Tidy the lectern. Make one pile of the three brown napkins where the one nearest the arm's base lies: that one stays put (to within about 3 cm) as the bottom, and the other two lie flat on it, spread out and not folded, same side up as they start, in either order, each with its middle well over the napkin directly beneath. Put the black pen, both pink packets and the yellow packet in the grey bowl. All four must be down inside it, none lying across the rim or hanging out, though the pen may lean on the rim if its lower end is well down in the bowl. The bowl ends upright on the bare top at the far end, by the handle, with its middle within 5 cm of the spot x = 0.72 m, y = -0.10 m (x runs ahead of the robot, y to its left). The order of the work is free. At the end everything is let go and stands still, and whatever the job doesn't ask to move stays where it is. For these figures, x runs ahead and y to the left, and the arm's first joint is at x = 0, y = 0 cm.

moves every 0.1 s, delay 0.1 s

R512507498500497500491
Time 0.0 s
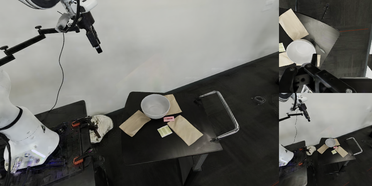C544 R448580411518598509472497596088e353491322

R523514497499495500491
R539528484498487500494
R550540472497481501500
R557549462496475501500
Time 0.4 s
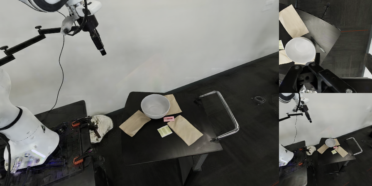C544 R454584409518598510465497594079e357490324

R559553458496470501500
R558554458495466501500
R556553459495463501500
R556553460494460501500
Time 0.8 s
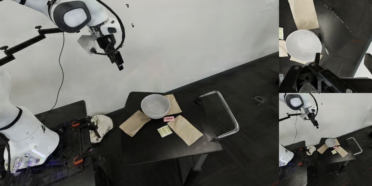C544 R470599396513599510440499580079e371488327

R557552461494459501500
R560551462494457501500
R562552463494457501500
R562553463494457501500
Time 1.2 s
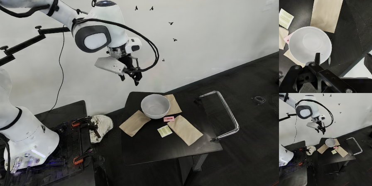C544 R484615382507599509413502549079e388489332

R562555464495458501500
R562556465495459501500
R562557465496460502500
R562558465496463502500
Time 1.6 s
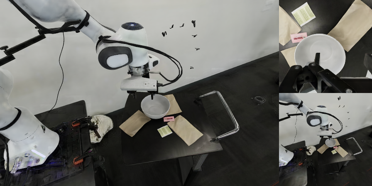C544 R499631369502600504400502509079e408495336

R563559465497465501500
R559557468497470500500
R554556471497474500500
R540545480498481500500
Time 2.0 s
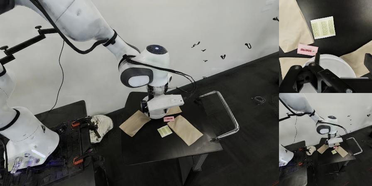C544 R514647357499600501403499476079e426505338

R528535487499487500500
R516524494500492499500
R509515498500495499500
R506507500501496498500
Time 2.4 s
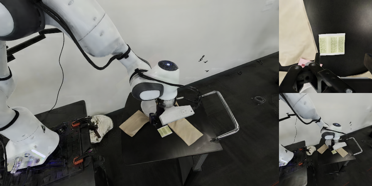C544 R520659352498600499406498465079e436514337

R506502501501497498500
R506500501501497498500
R505499500
R505499500
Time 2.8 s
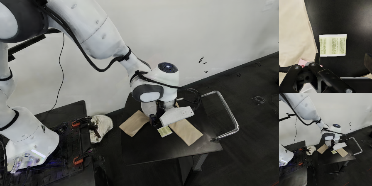C544 R521660352498600499407498464079e437515337

R505499500
R504500500
R503500500
hold
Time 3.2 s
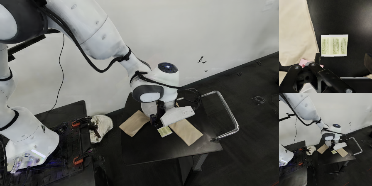C544 R521660352499600500407499462079e437515336

hold
hold
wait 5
R508511502
R517521505500500499500
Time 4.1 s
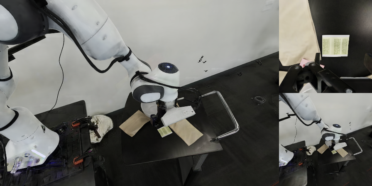C544 R522660352500600500408500462079e438516336

R516535506500499498500
R512546506501499498500
R503543503
R497535501
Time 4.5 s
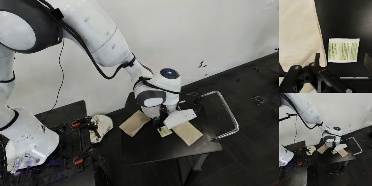C544 R525669353501600500408501461079e442521337

R497521499
R498511499
R500504500
R500503500
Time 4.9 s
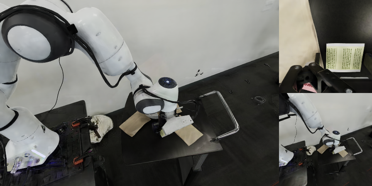C544 R524677353501600501408502461079e446527337

R500503500
R500505500
R499505500
R499505500
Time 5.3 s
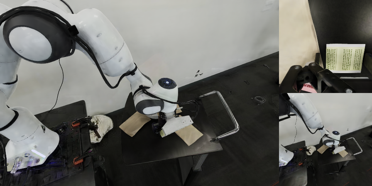C544 R524677353502600501408502461079e446527337

R499505500
R499505500
R499505500
R499505500
R499505500
R499505500
R499505500
R499505500
R499505500
R499505500
R499505500
R499505500
R499505500
R499502500500500500460
R499498500500500500460
R497497500500500500460
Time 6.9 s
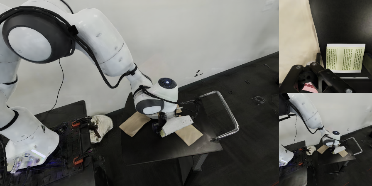C544 R524677353502600501408502461071e446527337

R495499500500500500460
R500500500500500500460
R500500500500500500460
R498501500500500501464
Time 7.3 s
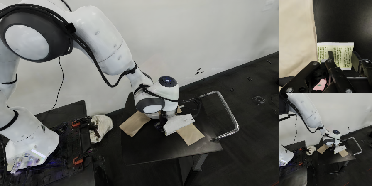C544 R526675353504600501408504461032e445526337

R497502500500500501473
R496503500500500501483
R496503500500500501493
R496503500
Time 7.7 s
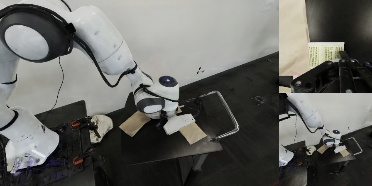C544 R526674353504600501408504461000e445526337

R496503500
R496503500
R496503500
R496503500
R496503500
R496503500
R496503500
R496503500
R496503500
R496503500
R496503500
R496503500
R496503500500500501540
R496503500500500501540
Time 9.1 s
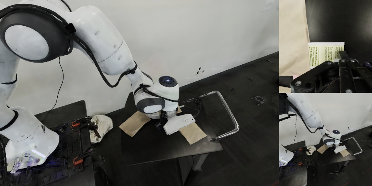C544 R526674353504600501408504461002e445526337

R496503500500500501540
R496503499499500501540
R497502499499500501540
R498501500500500501540
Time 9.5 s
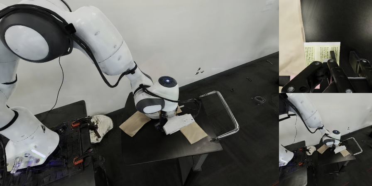C544 R526675353504600501408504461036e445526337

R500500500500500501539
R501499500500500500530
R502498500500500500521
R503496500500500500512
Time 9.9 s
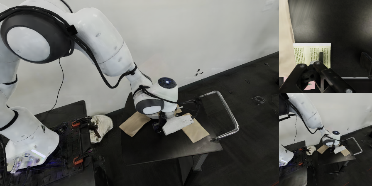C544 R524677353503600501408503461072e446527337

R505493500
R505492500
R503493500
R501494499
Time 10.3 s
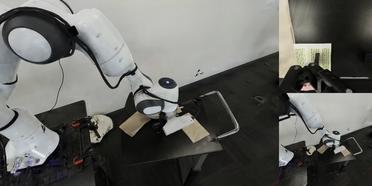C544 R525677353503600501408503461080e446527337

R499495499
R498496499
R498496499
R498496499
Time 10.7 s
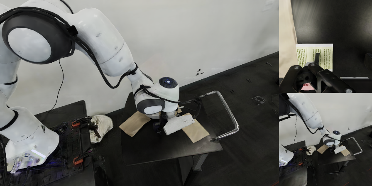C544 R526676353503600501408503461080e446527337

R493486498
R487475498
R489469498
R492466499
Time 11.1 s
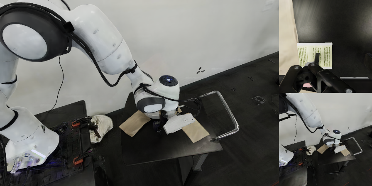C544 R526673353503600501408503461080e444525336

R497471501
R500478501
R499489501
R498497501
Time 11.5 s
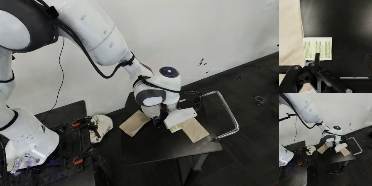C544 R526664353503600501408503461080e440519336

R497501500
R497503501
R497502501
R497502501
R498502500
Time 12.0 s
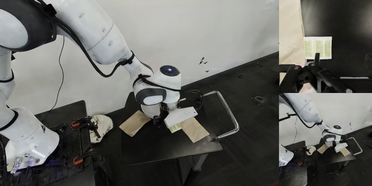C544 R526663353502600501408503461080e440518335

hold
hold
hold
hold
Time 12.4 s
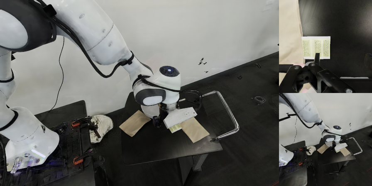C544 R525663353502600501408502461080e440518335

hold
R506495499
R512490497
R533487494499500500500
R553487492499499501500
R561492491498498502460
R563501492498497503460
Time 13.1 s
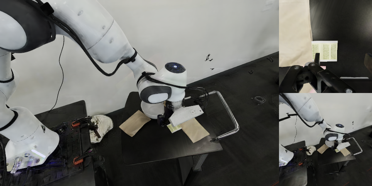C544 R533658351503600501408503461078e441519334

R552510495499497503461
R541515498499498503470
R530515500500498503480
R524513501500498502490
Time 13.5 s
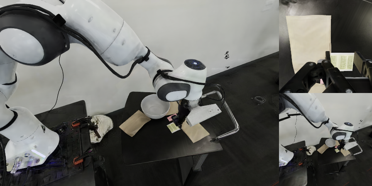C544 R546657348502600499408502460042e446526334

R517510502
R512508502
R507507503
R505506503
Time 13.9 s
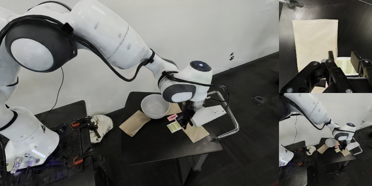C544 R550658348502600499409502460037e448530334

R504506503
R504506502
R504506502
R503505502
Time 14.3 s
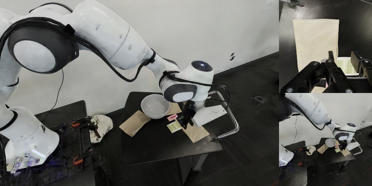C544 R550659348501600499409501459037e449531334

R502503501
hold
hold
hold
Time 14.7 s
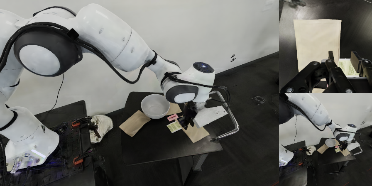C544 R551660349500600499409500458037e450533334

R499499500
R498499500
R498499500
R498499500
R498499500
R498499500
R498499500
R504509501
R510519503
R509530503
R507539502
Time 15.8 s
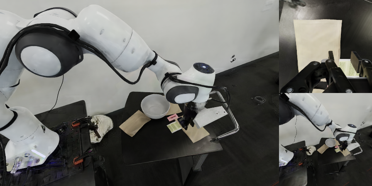C544 R551661349500600499409500458037e450534334

R504537502
R504531501
R506521501
R507514501
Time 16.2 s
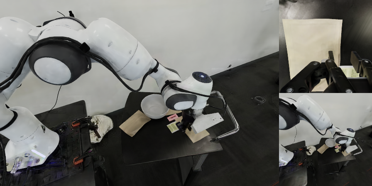C544 R550671349498600499409498458037e453540334

R507509501
R507508500
R507507500
R507507500
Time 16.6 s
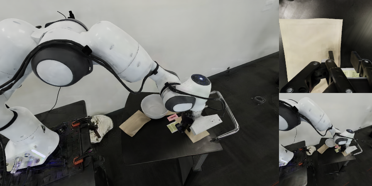C544 R549673349498600499409498458037e453541334

R507506500
R507505500
R507505500
R507505500
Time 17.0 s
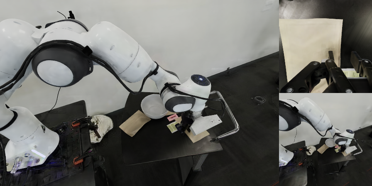C544 R549673349498600499409498458037e453541334

R505505500
R504503500
R503501499
R502500499
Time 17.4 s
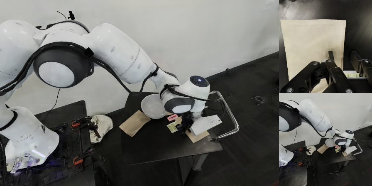C544 R551675349500600500409500458037e453542334

hold
hold
hold
hold
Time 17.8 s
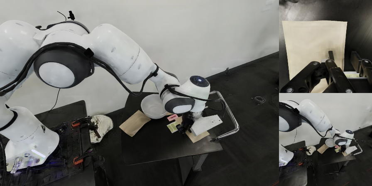C544 R551675349501600499409500458037e453542334

hold
R500500501500500500464
R500500501500500500464
R500500501500500500468
R499500501500500501477
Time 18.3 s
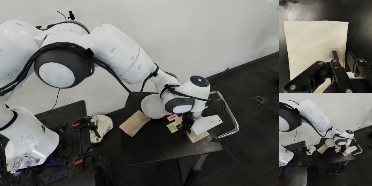C544 R551674349501600499409500458018e453542334

R499500501500500501487
R499500501500500501492
R499500500500500501492
R499500500500500501492
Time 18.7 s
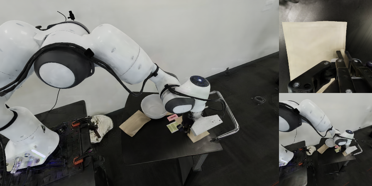C544 R551675349501600499409500458009e453543334

hold
hold
hold
hold
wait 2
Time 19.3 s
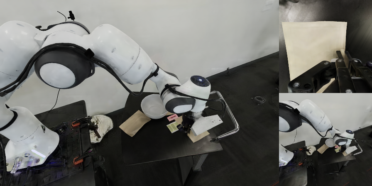C544 R551675349500600499409500458009e454543334

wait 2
R502495494
R504490489
R505469489
R506448491
R500429495
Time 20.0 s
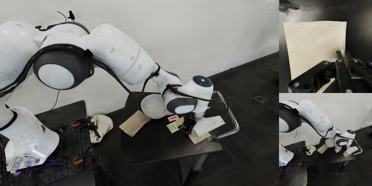C544 R553672347500600499409500459009e453541333

R492416498
R470420497500505500492
R447431495500511500492
R428449494500520501492
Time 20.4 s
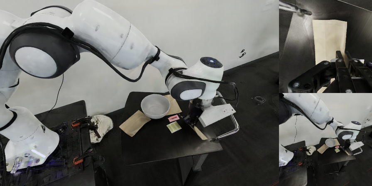C544 R554651346501600499408501462009e448530332

R417463493500526501492
R412474492500531500492
R410480491501535498492
R408485492501539497492
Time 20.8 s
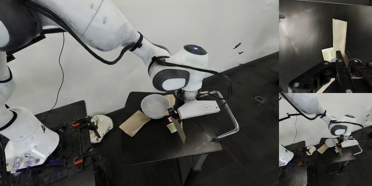C544 R536642344498600498401498486009e436514331

R407487493501541497492
R408490497501541497492
R411493500501541497492
R416501508501539496492
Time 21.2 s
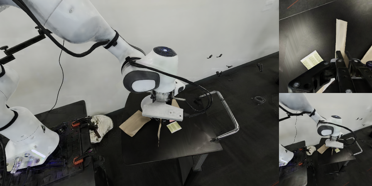C544 R512641343497600497403497525009e423503332

R421508515501538496492
R429520525502534496492
R436529532501531496492
R444533535501523496492
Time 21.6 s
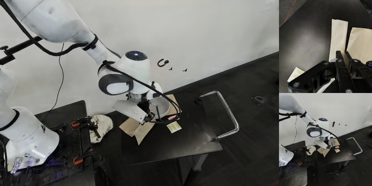C544 R491647349496600498419498558009e415497334

R450535535501516496492
R458533532501509497492
R463532528501505497492
R470533525501503497492
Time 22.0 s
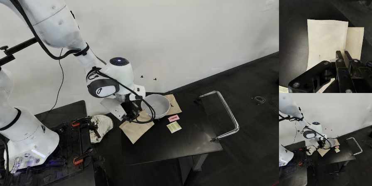C544 R476657361497600499428499570009e416499340

R474535524501502497492
R482534520
R489533516
R496522511
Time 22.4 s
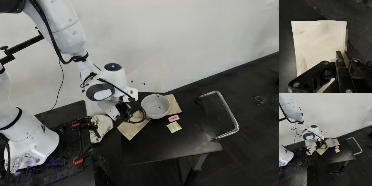C544 R468668369497600499429499571009e421504347

R502512507
R506504505
R508499504500501497492
R506497503
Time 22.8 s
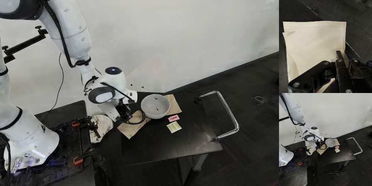C544 R467673372497600499429499571009e425508351

R504497501
R502497498
R502497496
R502497496
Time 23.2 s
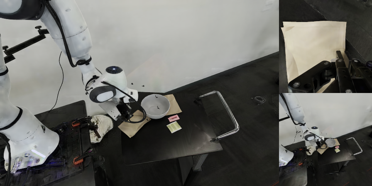C544 R468673373498600499429499570009e425508351

R501497496
R501497497
R499498498
R498498499
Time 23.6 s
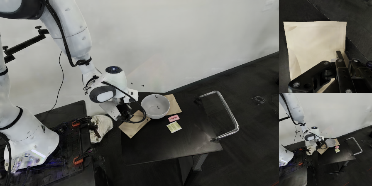C544 R469673372499600499430500571009e425508352

R498498499
R498498499
R499498499
R499498500
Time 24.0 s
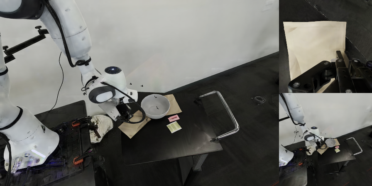C544 R469673372500600499430501571009e425508352

R500497500
R500497500
R500498500
hold
hold
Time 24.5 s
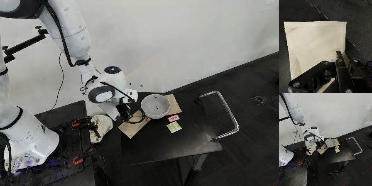C544 R469672372500600499430501571009e425508352

hold
hold
R499500500500500501526
R499500500500500501526
R499500500500500501523
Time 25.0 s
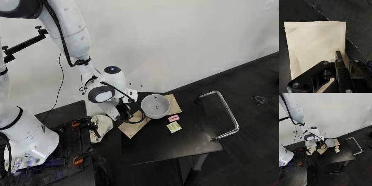C544 R469672372500600499430501572016e424508352

R499500500500499501514
R499500501500499501505
hold
hold
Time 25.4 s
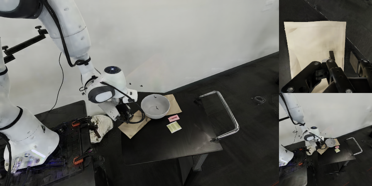C544 R469672372500600499430501571034e424508352

hold
hold
hold
hold
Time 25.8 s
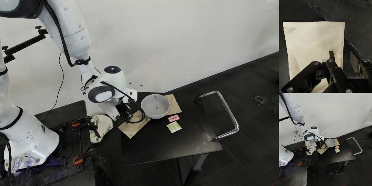C544 R468672372499600499430500571034e424508352

hold
hold
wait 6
R495489497
R490477494
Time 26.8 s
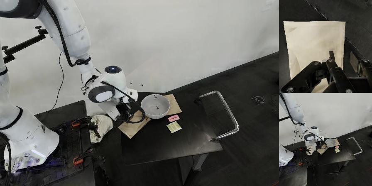C544 R469672372499600499430500571034e424507351

R506459492500513499500
R522445489500526499500
R543446488500540499540
R558453488500548499540
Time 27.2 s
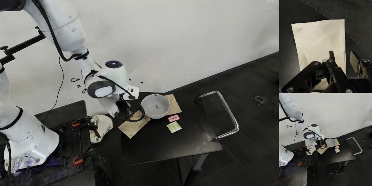C544 R472663370499600499440500580036e419503348

R564467491500553499538
R565481492499555500528
R563492493499556500519
R563500493498556500510
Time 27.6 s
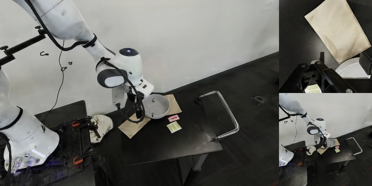C544 R490650367499600502489498599070e416500344

R565507491497556501500
R568511490497557501500
R574515489497557501500
R578518488496557501500
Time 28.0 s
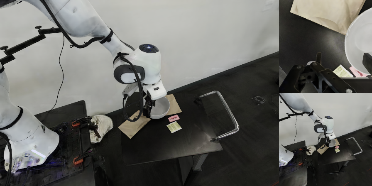C544 R508647365499600504545497589075e422504347

R579525488496552501500
R579532488495548500500
R563536490495535500500
R547538490496525500500
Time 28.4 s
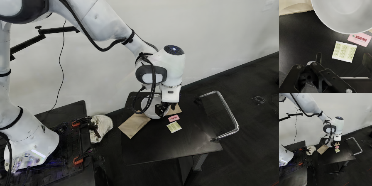C544 R528649362499600504583498556075e432515352

R528535492496515500500
R514530492496509500500
R508521493497505500500
R506514495497504500500
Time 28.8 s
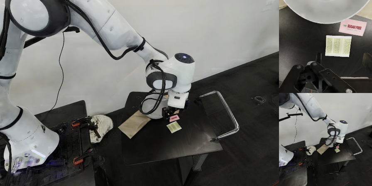C544 R535657361499600503590500543075e439523354

R506510495498503499500
R506509495498503499500
R505509494497503499500
R505509494497502499500
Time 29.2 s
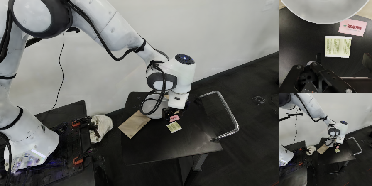C544 R535657361499600503591500543075e439525355

R504509494497502499500
R504507495
R504504497
R503501499
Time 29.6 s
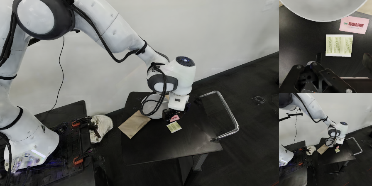C544 R536660359498600502591501541075e440526355

R502499500
hold
hold
hold
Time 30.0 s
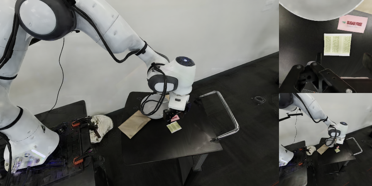C544 R537660360500600501591500540075e440527356

R498499498
R498500498
R498500499
R498500499
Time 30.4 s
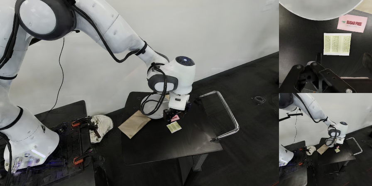C544 R537660359500600500591500541075e440527356

R498500500
R498500500
R498500500
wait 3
R499498501
R503511503500501501500
R507524504
R506537504500501502500
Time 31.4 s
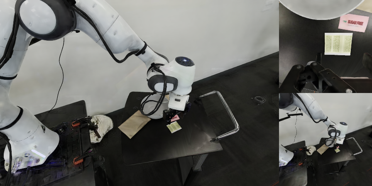C544 R537661359499600500592501540075e441527356

R507548504
R505545503
R503538501
R503526502
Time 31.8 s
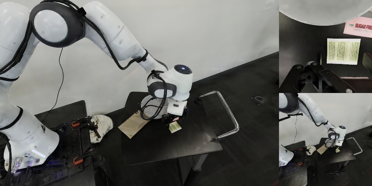C544 R535671359498600498591503540075e443533357

R504517503503502500500
R505510504503502500500
R505508504503502500500
R505507505503502500500
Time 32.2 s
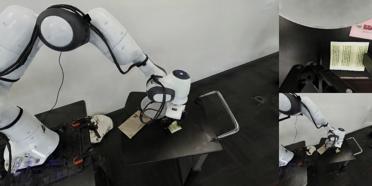C544 R534676358498600497591503540075e445536358

R505507505503502500500
R506507505503501500500
R506506504503501500500
R506506504503501500500
R505506504503501500500
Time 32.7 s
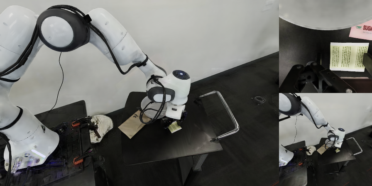C544 R534676359498600497592503540075e445536357

R504505503
R502505502
R500504501
R498504500
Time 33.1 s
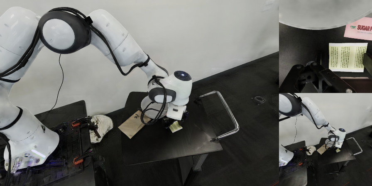C544 R536676360498600500592502538075e446537357

R497504500
R497504500
R497504500
R497504500
R497504500
R497504500
R497504500
R497504500500500501460
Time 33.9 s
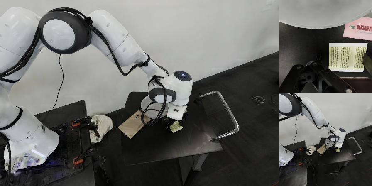C544 R536676360499600500592501539075e446537357

R497504500500500501460
R495505499500500501460
R491507497499500502460
R488509496499500503460
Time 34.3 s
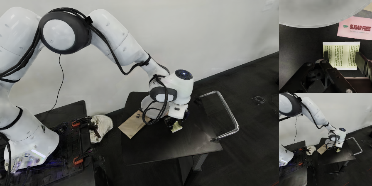C544 R539675361500600501592499539047e446537357

R486511495499500503460
R486512495499500503468
R485512495499500503477
R485513496499499503487
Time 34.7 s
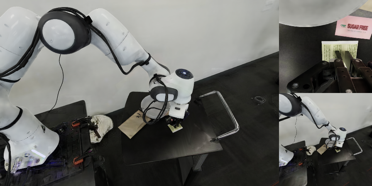C544 R539674361501600501592499539009e446537356

R485512496499499503500
R486512496499500503500
R486512496499500503500
R486512496499500503500
R486512496499500503500
R486512496499500503500
R486512496499500503500
R486512496499500503500
R486512496499500503500
R486512496499500503500
R486512496499500503500
R486512496499500503500
R486512496499500503500
R486512496499500503500
R486512496499500503500
R486512496499500503500
R486512496499500503500
R486512496499500503500
R486512496499500503500
R486512496499500503500
R486512496499500503500
R488511492499500503500
R490510488499500503500
R493509483499500503500
R496509479499500503500
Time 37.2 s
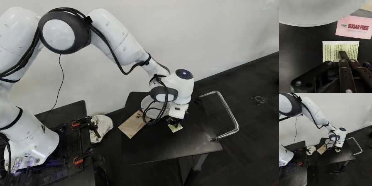C544 R539674360501600501592499539000e446537356

R498509475498500503500
R499509474498500503500
R499509477498499503500
R499509480498499503500
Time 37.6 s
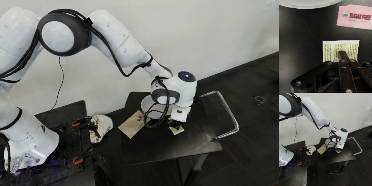C544 R541674356500600501592499538000e447537354

R498509483498499503500
R497509485498499503500
R492501487498497503540
R488492488498494503540
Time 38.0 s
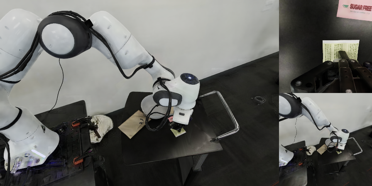C544 R542674354500600502592499539002e448538353

R488488489498479502540
R489485491498465502540
R489481493498455502540
R490478495499451501540
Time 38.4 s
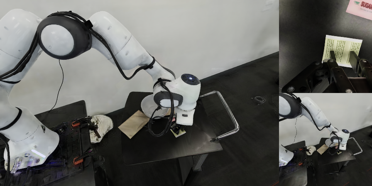C544 R542674352499600501581500558036e448538351

R491475497499450501531
R491473497499449500522
R490472497499448500513
R490473497499448499500
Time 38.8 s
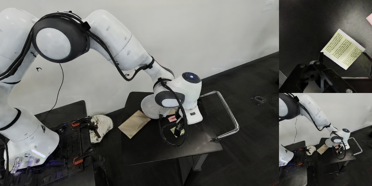C544 R542672352498600501543500590070e448536347

R489473497499448499500
R489473497499448499500
R490473497499452499500
R492473497499456499500
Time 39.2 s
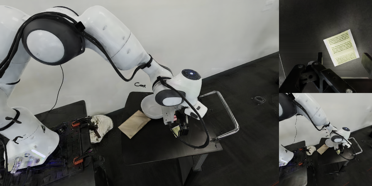C544 R542669352498600501492499600072e448533342

R492477496498470499500
R491481496498482499500
R490485496497491500500
R489487496497495500500
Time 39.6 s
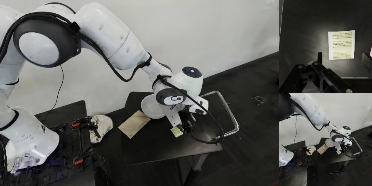C544 R543666352499600502464498593072e448531338

R489487496497497500500
R490487495497497500500
R490488496498498500500
R492491497
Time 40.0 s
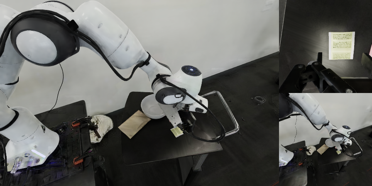C544 R542664352499600501461499592072e447529338

R493495498
R496499499
R499502500
R501503500
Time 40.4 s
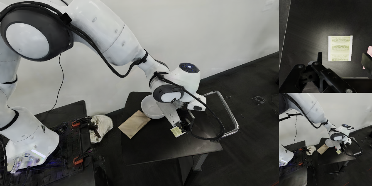C544 R539662351499600500460500592072e445526338

R503503501
R504502501
R504502501
R504502501
R503502501
R503502501
R503502501
R509514504
R515526508500499500500
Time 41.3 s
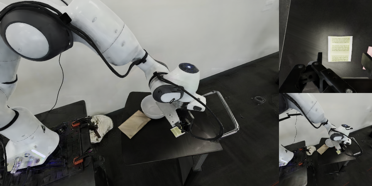C544 R539662351499600500461500592072e446527338

R512536508
R508542505
R503536502
R500527500
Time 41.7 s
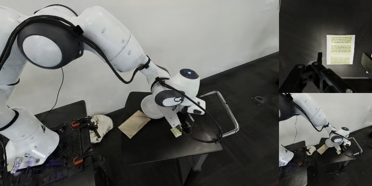C544 R541671353499600500460499592072e449533339

R500515500
R500508500
R500504500
R500503500
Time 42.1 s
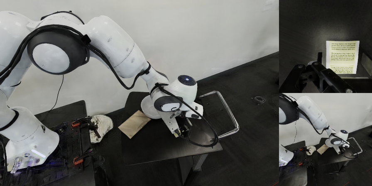C544 R540677353499600500460499592072e450536339

R500503500
R500503499
R500502499
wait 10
R500502500499500500460
R500502500499500500460
R499502499499500500460
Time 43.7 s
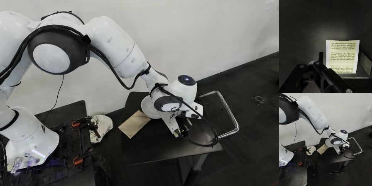C544 R540676353499600500460500591064e451537339

R497505497499500500460
R496504496499500501460
R496504496499500501460
R496504496499500501460
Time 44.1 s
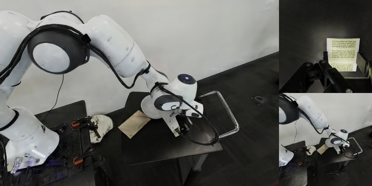C544 R541676354500600500459500591054e450536339

R496504496
R496504496
R496504496
R496504496
R496504496
R496504496
R496504496
R496504496
R496504496
R496504496
R496504496
R496504496
R496504496
R496504496
R496504496
R496504496
R496504496
R490493496
R484482495
R479460501499502501490
R476438508500503501490
R469420522500506500490
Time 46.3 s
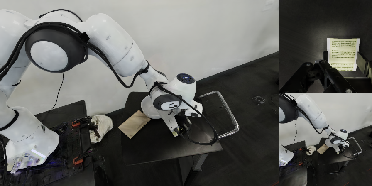C544 R539674354500600500460500592054e449534340

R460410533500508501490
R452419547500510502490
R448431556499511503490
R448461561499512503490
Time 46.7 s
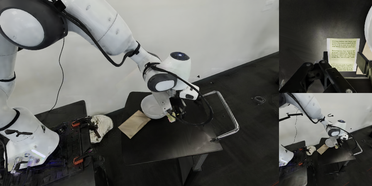C544 R534654365502600500468500595050e440521343

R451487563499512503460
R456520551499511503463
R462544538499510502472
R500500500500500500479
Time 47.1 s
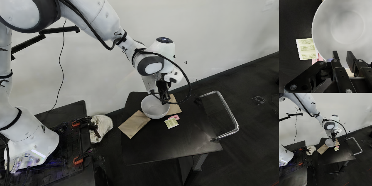C544 R521652386499600500479500598017e434516350

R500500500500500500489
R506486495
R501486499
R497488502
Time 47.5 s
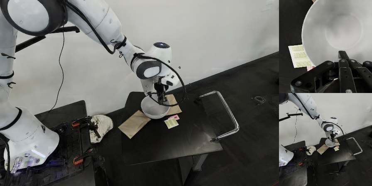C544 R521657387500600500482500598000e435518352

R497488502
R502481497
R507474492
R530473482501496501500
R550475472501494502500
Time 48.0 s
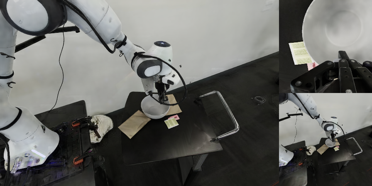C544 R523655387501600500481500598000e436518351

R560490469501494502500
R562509471501494503500
R543524483501495503500
R525531495501495503500
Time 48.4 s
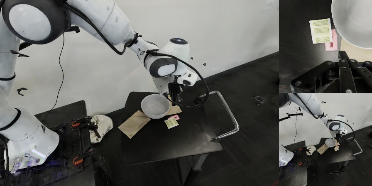C544 R539651376501600500478501598000e440522348

R508526503502496503500
R499517506502497502500
R499506506502497501500
R501498506502498501500
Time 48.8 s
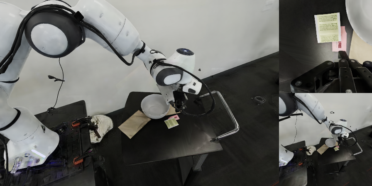C544 R542660374499600499476501597000e445530348

R502495505502498500500
R502495505502498500500
R501496505502498501500
R500496505502498501500
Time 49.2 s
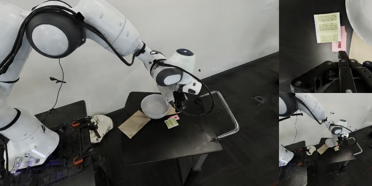C544 R542660375499600499476501597000e446531348

R500496504
R499497502
R498498501
R498499500
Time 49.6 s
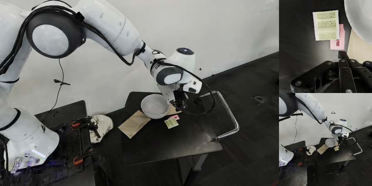C544 R542659376500600500474500597000e446531348

R498499500
R498499500
hold
hold
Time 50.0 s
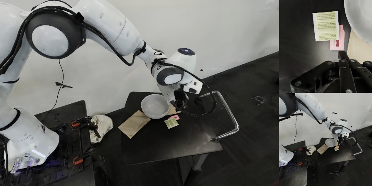C544 R542659376499600501474499597000e446531347

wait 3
R506510501
R512520502
R511530502
R508538501
R503536500
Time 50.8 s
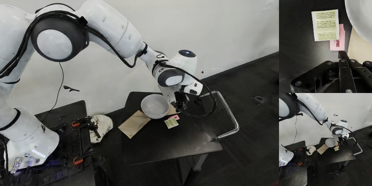C544 R543663376498600500474499597000e447534348

R502530500
R504521500
R505514501501500497500
R505510501501500497500
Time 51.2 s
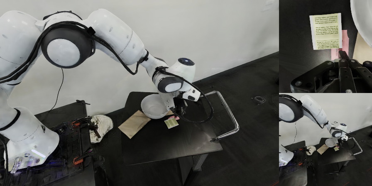C544 R541671375496600500474499597000e449538348

R504509501501500497500
R504508501501500497500
R504507501501500497500
R504506501501500497500
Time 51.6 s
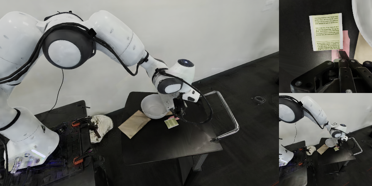C544 R541672375496600500474499597000e450539348

R504505501501500497500
R504505501
R502505500
R500504500
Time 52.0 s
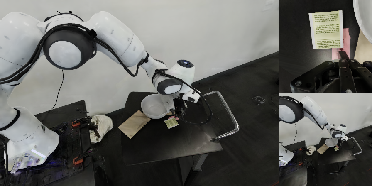C544 R542673375498600501474499597000e450540348

hold
hold
hold
hold
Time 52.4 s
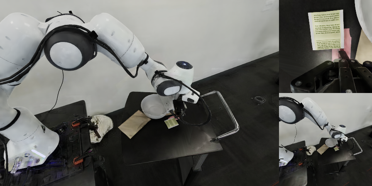C544 R542674375499600501474499597000e450540348

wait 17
R503500494
R505500488
R508500482
R510500478
R511500477
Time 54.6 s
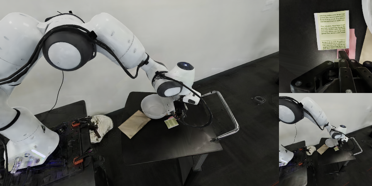C544 R543674372499600501474499597000e450540347

R512500478
R511500482
R511500486
R509500491
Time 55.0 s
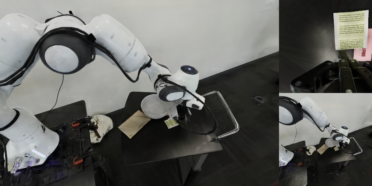C544 R545673365499600501475499597000e451540344

R508501494
R500490496500499501540
R493478497500499501540
R489464495500498501540
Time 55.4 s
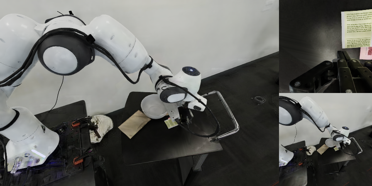C544 R546672363500600501474499597009e451539342

R485454492500497501540
R477461484499496502540
R469472476499495502540
R466486474499496502532
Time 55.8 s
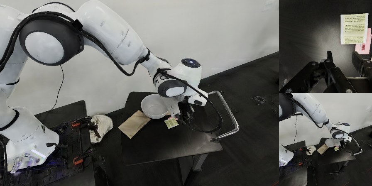C544 R544662361501600501471499596045e447530341

R468495476499497502522
R476498483500497500513
R482499488
R490499494
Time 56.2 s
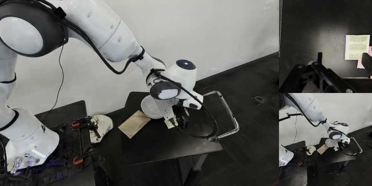C544 R535659354498600501468498595072e443523338

R496498497
R500498499
R503498500
R504499499
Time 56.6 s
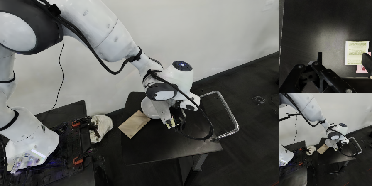C544 R533659353498600502468498595072e442521337

R503499498
R502500498
hold
hold
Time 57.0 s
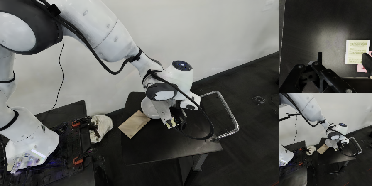C544 R533659352499600501467498594072e442521336

hold
hold
R504500511499502500460
R509500521499502500460
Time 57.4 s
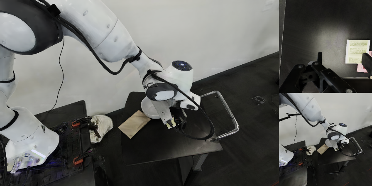C544 R533659353499600501467498594070e442521337

R514501533499503500460
R519502542499504501460
R524506546499505502460
R528511547499505502462
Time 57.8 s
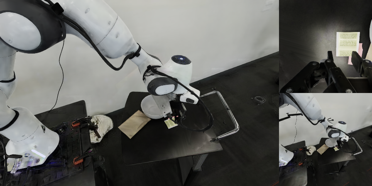C544 R536657361501600502469498595034e442522339

R529522543499505502471
R529531538499505502481
R522541525498504502490
R515548514498503502500
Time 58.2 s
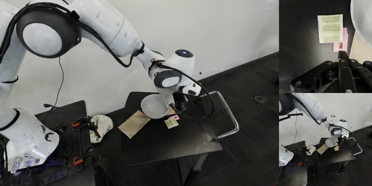C544 R542660374501600502472498596000e445529344

R507543505498502502500
R503536501
R504525500
R505518500
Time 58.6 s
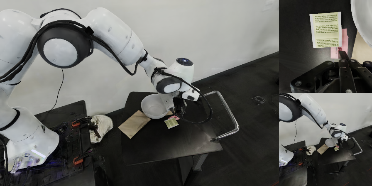C544 R541670375499600502473498596000e449537346

R505514500
R505513500
R505511500
R505510500
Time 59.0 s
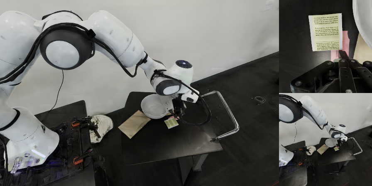C544 R541672375499600502473498596000e450538347

R505510500
R505509500
R505509500
R505508500
R505506500
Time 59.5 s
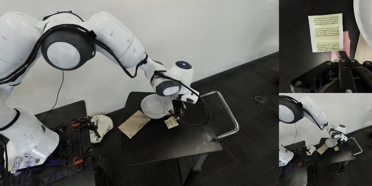C544 R541674375499600502474498597000e450539347

R504503501
R502502501
R500502501
R498502500
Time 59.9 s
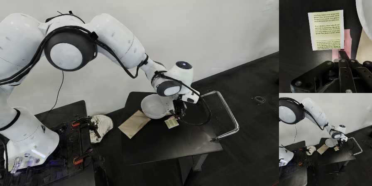C544 R543674376500600501474499597000e450540348

R498502500
R498502499
R498502499
R498502500
R498502500
R498502499
R498502499
R500502494
R503502488
R505502481
R508502475
R510502471
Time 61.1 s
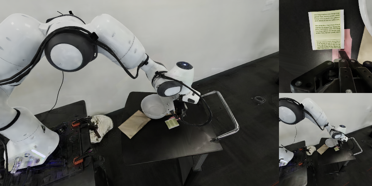C544 R544674374500600500475500597000e450541347

R510502470
R509502473
R507502477
R505502483
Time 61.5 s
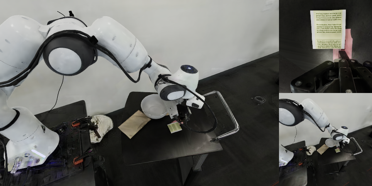C544 R546674367500600500476500597000e451541344

R503502487
R496490489501497501540
R489478490501497501540
R485464488501496501540
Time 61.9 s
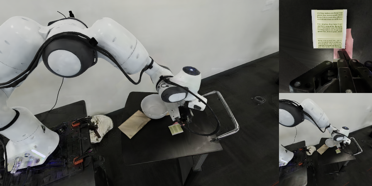C544 R548674364500600500476500597009e452541343

R481449487501495501540
R473449482501494501540
R465454476501493501540
R461465475501493501532
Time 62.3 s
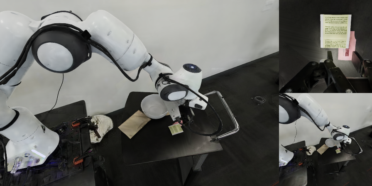C544 R546668360500600500474500596045e450536341

R461474477501494501522
R468480483501495499513
R474482489501495498500
R481482495501496498500
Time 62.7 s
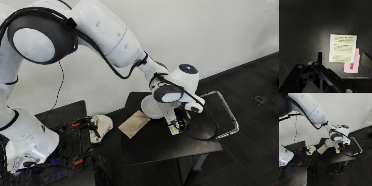C544 R537665353497600500471499596072e446528338

R487482498501496498500
R492481499501496497500
R494481500502496497500
R495482500501496497500
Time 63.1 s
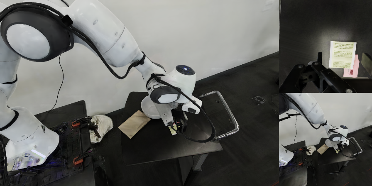C544 R535665353496600500470499596072e445526338

R495482500501497497500
R495483500501497498500
R494487500
R495493499
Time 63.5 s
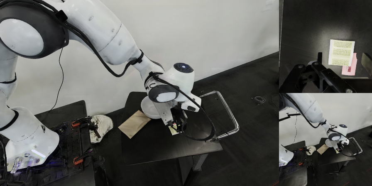C544 R534661353499600500468499595072e444524337

R497498499
R500502500
R502504501
R503503501
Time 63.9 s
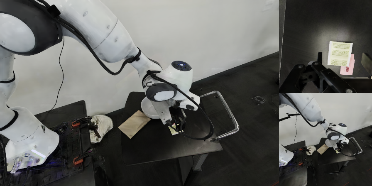C544 R533659352499600501467499594072e442521336

R503503501
R503503500
R503503500
R503503500
R503503500
R503503500
R504502500
R503501500
R503500500
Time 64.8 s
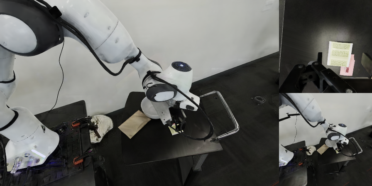C544 R533660352499600501467499594072e442522336

hold
hold
hold
hold
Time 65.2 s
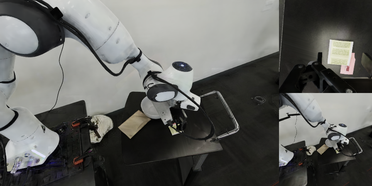C544 R534660353499600501467499594072e443523336

hold
R503512504500503500500
R508524508500506500500
R506536508500507500500
R504544508500506500500
R500539506500505500500
R498530504500503499500
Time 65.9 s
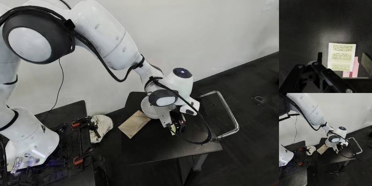C544 R534669354498600501471499596072e446528337

R499517503
R499509502
R500504502
R499502502
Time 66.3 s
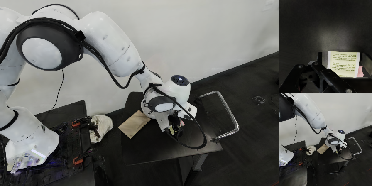C544 R533676354498600501472498596072e449532337

R499501502
R499501502
R499501502
R499501502
R498500501
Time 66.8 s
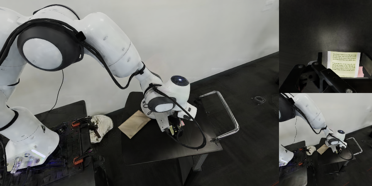C544 R533677354498600501473498596072e449532338

R498500501
R498500500
R498499500
R498499500
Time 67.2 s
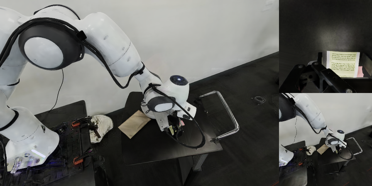C544 R533677354499600500473499596072e449532338

R498499500
R498499500
R498499500
R498499500
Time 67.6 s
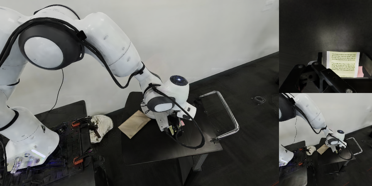C544 R533677354499600501474499597072e449532339

R498499500500500501460
R498499500500500501460
R497500499500500501460
R497503499500500501460
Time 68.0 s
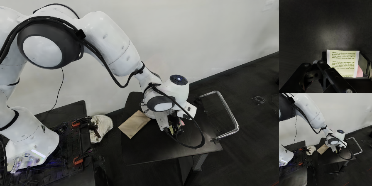C544 R533676354500600501474499597056e448532339

R497503500500500501460
R497503500500500501460
R497503500500500501460
R497503500
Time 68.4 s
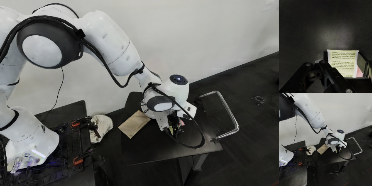C544 R533676354500600501474499597054e448531338

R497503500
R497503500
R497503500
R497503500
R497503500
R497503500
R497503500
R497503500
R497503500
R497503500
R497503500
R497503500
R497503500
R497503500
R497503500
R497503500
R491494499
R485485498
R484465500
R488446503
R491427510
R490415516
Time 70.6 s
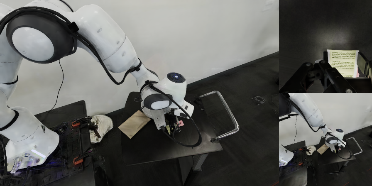C544 R529671354498600501474499597054e445526338

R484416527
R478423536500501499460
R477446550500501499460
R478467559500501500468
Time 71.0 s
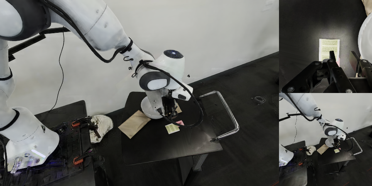C544 R525651362498600501473499596029e436514340

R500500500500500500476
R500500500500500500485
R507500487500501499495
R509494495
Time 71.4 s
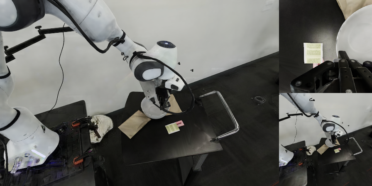C544 R520648369496600500474499597001e432511342

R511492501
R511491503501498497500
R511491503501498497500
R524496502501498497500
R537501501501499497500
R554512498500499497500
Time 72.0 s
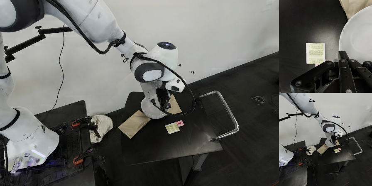C544 R521648369497600501474499597001e433512342

R566525494500499497500
R566533491
R563536489499500499500
R550530491
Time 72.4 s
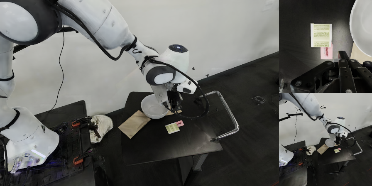C544 R536652367501600502474499597001e440520342

R539522493
R528514495
R521508496
R515504496
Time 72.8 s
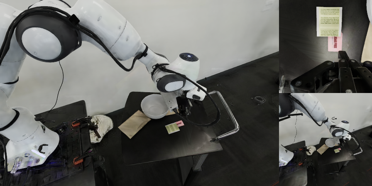C544 R545659366502600502475499597001e446529342

R511502496
R508501496
R507501496
R506501496
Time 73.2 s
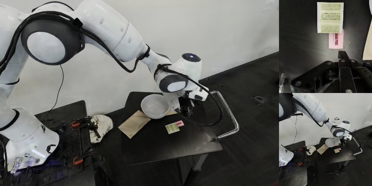C544 R547660366502600502475499597001e447531342

R504502497
R502502498
hold
hold
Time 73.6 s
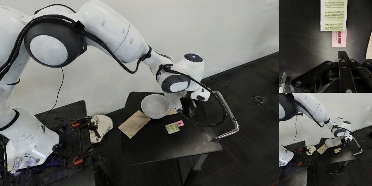C544 R549660365501600501474500597001e448533342

hold
R499498501
R499498501
R499499501
R499499501
R499499501
R499499501
hold
R498508501
R498517502500501501500
R496529502
R496538501
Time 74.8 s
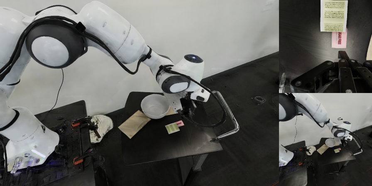C544 R548662365501600501474500597001e449534342

R497536501
R499530501
R502521501
R503514501
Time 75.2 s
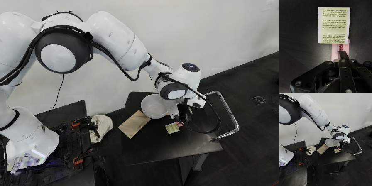C544 R545671364498600500474499597001e451538342

R504510501
R503508501
R504507501
R504506501
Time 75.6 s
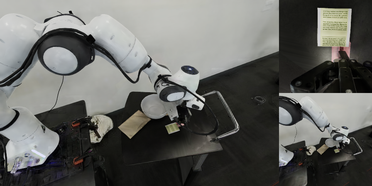C544 R544673364498600500474499597001e451539342

R504505501
R504505501
R504504501
R502504500
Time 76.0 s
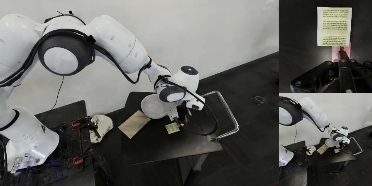C544 R545674365499600500474499597001e451540342

R501503500
hold
hold
R499501499
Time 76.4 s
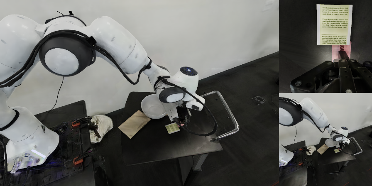C544 R546674365501600501475499597001e451540342

R498501499
R498501499
R498501499
R498501499
R498501499
R498501499
R498501499
R499501497500503501500
R500501495500506501500
R502501490500512501500
R504501485500517501500
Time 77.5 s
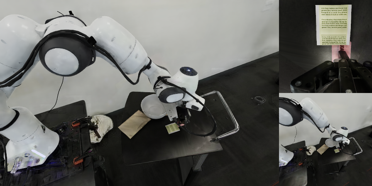C544 R546674365501600501478499598001e451540342

R504501479500521501500
R505501477501523501500
R503501478501522501500
R502501481501520501500
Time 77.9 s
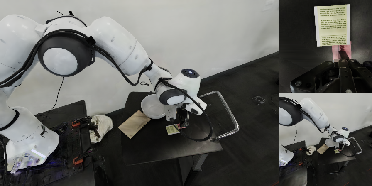C544 R547674360501600500498500600001e451540342

R501501487501515501500
R500501491501512501500
R499501496501508501500
R499501498501505501500
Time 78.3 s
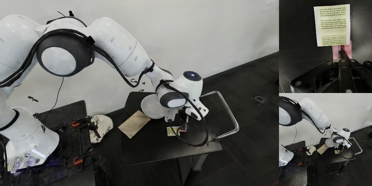C544 R547674356501600500513500599001e452540341

R492490498501503501540
R486479497501502501540
R483465497501502501540
R481451499501502501540
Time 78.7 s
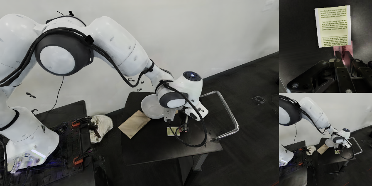C544 R547674355501600500515500599018e451538341

R474452501501502501540
R464459502501501502540
R460472501501501502531
R461482500501501502522
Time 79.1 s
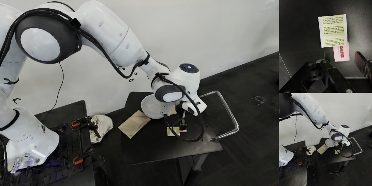C544 R542664355502600500516500599055e447530341

R468487499501501501513
R474489499
R482489499
R489488500
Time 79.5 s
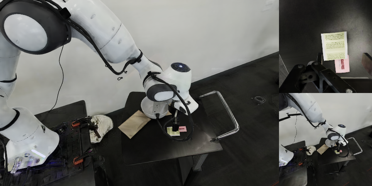C544 R534663355501600500516500599072e443524341

R493487500
R496487501
R497488501
R497489501
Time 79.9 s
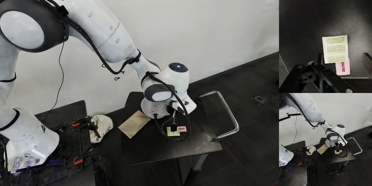C544 R533663354501600500516500599072e442523341

R497490501
R497493501
R497496500
R497499500
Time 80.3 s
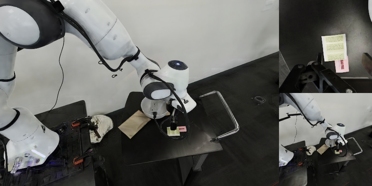C544 R532660355502600500517499599072e441521341

R498501499
hold
hold
hold
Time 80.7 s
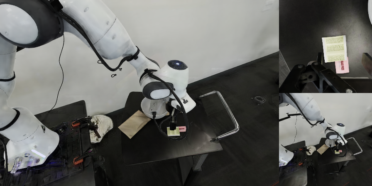C544 R532660355501600501517499599072e441521341

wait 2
R502500501
R502500501
R502500501
R509513498500495500500
R516525496500489500500
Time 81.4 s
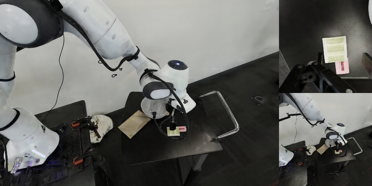C544 R531660355501600500516499599072e441521341

R514538495500488500500
R511548495500490500500
R506545498500493500500
R503538500500496498500
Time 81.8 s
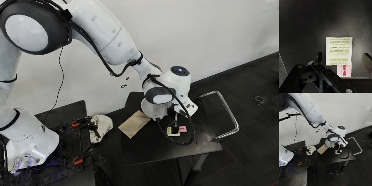C544 R532667353498600500506500600072e444525341

R504526502501498498500
R504518502501499497500
R505512502501499497500
R505510502501499497500
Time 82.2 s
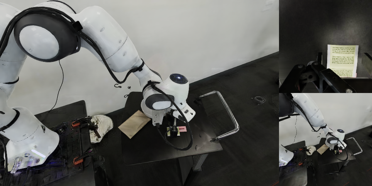C544 R531674352498600499504501600072e447530341

R505509502501499497500
R505509502501499497500
R505509502
R505508501
R505508501
R504507500
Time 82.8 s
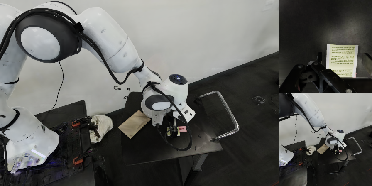C544 R532675353499600500504500600072e447530341

R503505500
R502503500
hold
hold
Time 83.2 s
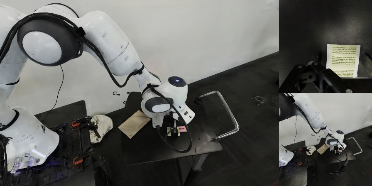C544 R532677353500600501503499600072e448531340

hold
hold
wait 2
R500499500500501500460
R499497500500501500460
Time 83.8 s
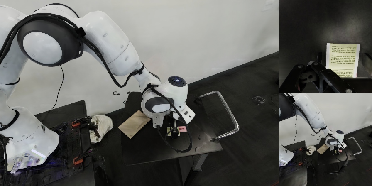C544 R533677353501600501503499600071e448532340

R498498499499500501460
R496501496499500501460
R495502496499500501460
R495502496499500502460
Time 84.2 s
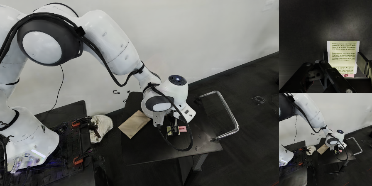C544 R534676354502600501503499600054e448531340

R495502496499500501460
R495502496
R495502496
R495502496
R495502496
R495502496
R495502496
R495502496
R495502496
R495502496
R495502496
R494498496
R492495496
R494493496
R495491497
R496491497
R496491498
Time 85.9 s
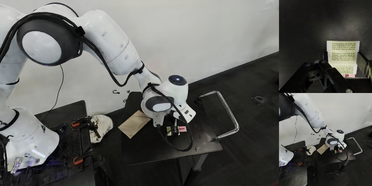C544 R533676353501600501503499600054e448531340

R496491499
R496491499
R496491499
R497491500
R498491502
R500492503
R500495503
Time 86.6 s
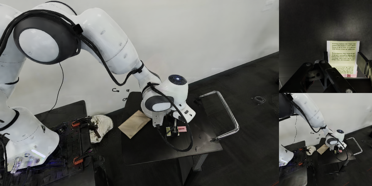C544 R532674352500600500503500600054e447530340

R500498502
hold
R501502499
R501502499
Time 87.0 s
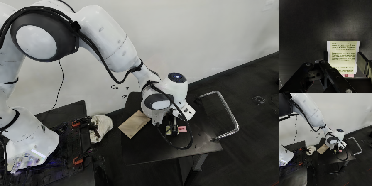C544 R532673353500600500503500600054e446529340

R502501500
R502501501
R502501501
R502501501
R502501501
R502501501
R496494500
R490487499
R489474501
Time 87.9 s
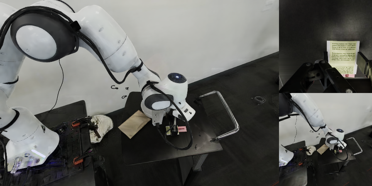C544 R532673353500600500503500600054e446528340

R488462503
R488452507
R485446510
R482446514
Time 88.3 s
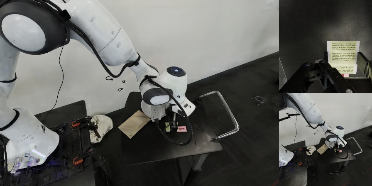C544 R531664354501600500503500600054e442523340

R479449517
R478455522
R478460526
R479469532500501501490
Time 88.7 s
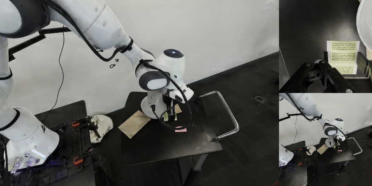C544 R528650361501600501503499600054e435514341

R479476536
R480489540
R481499542
R482512541
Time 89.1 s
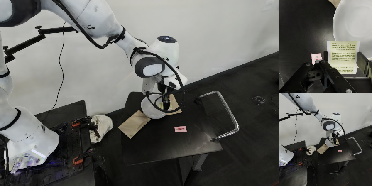C544 R523643372501600501504499600054e430510344

R484521539
R487532533
R490541528
R494549522
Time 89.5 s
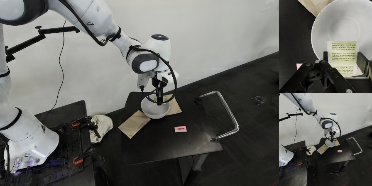C544 R517648384499600501504499600054e430511349

R497553518
R499550512
R500546509
R502536506
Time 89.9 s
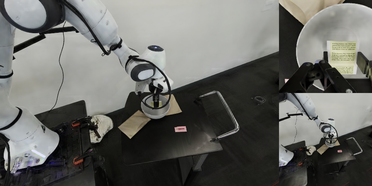C544 R513662388499600500505500600054e434517353

R502528505
R502520504
R502515504
R503510505
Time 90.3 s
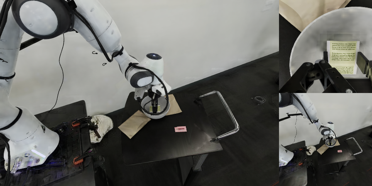C544 R511670388499600500505500600054e437522355

R503507505
R504505505
R504504505
R504504505
R504504505
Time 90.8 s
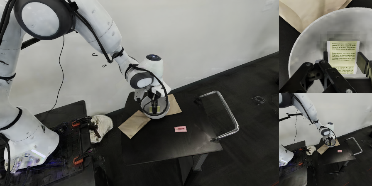C544 R511671388499600500505500600054e437522355

R503504504
R502504503
R502503501
R502501500
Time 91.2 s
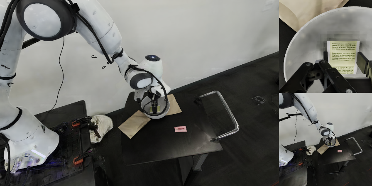C544 R512672389500600501504499600054e438523355

R502500500
R502499499
hold
hold
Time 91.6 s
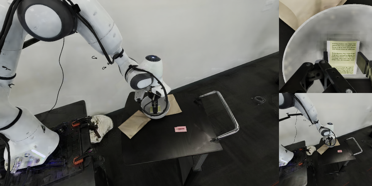C544 R512672389501600501504499600054e438523355

hold
hold
hold
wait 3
R499500500500500500514
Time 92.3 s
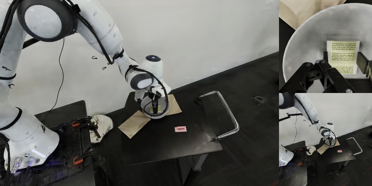C544 R512672389501600501504499600054e438523355

R499500500500500500513
R499500500500500500513
R499500500500500500506
hold
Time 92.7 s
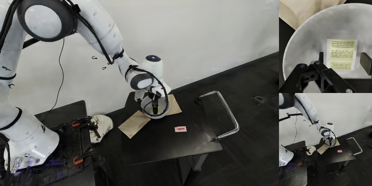C544 R512672389501600501504499600067e438523355

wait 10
R495487497
R490475494
R497452487500500500484
R505432480500499500484
R526432465500499501488
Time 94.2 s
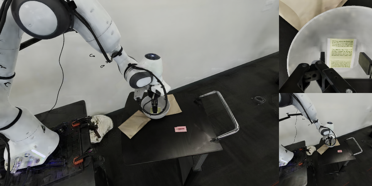C544 R512667388501600501505499600058e436520353

R543441451
R557468441499498502500
R566492439499497502500
R562514444500497502500
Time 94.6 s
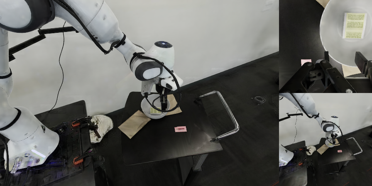C544 R525650375502600501504499600051e434515346

R558528450500497502500
R543531464
R532527476
R520518487
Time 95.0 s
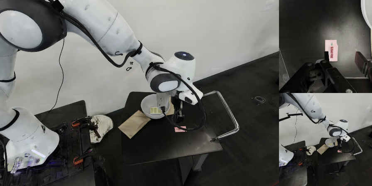C544 R539656358501600500503500600051e442522340

R514510493
R509504498
R507500499
R505499500
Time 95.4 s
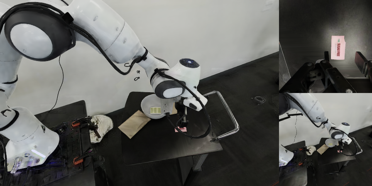C544 R542660355501600500502500600051e445527339

R504499500
R503500500
R503500499
R503500500
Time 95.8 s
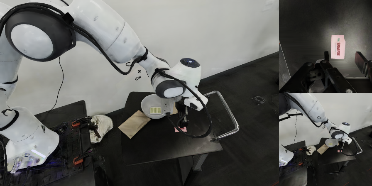C544 R543660356501600500502500600051e446527339

R503500499
R502501499
hold
hold
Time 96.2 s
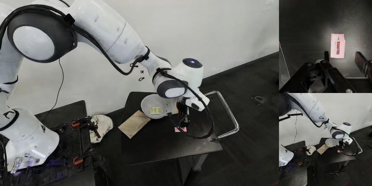C544 R543660355500600501501499600051e446528339

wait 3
R506511502
R512524504499501499500
R510536503
R506544503
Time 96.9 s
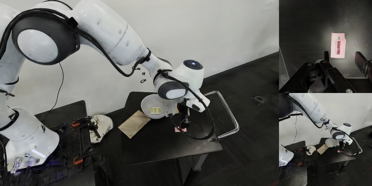C544 R544662356499600501501499600051e447531339

R502539502
R501530501
R501518501
R502509502500502497500
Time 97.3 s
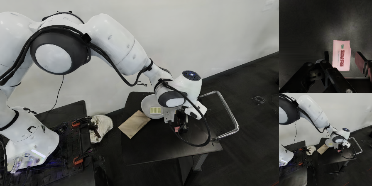C544 R543674355498600500501500600051e451537340

R503504502500502497500
R502503502500502497500
R502503502
R502503501
R502502501
R502502501
R502502502
R502502502
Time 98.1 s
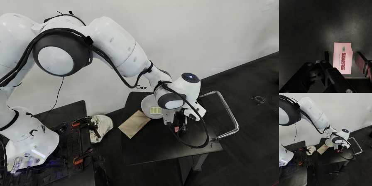C544 R543676355498600501501499600051e451539340

R501502501
R499502501
R498501501
R497501500
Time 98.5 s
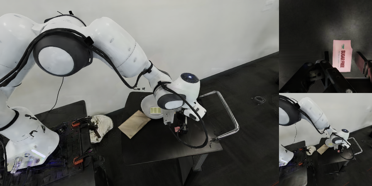C544 R544676356500600501503499600051e451539340

R497502500
R497502500
R497502500
R497502500499500501460
R497502500499500501460
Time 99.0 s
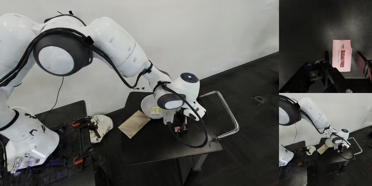C544 R544676356501600501503499600049e451539340

R496502499499500501460
R495500497499500501463
R495501495499500501468
R495501495499500501468
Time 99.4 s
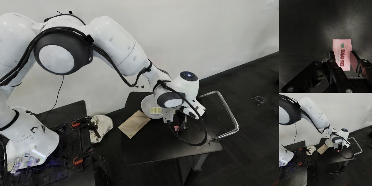C544 R545675357501600501503499600033e451538341

R495501495499499501468
R495501495
R495501495
R495501495
R495501495
R495501495
R495501495
R495501495
R495501495
R495501495
R495501495
R495501495
R495501495
R495501495
R495501495
R495501495
R495501495
R495501495
R495498495
R495496495
R489489494
R484482493
R481469496
R482456500
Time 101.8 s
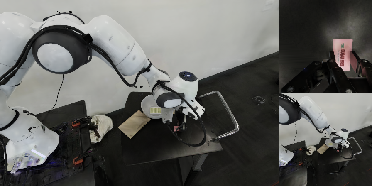C544 R543675357501600500503499600033e450537341

R481446507500497501490
R477441512500497501490
R471443518499496502490
R466447522499495503490
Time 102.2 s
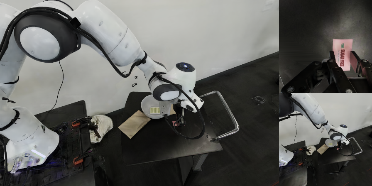C544 R541663359503600501502499600033e446528341

R463454526499495503490
R463460529499494503490
R462469531499494503490
R462475533499494503490
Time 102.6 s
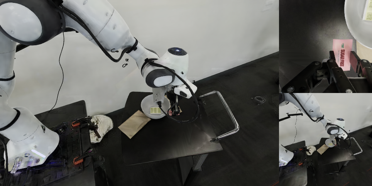C544 R534653369503600502498498600033e439519344

R463485534498494503490
R465492534498494502490
R469503532498494502490
R472512530499494501490
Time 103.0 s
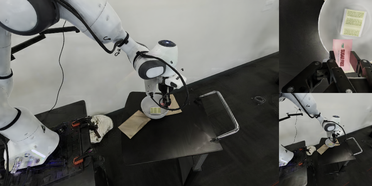C544 R524651381500600502493498600033e435516347

R477522524499495500490
R482532519499495499490
R487536512499496499490
R491537508499497499490
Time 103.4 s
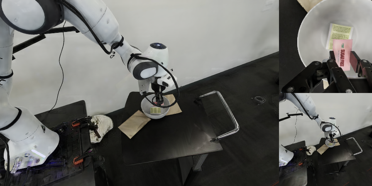C544 R516659389500600502489498599033e435517351

R494529503
R495521501
R496512500
R497506499
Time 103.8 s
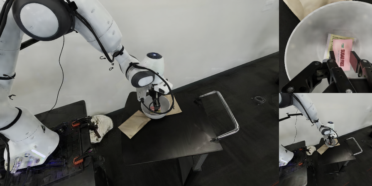C544 R513669389500600502489498599033e438522353

hold
R500497501
R501496501
R502496501
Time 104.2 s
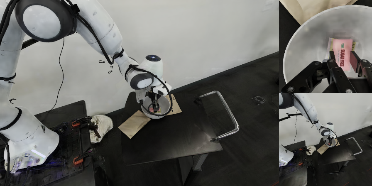C544 R512671389500600502489498599033e438523354

R502496501499498500514
R501496501499498500513
R501496501499499500513
R501496502500499500506
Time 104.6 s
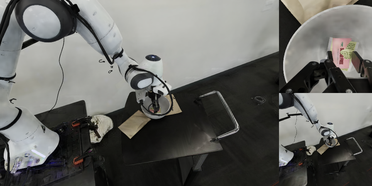C544 R512671389500600501488499599043e438523354

R501496502
R501496501
R501497500
R500497499
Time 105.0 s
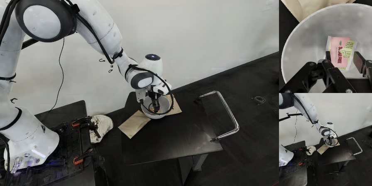C544 R512671390501600501487499599046e438523354

R499498498
R498499498
R498499499
R497500499
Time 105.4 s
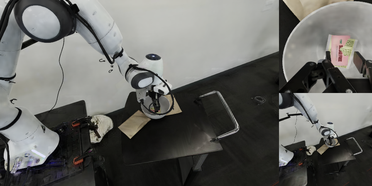C544 R513670390501600501487499599046e438523353

R498500500
hold
hold
hold
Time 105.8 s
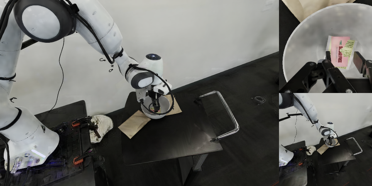C544 R512670390500600501487499599046e438522353

hold
R494488499
R488476498
R486458511495500500500
R485444525490500499500
R489447544486500498495
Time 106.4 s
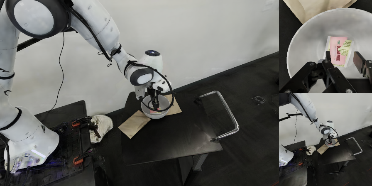C544 R511664391500600499486501599046e435519353

R494457557485501496495
R500476552488501496500
R505492541491501497500
R509504525494502498500
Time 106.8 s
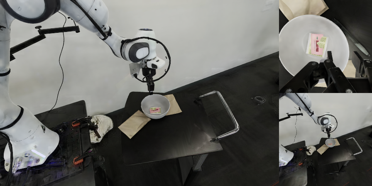C544 R506649406501599487485513598041e427514360

R513510515497502498500
R513512508
R511512505
R509510504
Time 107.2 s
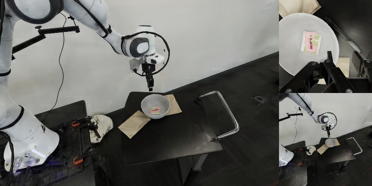C544 R507648411502599484486516598041e426516363

R508509505
R507508505
R507508505
R505507504
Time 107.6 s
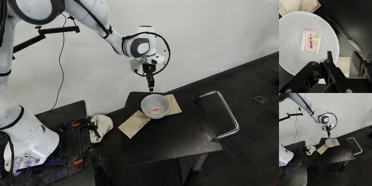C544 R508649411502599484487516598041e427516364

R504506503
R502503502
hold
hold
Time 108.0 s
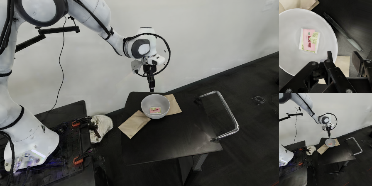C544 R509651412503598483487517598041e427518366

hold
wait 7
R504510501
R510522502
R508532499
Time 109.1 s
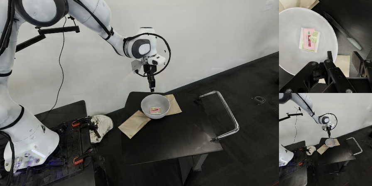C544 R509651412503598483487518598041e428519366

R507540496
R505537495
R503530496
R503520497
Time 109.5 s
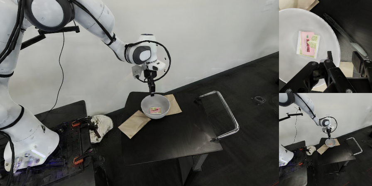C544 R509660410502598482487518598041e430523367

R502513498
R502508499
R503506499
R503506499
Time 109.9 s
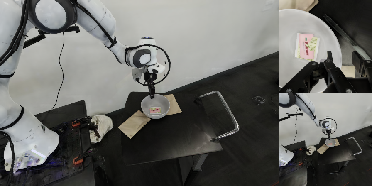C544 R508663409502598482487518598041e431524368

R503506499
R503506500501500499460
R503506500501500499460
R502505499501500500464
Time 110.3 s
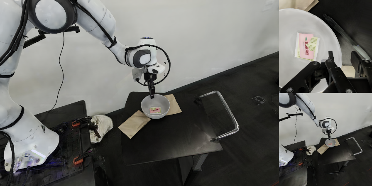C544 R509663409502598482487518598032e431524368

R501504500500500500473
R501503500500500500483
R500501502500500500493
R499501502
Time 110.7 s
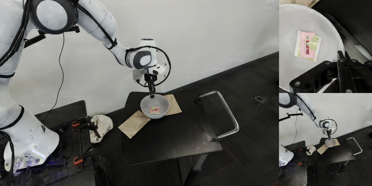C544 R509664409503598482487518598004e432525368

R499501502
R499501502
R499501502
R499501502
R500501502
R500501502
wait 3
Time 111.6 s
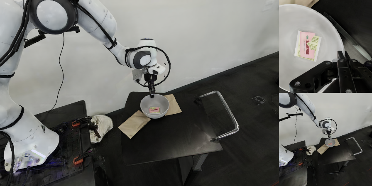C544 R509664409503598483487518598004e432525368

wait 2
R496492497
R491484494
R499472491
R507459488
R527456480
R544457474
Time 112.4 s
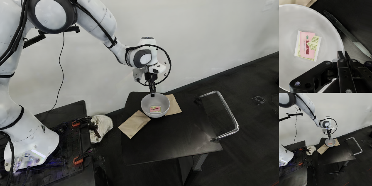C544 R511661409504599483488517598004e432524367

R556467469
R562479468
R564492470500498502497
R564503474500498503497
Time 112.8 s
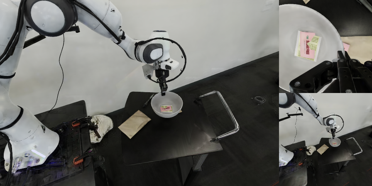C544 R528652399505598483490518598004e436525362

R561512479500498503497
R559517482500498503497
R546521489501497503497
R534522494501497502497
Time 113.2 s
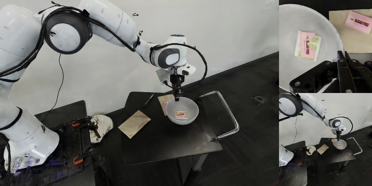C544 R545656390504598482490519598004e444537359

R518518500501497502497
R507513504501497502497
R500505506501498502497
R499499506501498502497
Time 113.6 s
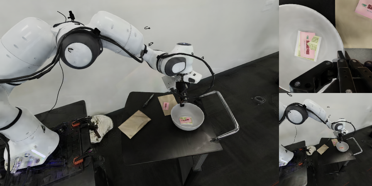C544 R551664388504598482489518598004e449547358

R497499504501498502496
R495501503501498502497
R495501503501498502497
R495501503501498502497
R495501503501498502497
R495501503501498502497
R496501503
R496501503
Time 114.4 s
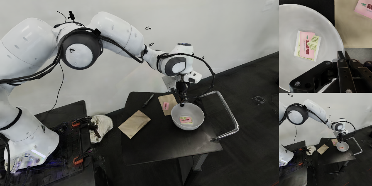C544 R552664388504598482488518598004e449548359

R496501503
R496501503
R496501503
R496501502
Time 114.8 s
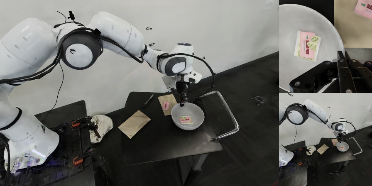C544 R552664388504598483488518598004e449548359

R496501502
R496501502
R496501501
R496501501
R496501501
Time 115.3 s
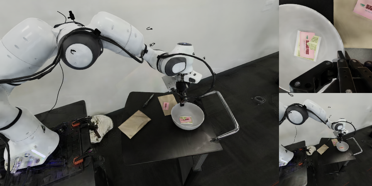C544 R551664388503599483488517598004e449548359

R496501501
R496501501
R496501501
R496501501
R496501501499500501535
R496501501499500501535
R497500500499500501531
R500496498499499500522
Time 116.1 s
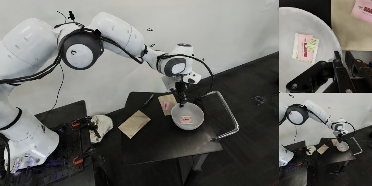C544 R550666389502599484488516598021e449548359

R503492496499499499513
R504491496
R503492497
R502493498
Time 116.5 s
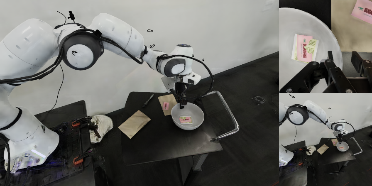C544 R550666389502599483487517598039e449549359

R500495499
R499497499
R498499499
R498500499
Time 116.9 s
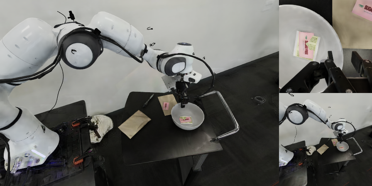C544 R551664389503599483487517598039e449548359

R498501498
R498501498
R498501498
R499500499
hold
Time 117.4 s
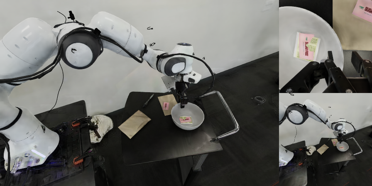C544 R550665389502599483487517598039e449548359

hold
hold
hold
hold
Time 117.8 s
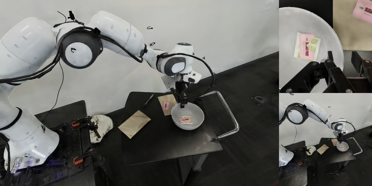C544 R550664389502599483487517598039e448547359

hold
R495487498
R490474496
R487452498502484501500
R486435501504469503500
R481436510506456505512
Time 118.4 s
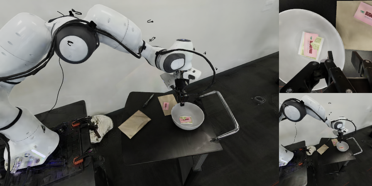C544 R549657388503598483479518596039e447541358

R475446517508450506512
R470476522508446507509
R469502525509444507500
R468530523509445506500
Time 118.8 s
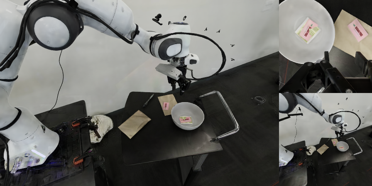C544 R542641393503599490433509574051e442527352

R470547520509447505500
R477547512508460503500
R485541508507472502500
R493530505505485500500
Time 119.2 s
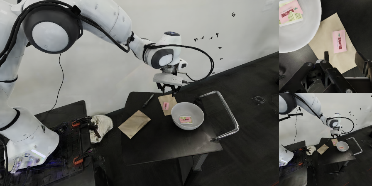C544 R531653397498600497405500532051e443526348

R497521503504493499500
R502512504504497498500
R506506505504499498500
R508503505504500498500
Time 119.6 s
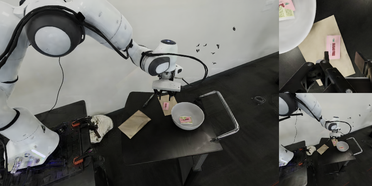C544 R527659397498600497403498523051e444527347

R509501505503501498500
R510501505503501499500
R509501505503501499500
R509502504503501499500
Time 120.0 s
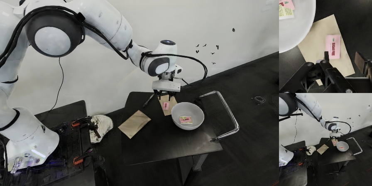C544 R527659397498600498403498522051e444527347

R508502503
R506503503
R504503503
R503503503
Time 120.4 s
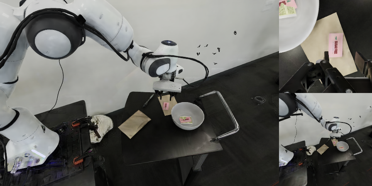C544 R529659397499600501403499523051e445528346

R502502502
R501500501
hold
hold
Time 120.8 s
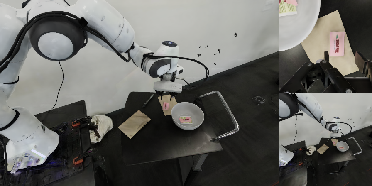C544 R530660398499600501403499523051e445529346

hold
R498499499
R498499499
R498499499
R498499499
R498499499
R503512501499499501500
R509524503499498501500
R508536502
R506543500
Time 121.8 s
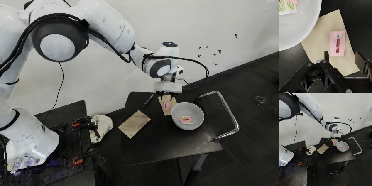C544 R530662399499600501402498522051e446531346

R503539498
R502530497
R503519498
R504511499
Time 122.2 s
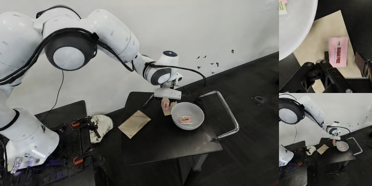C544 R529673398496600500402496521051e449537347

R504507499
R504506499
R504506499
R504505498
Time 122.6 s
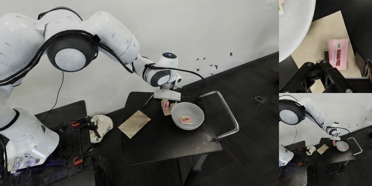C544 R528674398496600500402496521051e449538348

R504504498
R504504498
R504504499
R503503499
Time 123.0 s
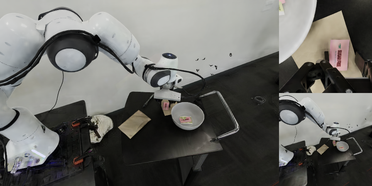C544 R529675398497600500402497521051e449539348

R502503500
R501502500
R500502500
R500502499
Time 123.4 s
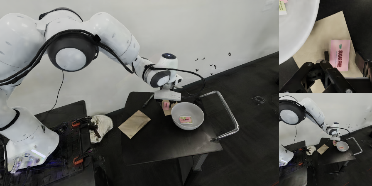C544 R530675398498600500402498521051e449539348

hold
hold
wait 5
R499501499500499500460
R499501499500499500460
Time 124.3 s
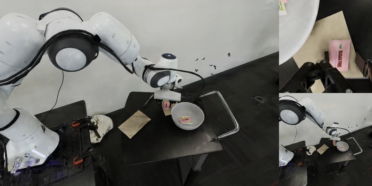C544 R530675398499600500402499521049e449539348

R498502499500499501460
R496503500500499501463
R495504500500499502468
R495504500500499502468
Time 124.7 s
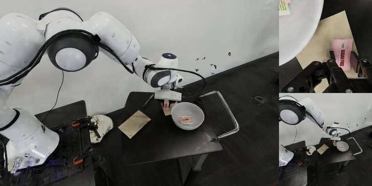C544 R531675398499600501402499522033e449539348

R495504500500499502468
R495503500
R495503500
R495503500
R495503500
R495503500
R495503500
R495503500
R495503500
R495503500
R495503500
R495503500
R495503500
R495503500
R495503500
R495503500
R495503500
R495503500
R495501500
R495498500
R490491497
R485484495
R485470494500501501490
R487457493500503501490
R493442491501509501490
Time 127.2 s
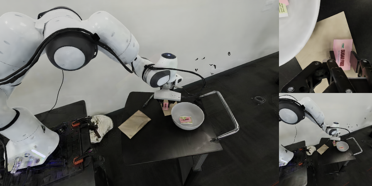C544 R529674397499600500402499522033e449537348

R499431489501514501490
R504429484501519502490
R507431481501521502490
R517444476501524502490
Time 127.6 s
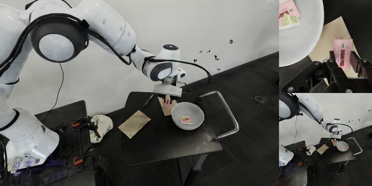C544 R533661394500600500406500535033e446530346

R525456471500525502490
R533474468500526502490
R538487469501526502490
R539503472502525502490
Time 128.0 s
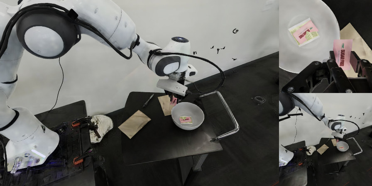C544 R541651383501600499418501557033e445527343

R539515475502523502490
R534525479502520502490
R530531483502518501490
R523530489502512501490
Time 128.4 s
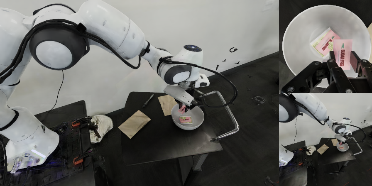C544 R550658373501600499433501574033e449535342

R518528494503507501490
R512520499503504500490
R508512502503503500490
R505504504503502499490
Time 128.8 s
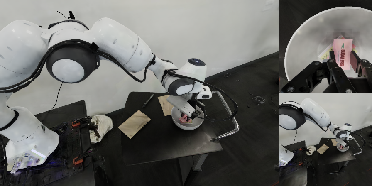C544 R553670368499600498438501578033e453544341

R503498505503502499490
R504493505503502499490
R504492505503502500490
R503492505503502500490
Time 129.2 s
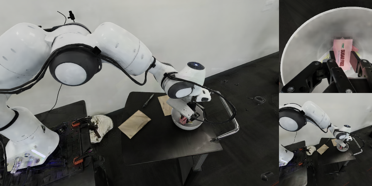C544 R553672368499600498438501579033e454546341

R503492505503502500490
R503492505503502500514
R503491505503501500513
R503492504503501500514
R503492503502500499506
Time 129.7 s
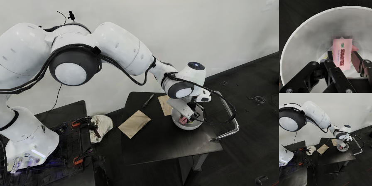C544 R553672369499600499439500579043e454546341

R502493502
R500495502
R499496501
R498496501
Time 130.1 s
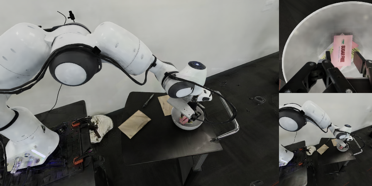C544 R554671369500600501440500580046e454546341

R498497500
R497498500
R497499499
R496500499
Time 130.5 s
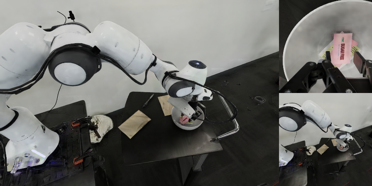C544 R554670369500600501439499579046e454546341

R496501499
R497500500
hold
hold
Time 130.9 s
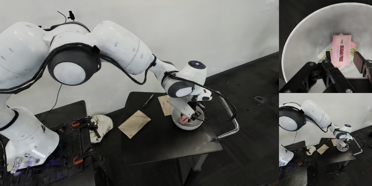C544 R553670369500600501439499579046e454545341

hold
hold
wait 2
R494488499
R487476499
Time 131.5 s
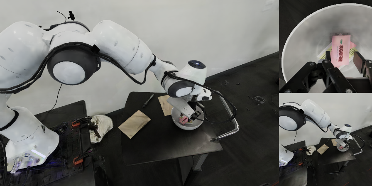C544 R553670369500600501439499579046e453544341

R476456509500498500500
R468440518500496501500
R456440533500492501500
R447447542499490501500
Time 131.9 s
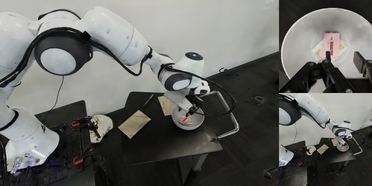C544 R549659373501600502437498578046e449535341

R438465549498488501500
R436480552497486501500
R437494553497486500500
R440503552497487499500
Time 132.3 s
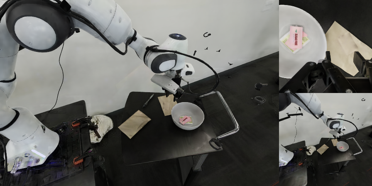C544 R532648390498600504428496569046e441522344

R444510548497489498500
R448513544497491498500
R461513532497494497500
R472511521497497497500
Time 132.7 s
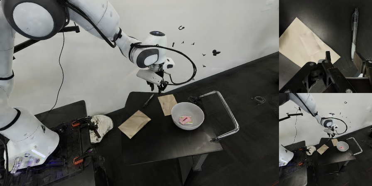C544 R513651407497600503419496559046e436518350

R485508509498499497500
R492507502498500497500
R499503499498501497500
R503500498498501497500
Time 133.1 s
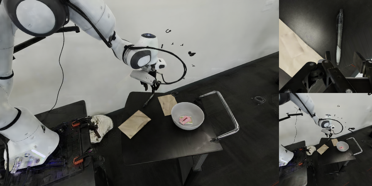C544 R506655412497600503418496557046e434517352

R505498499498501497500
R506497500498501497500
R506497500498501497500
R506497500498501497500
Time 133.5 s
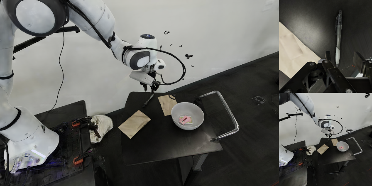C544 R505655411497600503418496557046e434517352

R505498500498501498500
R504499500
R503500500
R503500499
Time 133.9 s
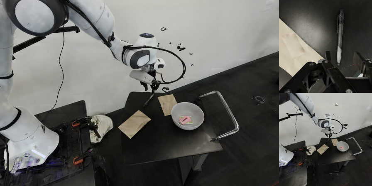C544 R506654412499600501418498557046e434517353

R503500499
R503500500
R502500500
hold
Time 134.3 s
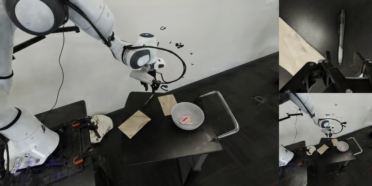C544 R506654411500600501418499558046e433517353

hold
hold
hold
hold
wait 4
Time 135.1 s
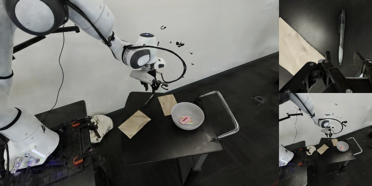C544 R507654411499600501418499558046e433517353

hold
R498512504
R496522507
R496538507
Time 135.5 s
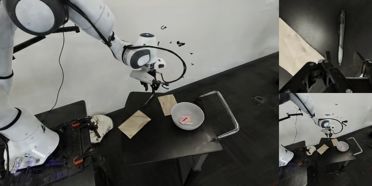C544 R506655411499600500418499557046e434517353

R499549506501499499500
R500549503
R500543501
R501531500
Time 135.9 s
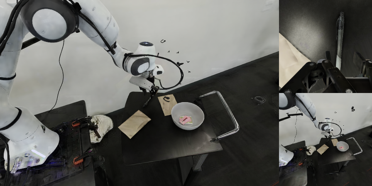C544 R503667412497600499417498556046e437523356

R501519501502501498500
R501511502502501497500
R501507502502501497500
R501504502502501498500
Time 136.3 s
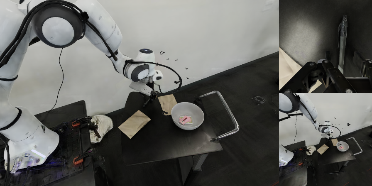C544 R503674411497600499417498556046e440527357

R501503502
R501502502
R501502502
R501502502
R501502502
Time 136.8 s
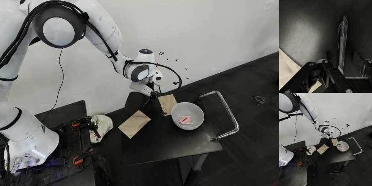C544 R503674411498600499417498556046e440527358

R501502501
R500501500
hold
hold
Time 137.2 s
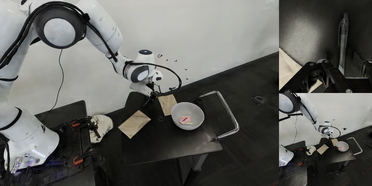C544 R503675412499600501418498557046e440528358

R499499499
R499499499
R499498499
R499498499
R499498499500500500460
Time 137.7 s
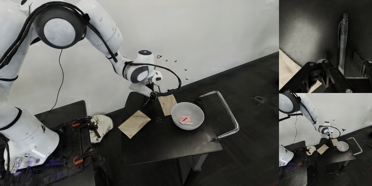C544 R503675411499600501418499557046e440528358

R499498500500500500460
R499498500500500500460
R497499500500500500468
R497500501500500500478
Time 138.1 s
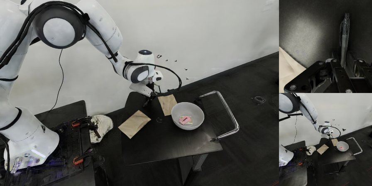C544 R504675411500600501418499557018e440528357

R497500501500500500488
R497500501499500500492
R497500501499500500492
R497500501499500500492
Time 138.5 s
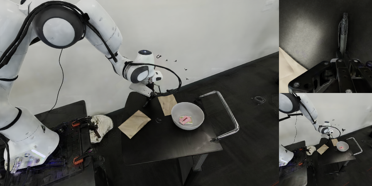C544 R503675411500600501418499557008e440528357

hold
hold
hold
R501500498
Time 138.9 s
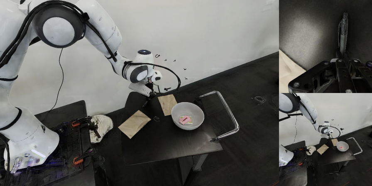C544 R502675412500600501418499557008e440527358

R502500498
R502500498
R502500498
R502500498
R502500498
R502500498
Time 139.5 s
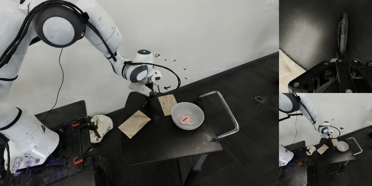C544 R502675412500600501418499557008e439527358

hold
hold
hold
hold
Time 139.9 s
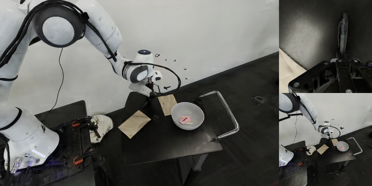C544 R503675411500600500418500557008e439527358

hold
R497489496
R493477491
R506460481
R518445473
R534441462
R544445457502499501492
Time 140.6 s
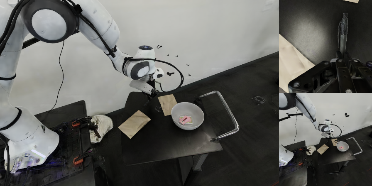C544 R507666406501600498418502558008e437522354

R551457456503499502492
R557468458504499503492
R562479461504498503492
R565487463505498502492
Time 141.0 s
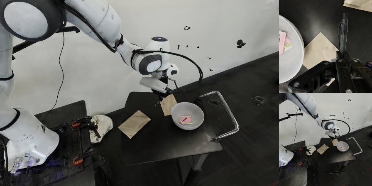C544 R523652389501600496419503558008e437518345

R571498465505498502492
R575508466505498502492
R572523470505498502492
R568535475505499502492
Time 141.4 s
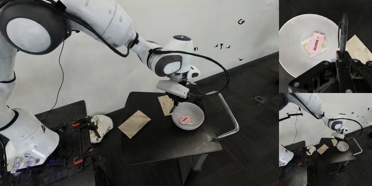C544 R542647373501600496418503558008e443524340

R547545488505499501492
R530550499505499501492
R514544506505498501492
R507534508505498500492
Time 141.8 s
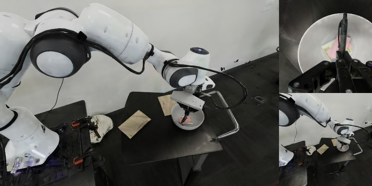C544 R553658366499600497418501558008e451537338

R505523508505499499492
R504516507505499498492
R505510507504499498492
R506507506504499498492
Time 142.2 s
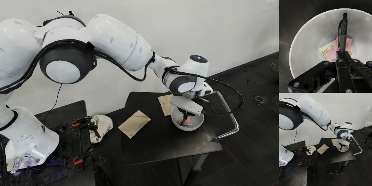C544 R552664366497600497418500557008e453541338

R506506506504499498492
R506506506504499498492
R506506506504499498520
R506506506504499498520
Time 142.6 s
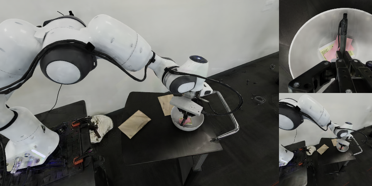C544 R552665367498600497418500557009e453541338

R504505505504499499519
R503504503503499499509
R502502502
R502500500
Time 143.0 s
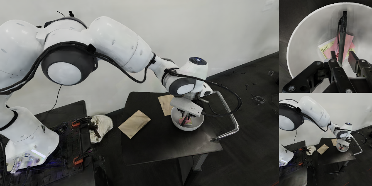C544 R553666368499600500417499556029e453542338

hold
hold
hold
hold
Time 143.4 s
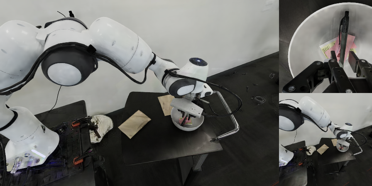C544 R553666367500600500417499556029e453542338

R500500502
hold
hold
hold
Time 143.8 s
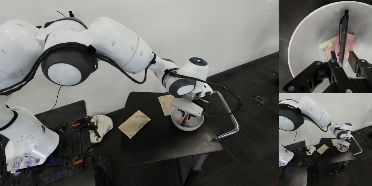C544 R553666368500600501417499556029e453542337

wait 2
R494489498
R488478497
R484468510500505500500
R480460523499510501500
R473462544499520501508
R467468560498527502508
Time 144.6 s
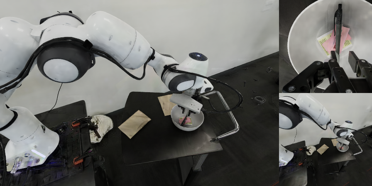C544 R553660372501600503420499561030e452539339

R462478569497533502505
R460485569497537502500
R462492565496539502500
R464496562496540502500
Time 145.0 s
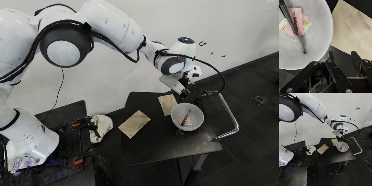C544 R545654397501600505443497582037e448535348

R468501554496535502500
R472505548496530501500
R481509533496521501500
R488512520496515501500
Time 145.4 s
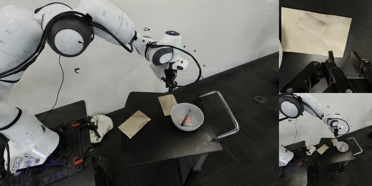C544 R535655417500600504471496596037e444535359

R494513506496510500500
R496513497497506500500
R498508494497504500500
R500503495498504499500
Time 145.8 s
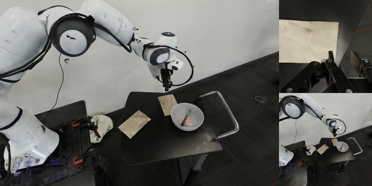C544 R532659421499600503479497598037e443538363

R501500496498503499500
R501499497498503499500
R501499497498503499500
R501499497498503499500
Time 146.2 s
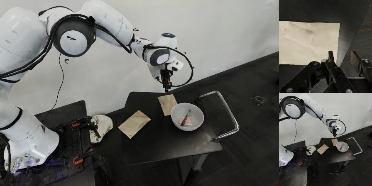C544 R532660421499600503480497598037e443538363

R501499498498502499500
hold
hold
hold
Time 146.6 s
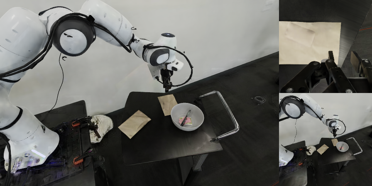C544 R532660421500600501482499598037e443538364

hold
hold
hold
hold
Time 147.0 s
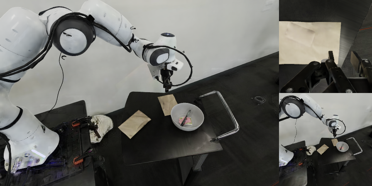C544 R532660421500600501482499598037e443538364

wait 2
R504509502
R508520505500501500500
R507530504
R504539503
R501537501
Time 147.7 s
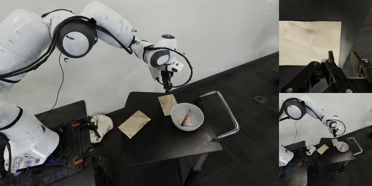C544 R532664421500600500482500598037e443541365

R501531500
R502521501
R503514501
R503510501
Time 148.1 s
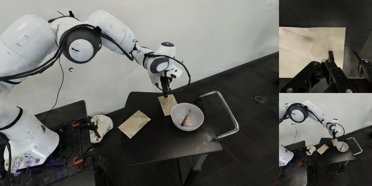C544 R531672420499600500482500598037e445546366

R502509501
R502507501
R502507501
R502506501
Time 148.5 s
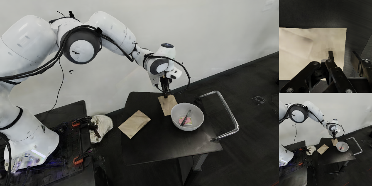C544 R531673420499600500482500598037e445546366

R502505501
R502505501
R502505501
R502505501
R501503500
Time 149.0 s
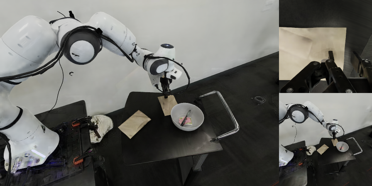C544 R531674420500600501483499598037e445547366

hold
hold
hold
hold
R500500500500500500464
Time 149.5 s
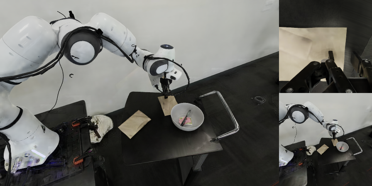C544 R532675420500600501483499599037e445547366

R500500500500500500464
R500500500500500500468
R498501501500500501478
R498502499500500501487
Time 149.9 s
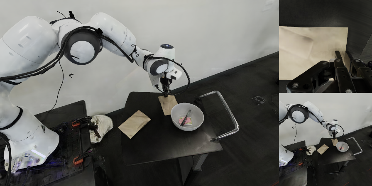C544 R532674420501600501483499599011e445547366

R499501499500500501492
R499501499500500501492
R499501499500500501492
hold
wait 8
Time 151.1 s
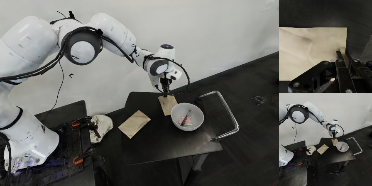C544 R532674420500600501483499599009e445547366

hold
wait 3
R494488496
R488475493
R486451490500498500492
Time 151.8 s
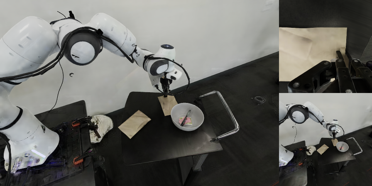C544 R532674420500600501483499599009e445546365

R485427489
R479412482500481499492
R472407475500466499492
R463418467500453500492
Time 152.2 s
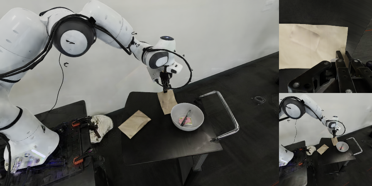C544 R530660419500600501474499597009e442536362

R458431461500447500492
R457444459500444500492
R457453459499443499492
R458459460499442498492
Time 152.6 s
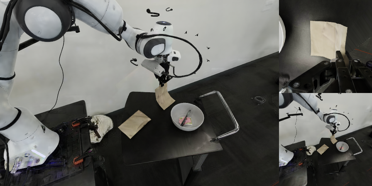C544 R523642410498600502429498571009e436519352

R459463461500442498492
R459467461500442498492
R461470460501442497492
R462477459501442497492
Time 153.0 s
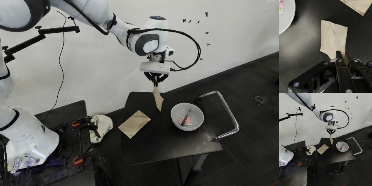C544 R513634401496600501402496519009e429509343

R463484459501442496492
R463498458501442496492
R462509457502443495492
R458523454502453495492
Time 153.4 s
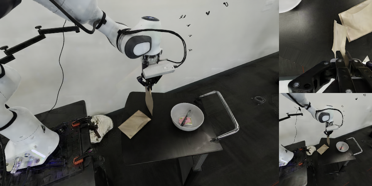C544 R504632390494600499408495460009e423503336

R454532451501463495492
R455533453501477495492
R458529457501487495492
R462524461500494495492
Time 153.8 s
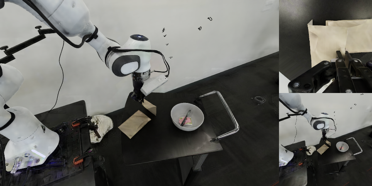C544 R492645377494600500428495431009e421501332

R465520461500497494492
R468519461500498494492
R469518461500499494492
R471521462500499495492
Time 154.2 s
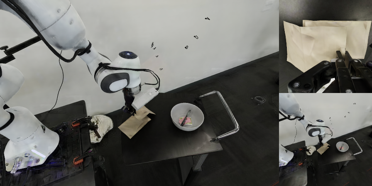C544 R481655367494600499431496428009e421501329

R473525465500500495492
R478529474501501495492
R483534484502502496492
R486528493502502496492
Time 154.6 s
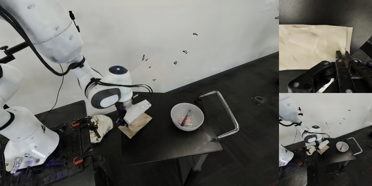C544 R473664356496600498432496427009e423503328

R489521498502502496492
R493512501501501496492
R495504501501501496492
R498498502501502496492
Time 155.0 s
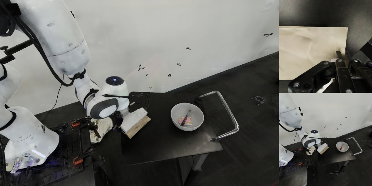C544 R469673354495600498432496427009e430507330

R501495502502502496492
R502493502502502496492
R502493501502502496492
R502493501502502496492
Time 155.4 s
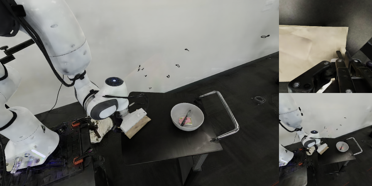C544 R468673354495600498432495427009e430508331

R502493501502502496492
R500493501501501497492
R499494501
R499494501
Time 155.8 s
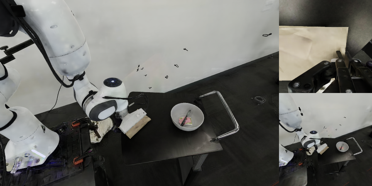C544 R469673354498600500431498428009e430508331

R500494500
R500495499
R500496498
R500499498
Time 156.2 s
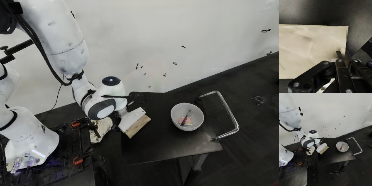C544 R469672355499600500431499428009e429507331

hold
hold
hold
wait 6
R500501500500500500526
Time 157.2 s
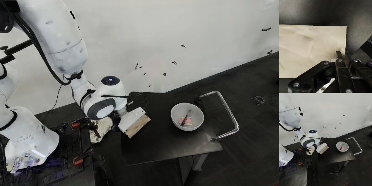C544 R468671354499600499431499428009e428506331

R501501500500500500526
R501501500500500500523
R501501500500500500514
R501501500500500500505
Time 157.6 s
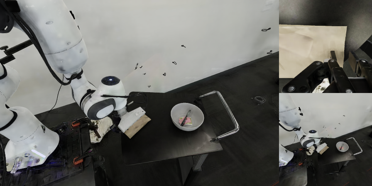C544 R468671354499600499431499428032e428506331

hold
hold
hold
hold
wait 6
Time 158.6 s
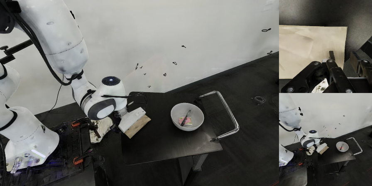C544 R469672354499600499431499428034e428506331

hold
R494489499
R488477497
R488454497500500500540
R490432497500500500540
R497414495500500499540
R500407492498499498540
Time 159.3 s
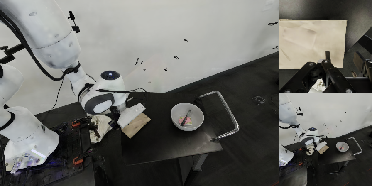C544 R469663357497600502430499429052e420501328

R504410492497498498532
R508416495496498498524
R511433498497498498514
R515447502498499499505
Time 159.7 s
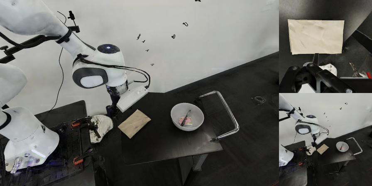C544 R473638357498600500430499429086e396490332

R515463505
R515474508
R509485508
R504492505
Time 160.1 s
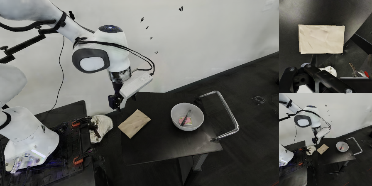C544 R479626357500600498430498428089e388489335

R499497503
R497499503
R497499502
R498499503
R498499503
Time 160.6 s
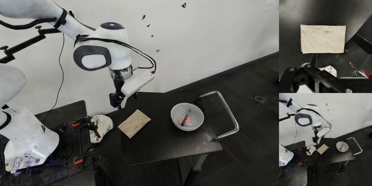C544 R479625358499600498430498428089e388489335

R499499502
hold
hold
hold
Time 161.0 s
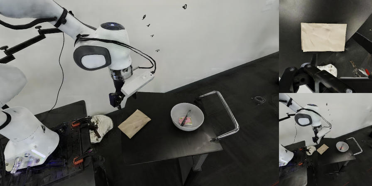C544 R479625359499600500430499428089e388489335

hold
hold
hold
hold
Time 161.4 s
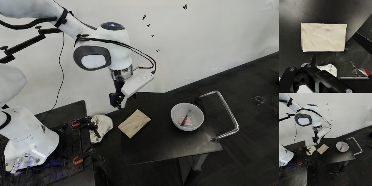C544 R479625358498600500430499428089e388489335

hold
hold
hold
hold
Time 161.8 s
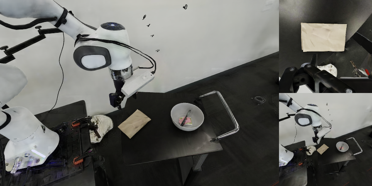C544 R479625359498600500430499428089e388489335

hold
hold
hold
hold
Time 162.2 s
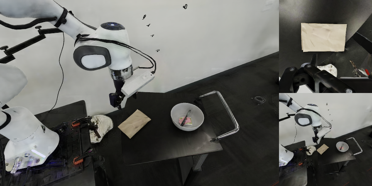C544 R479625358499600500430499428089e388489335

hold
hold
hold
hold
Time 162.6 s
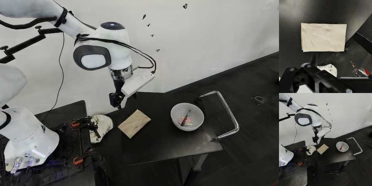C544 R479625358499600500430499428089e388489335

done
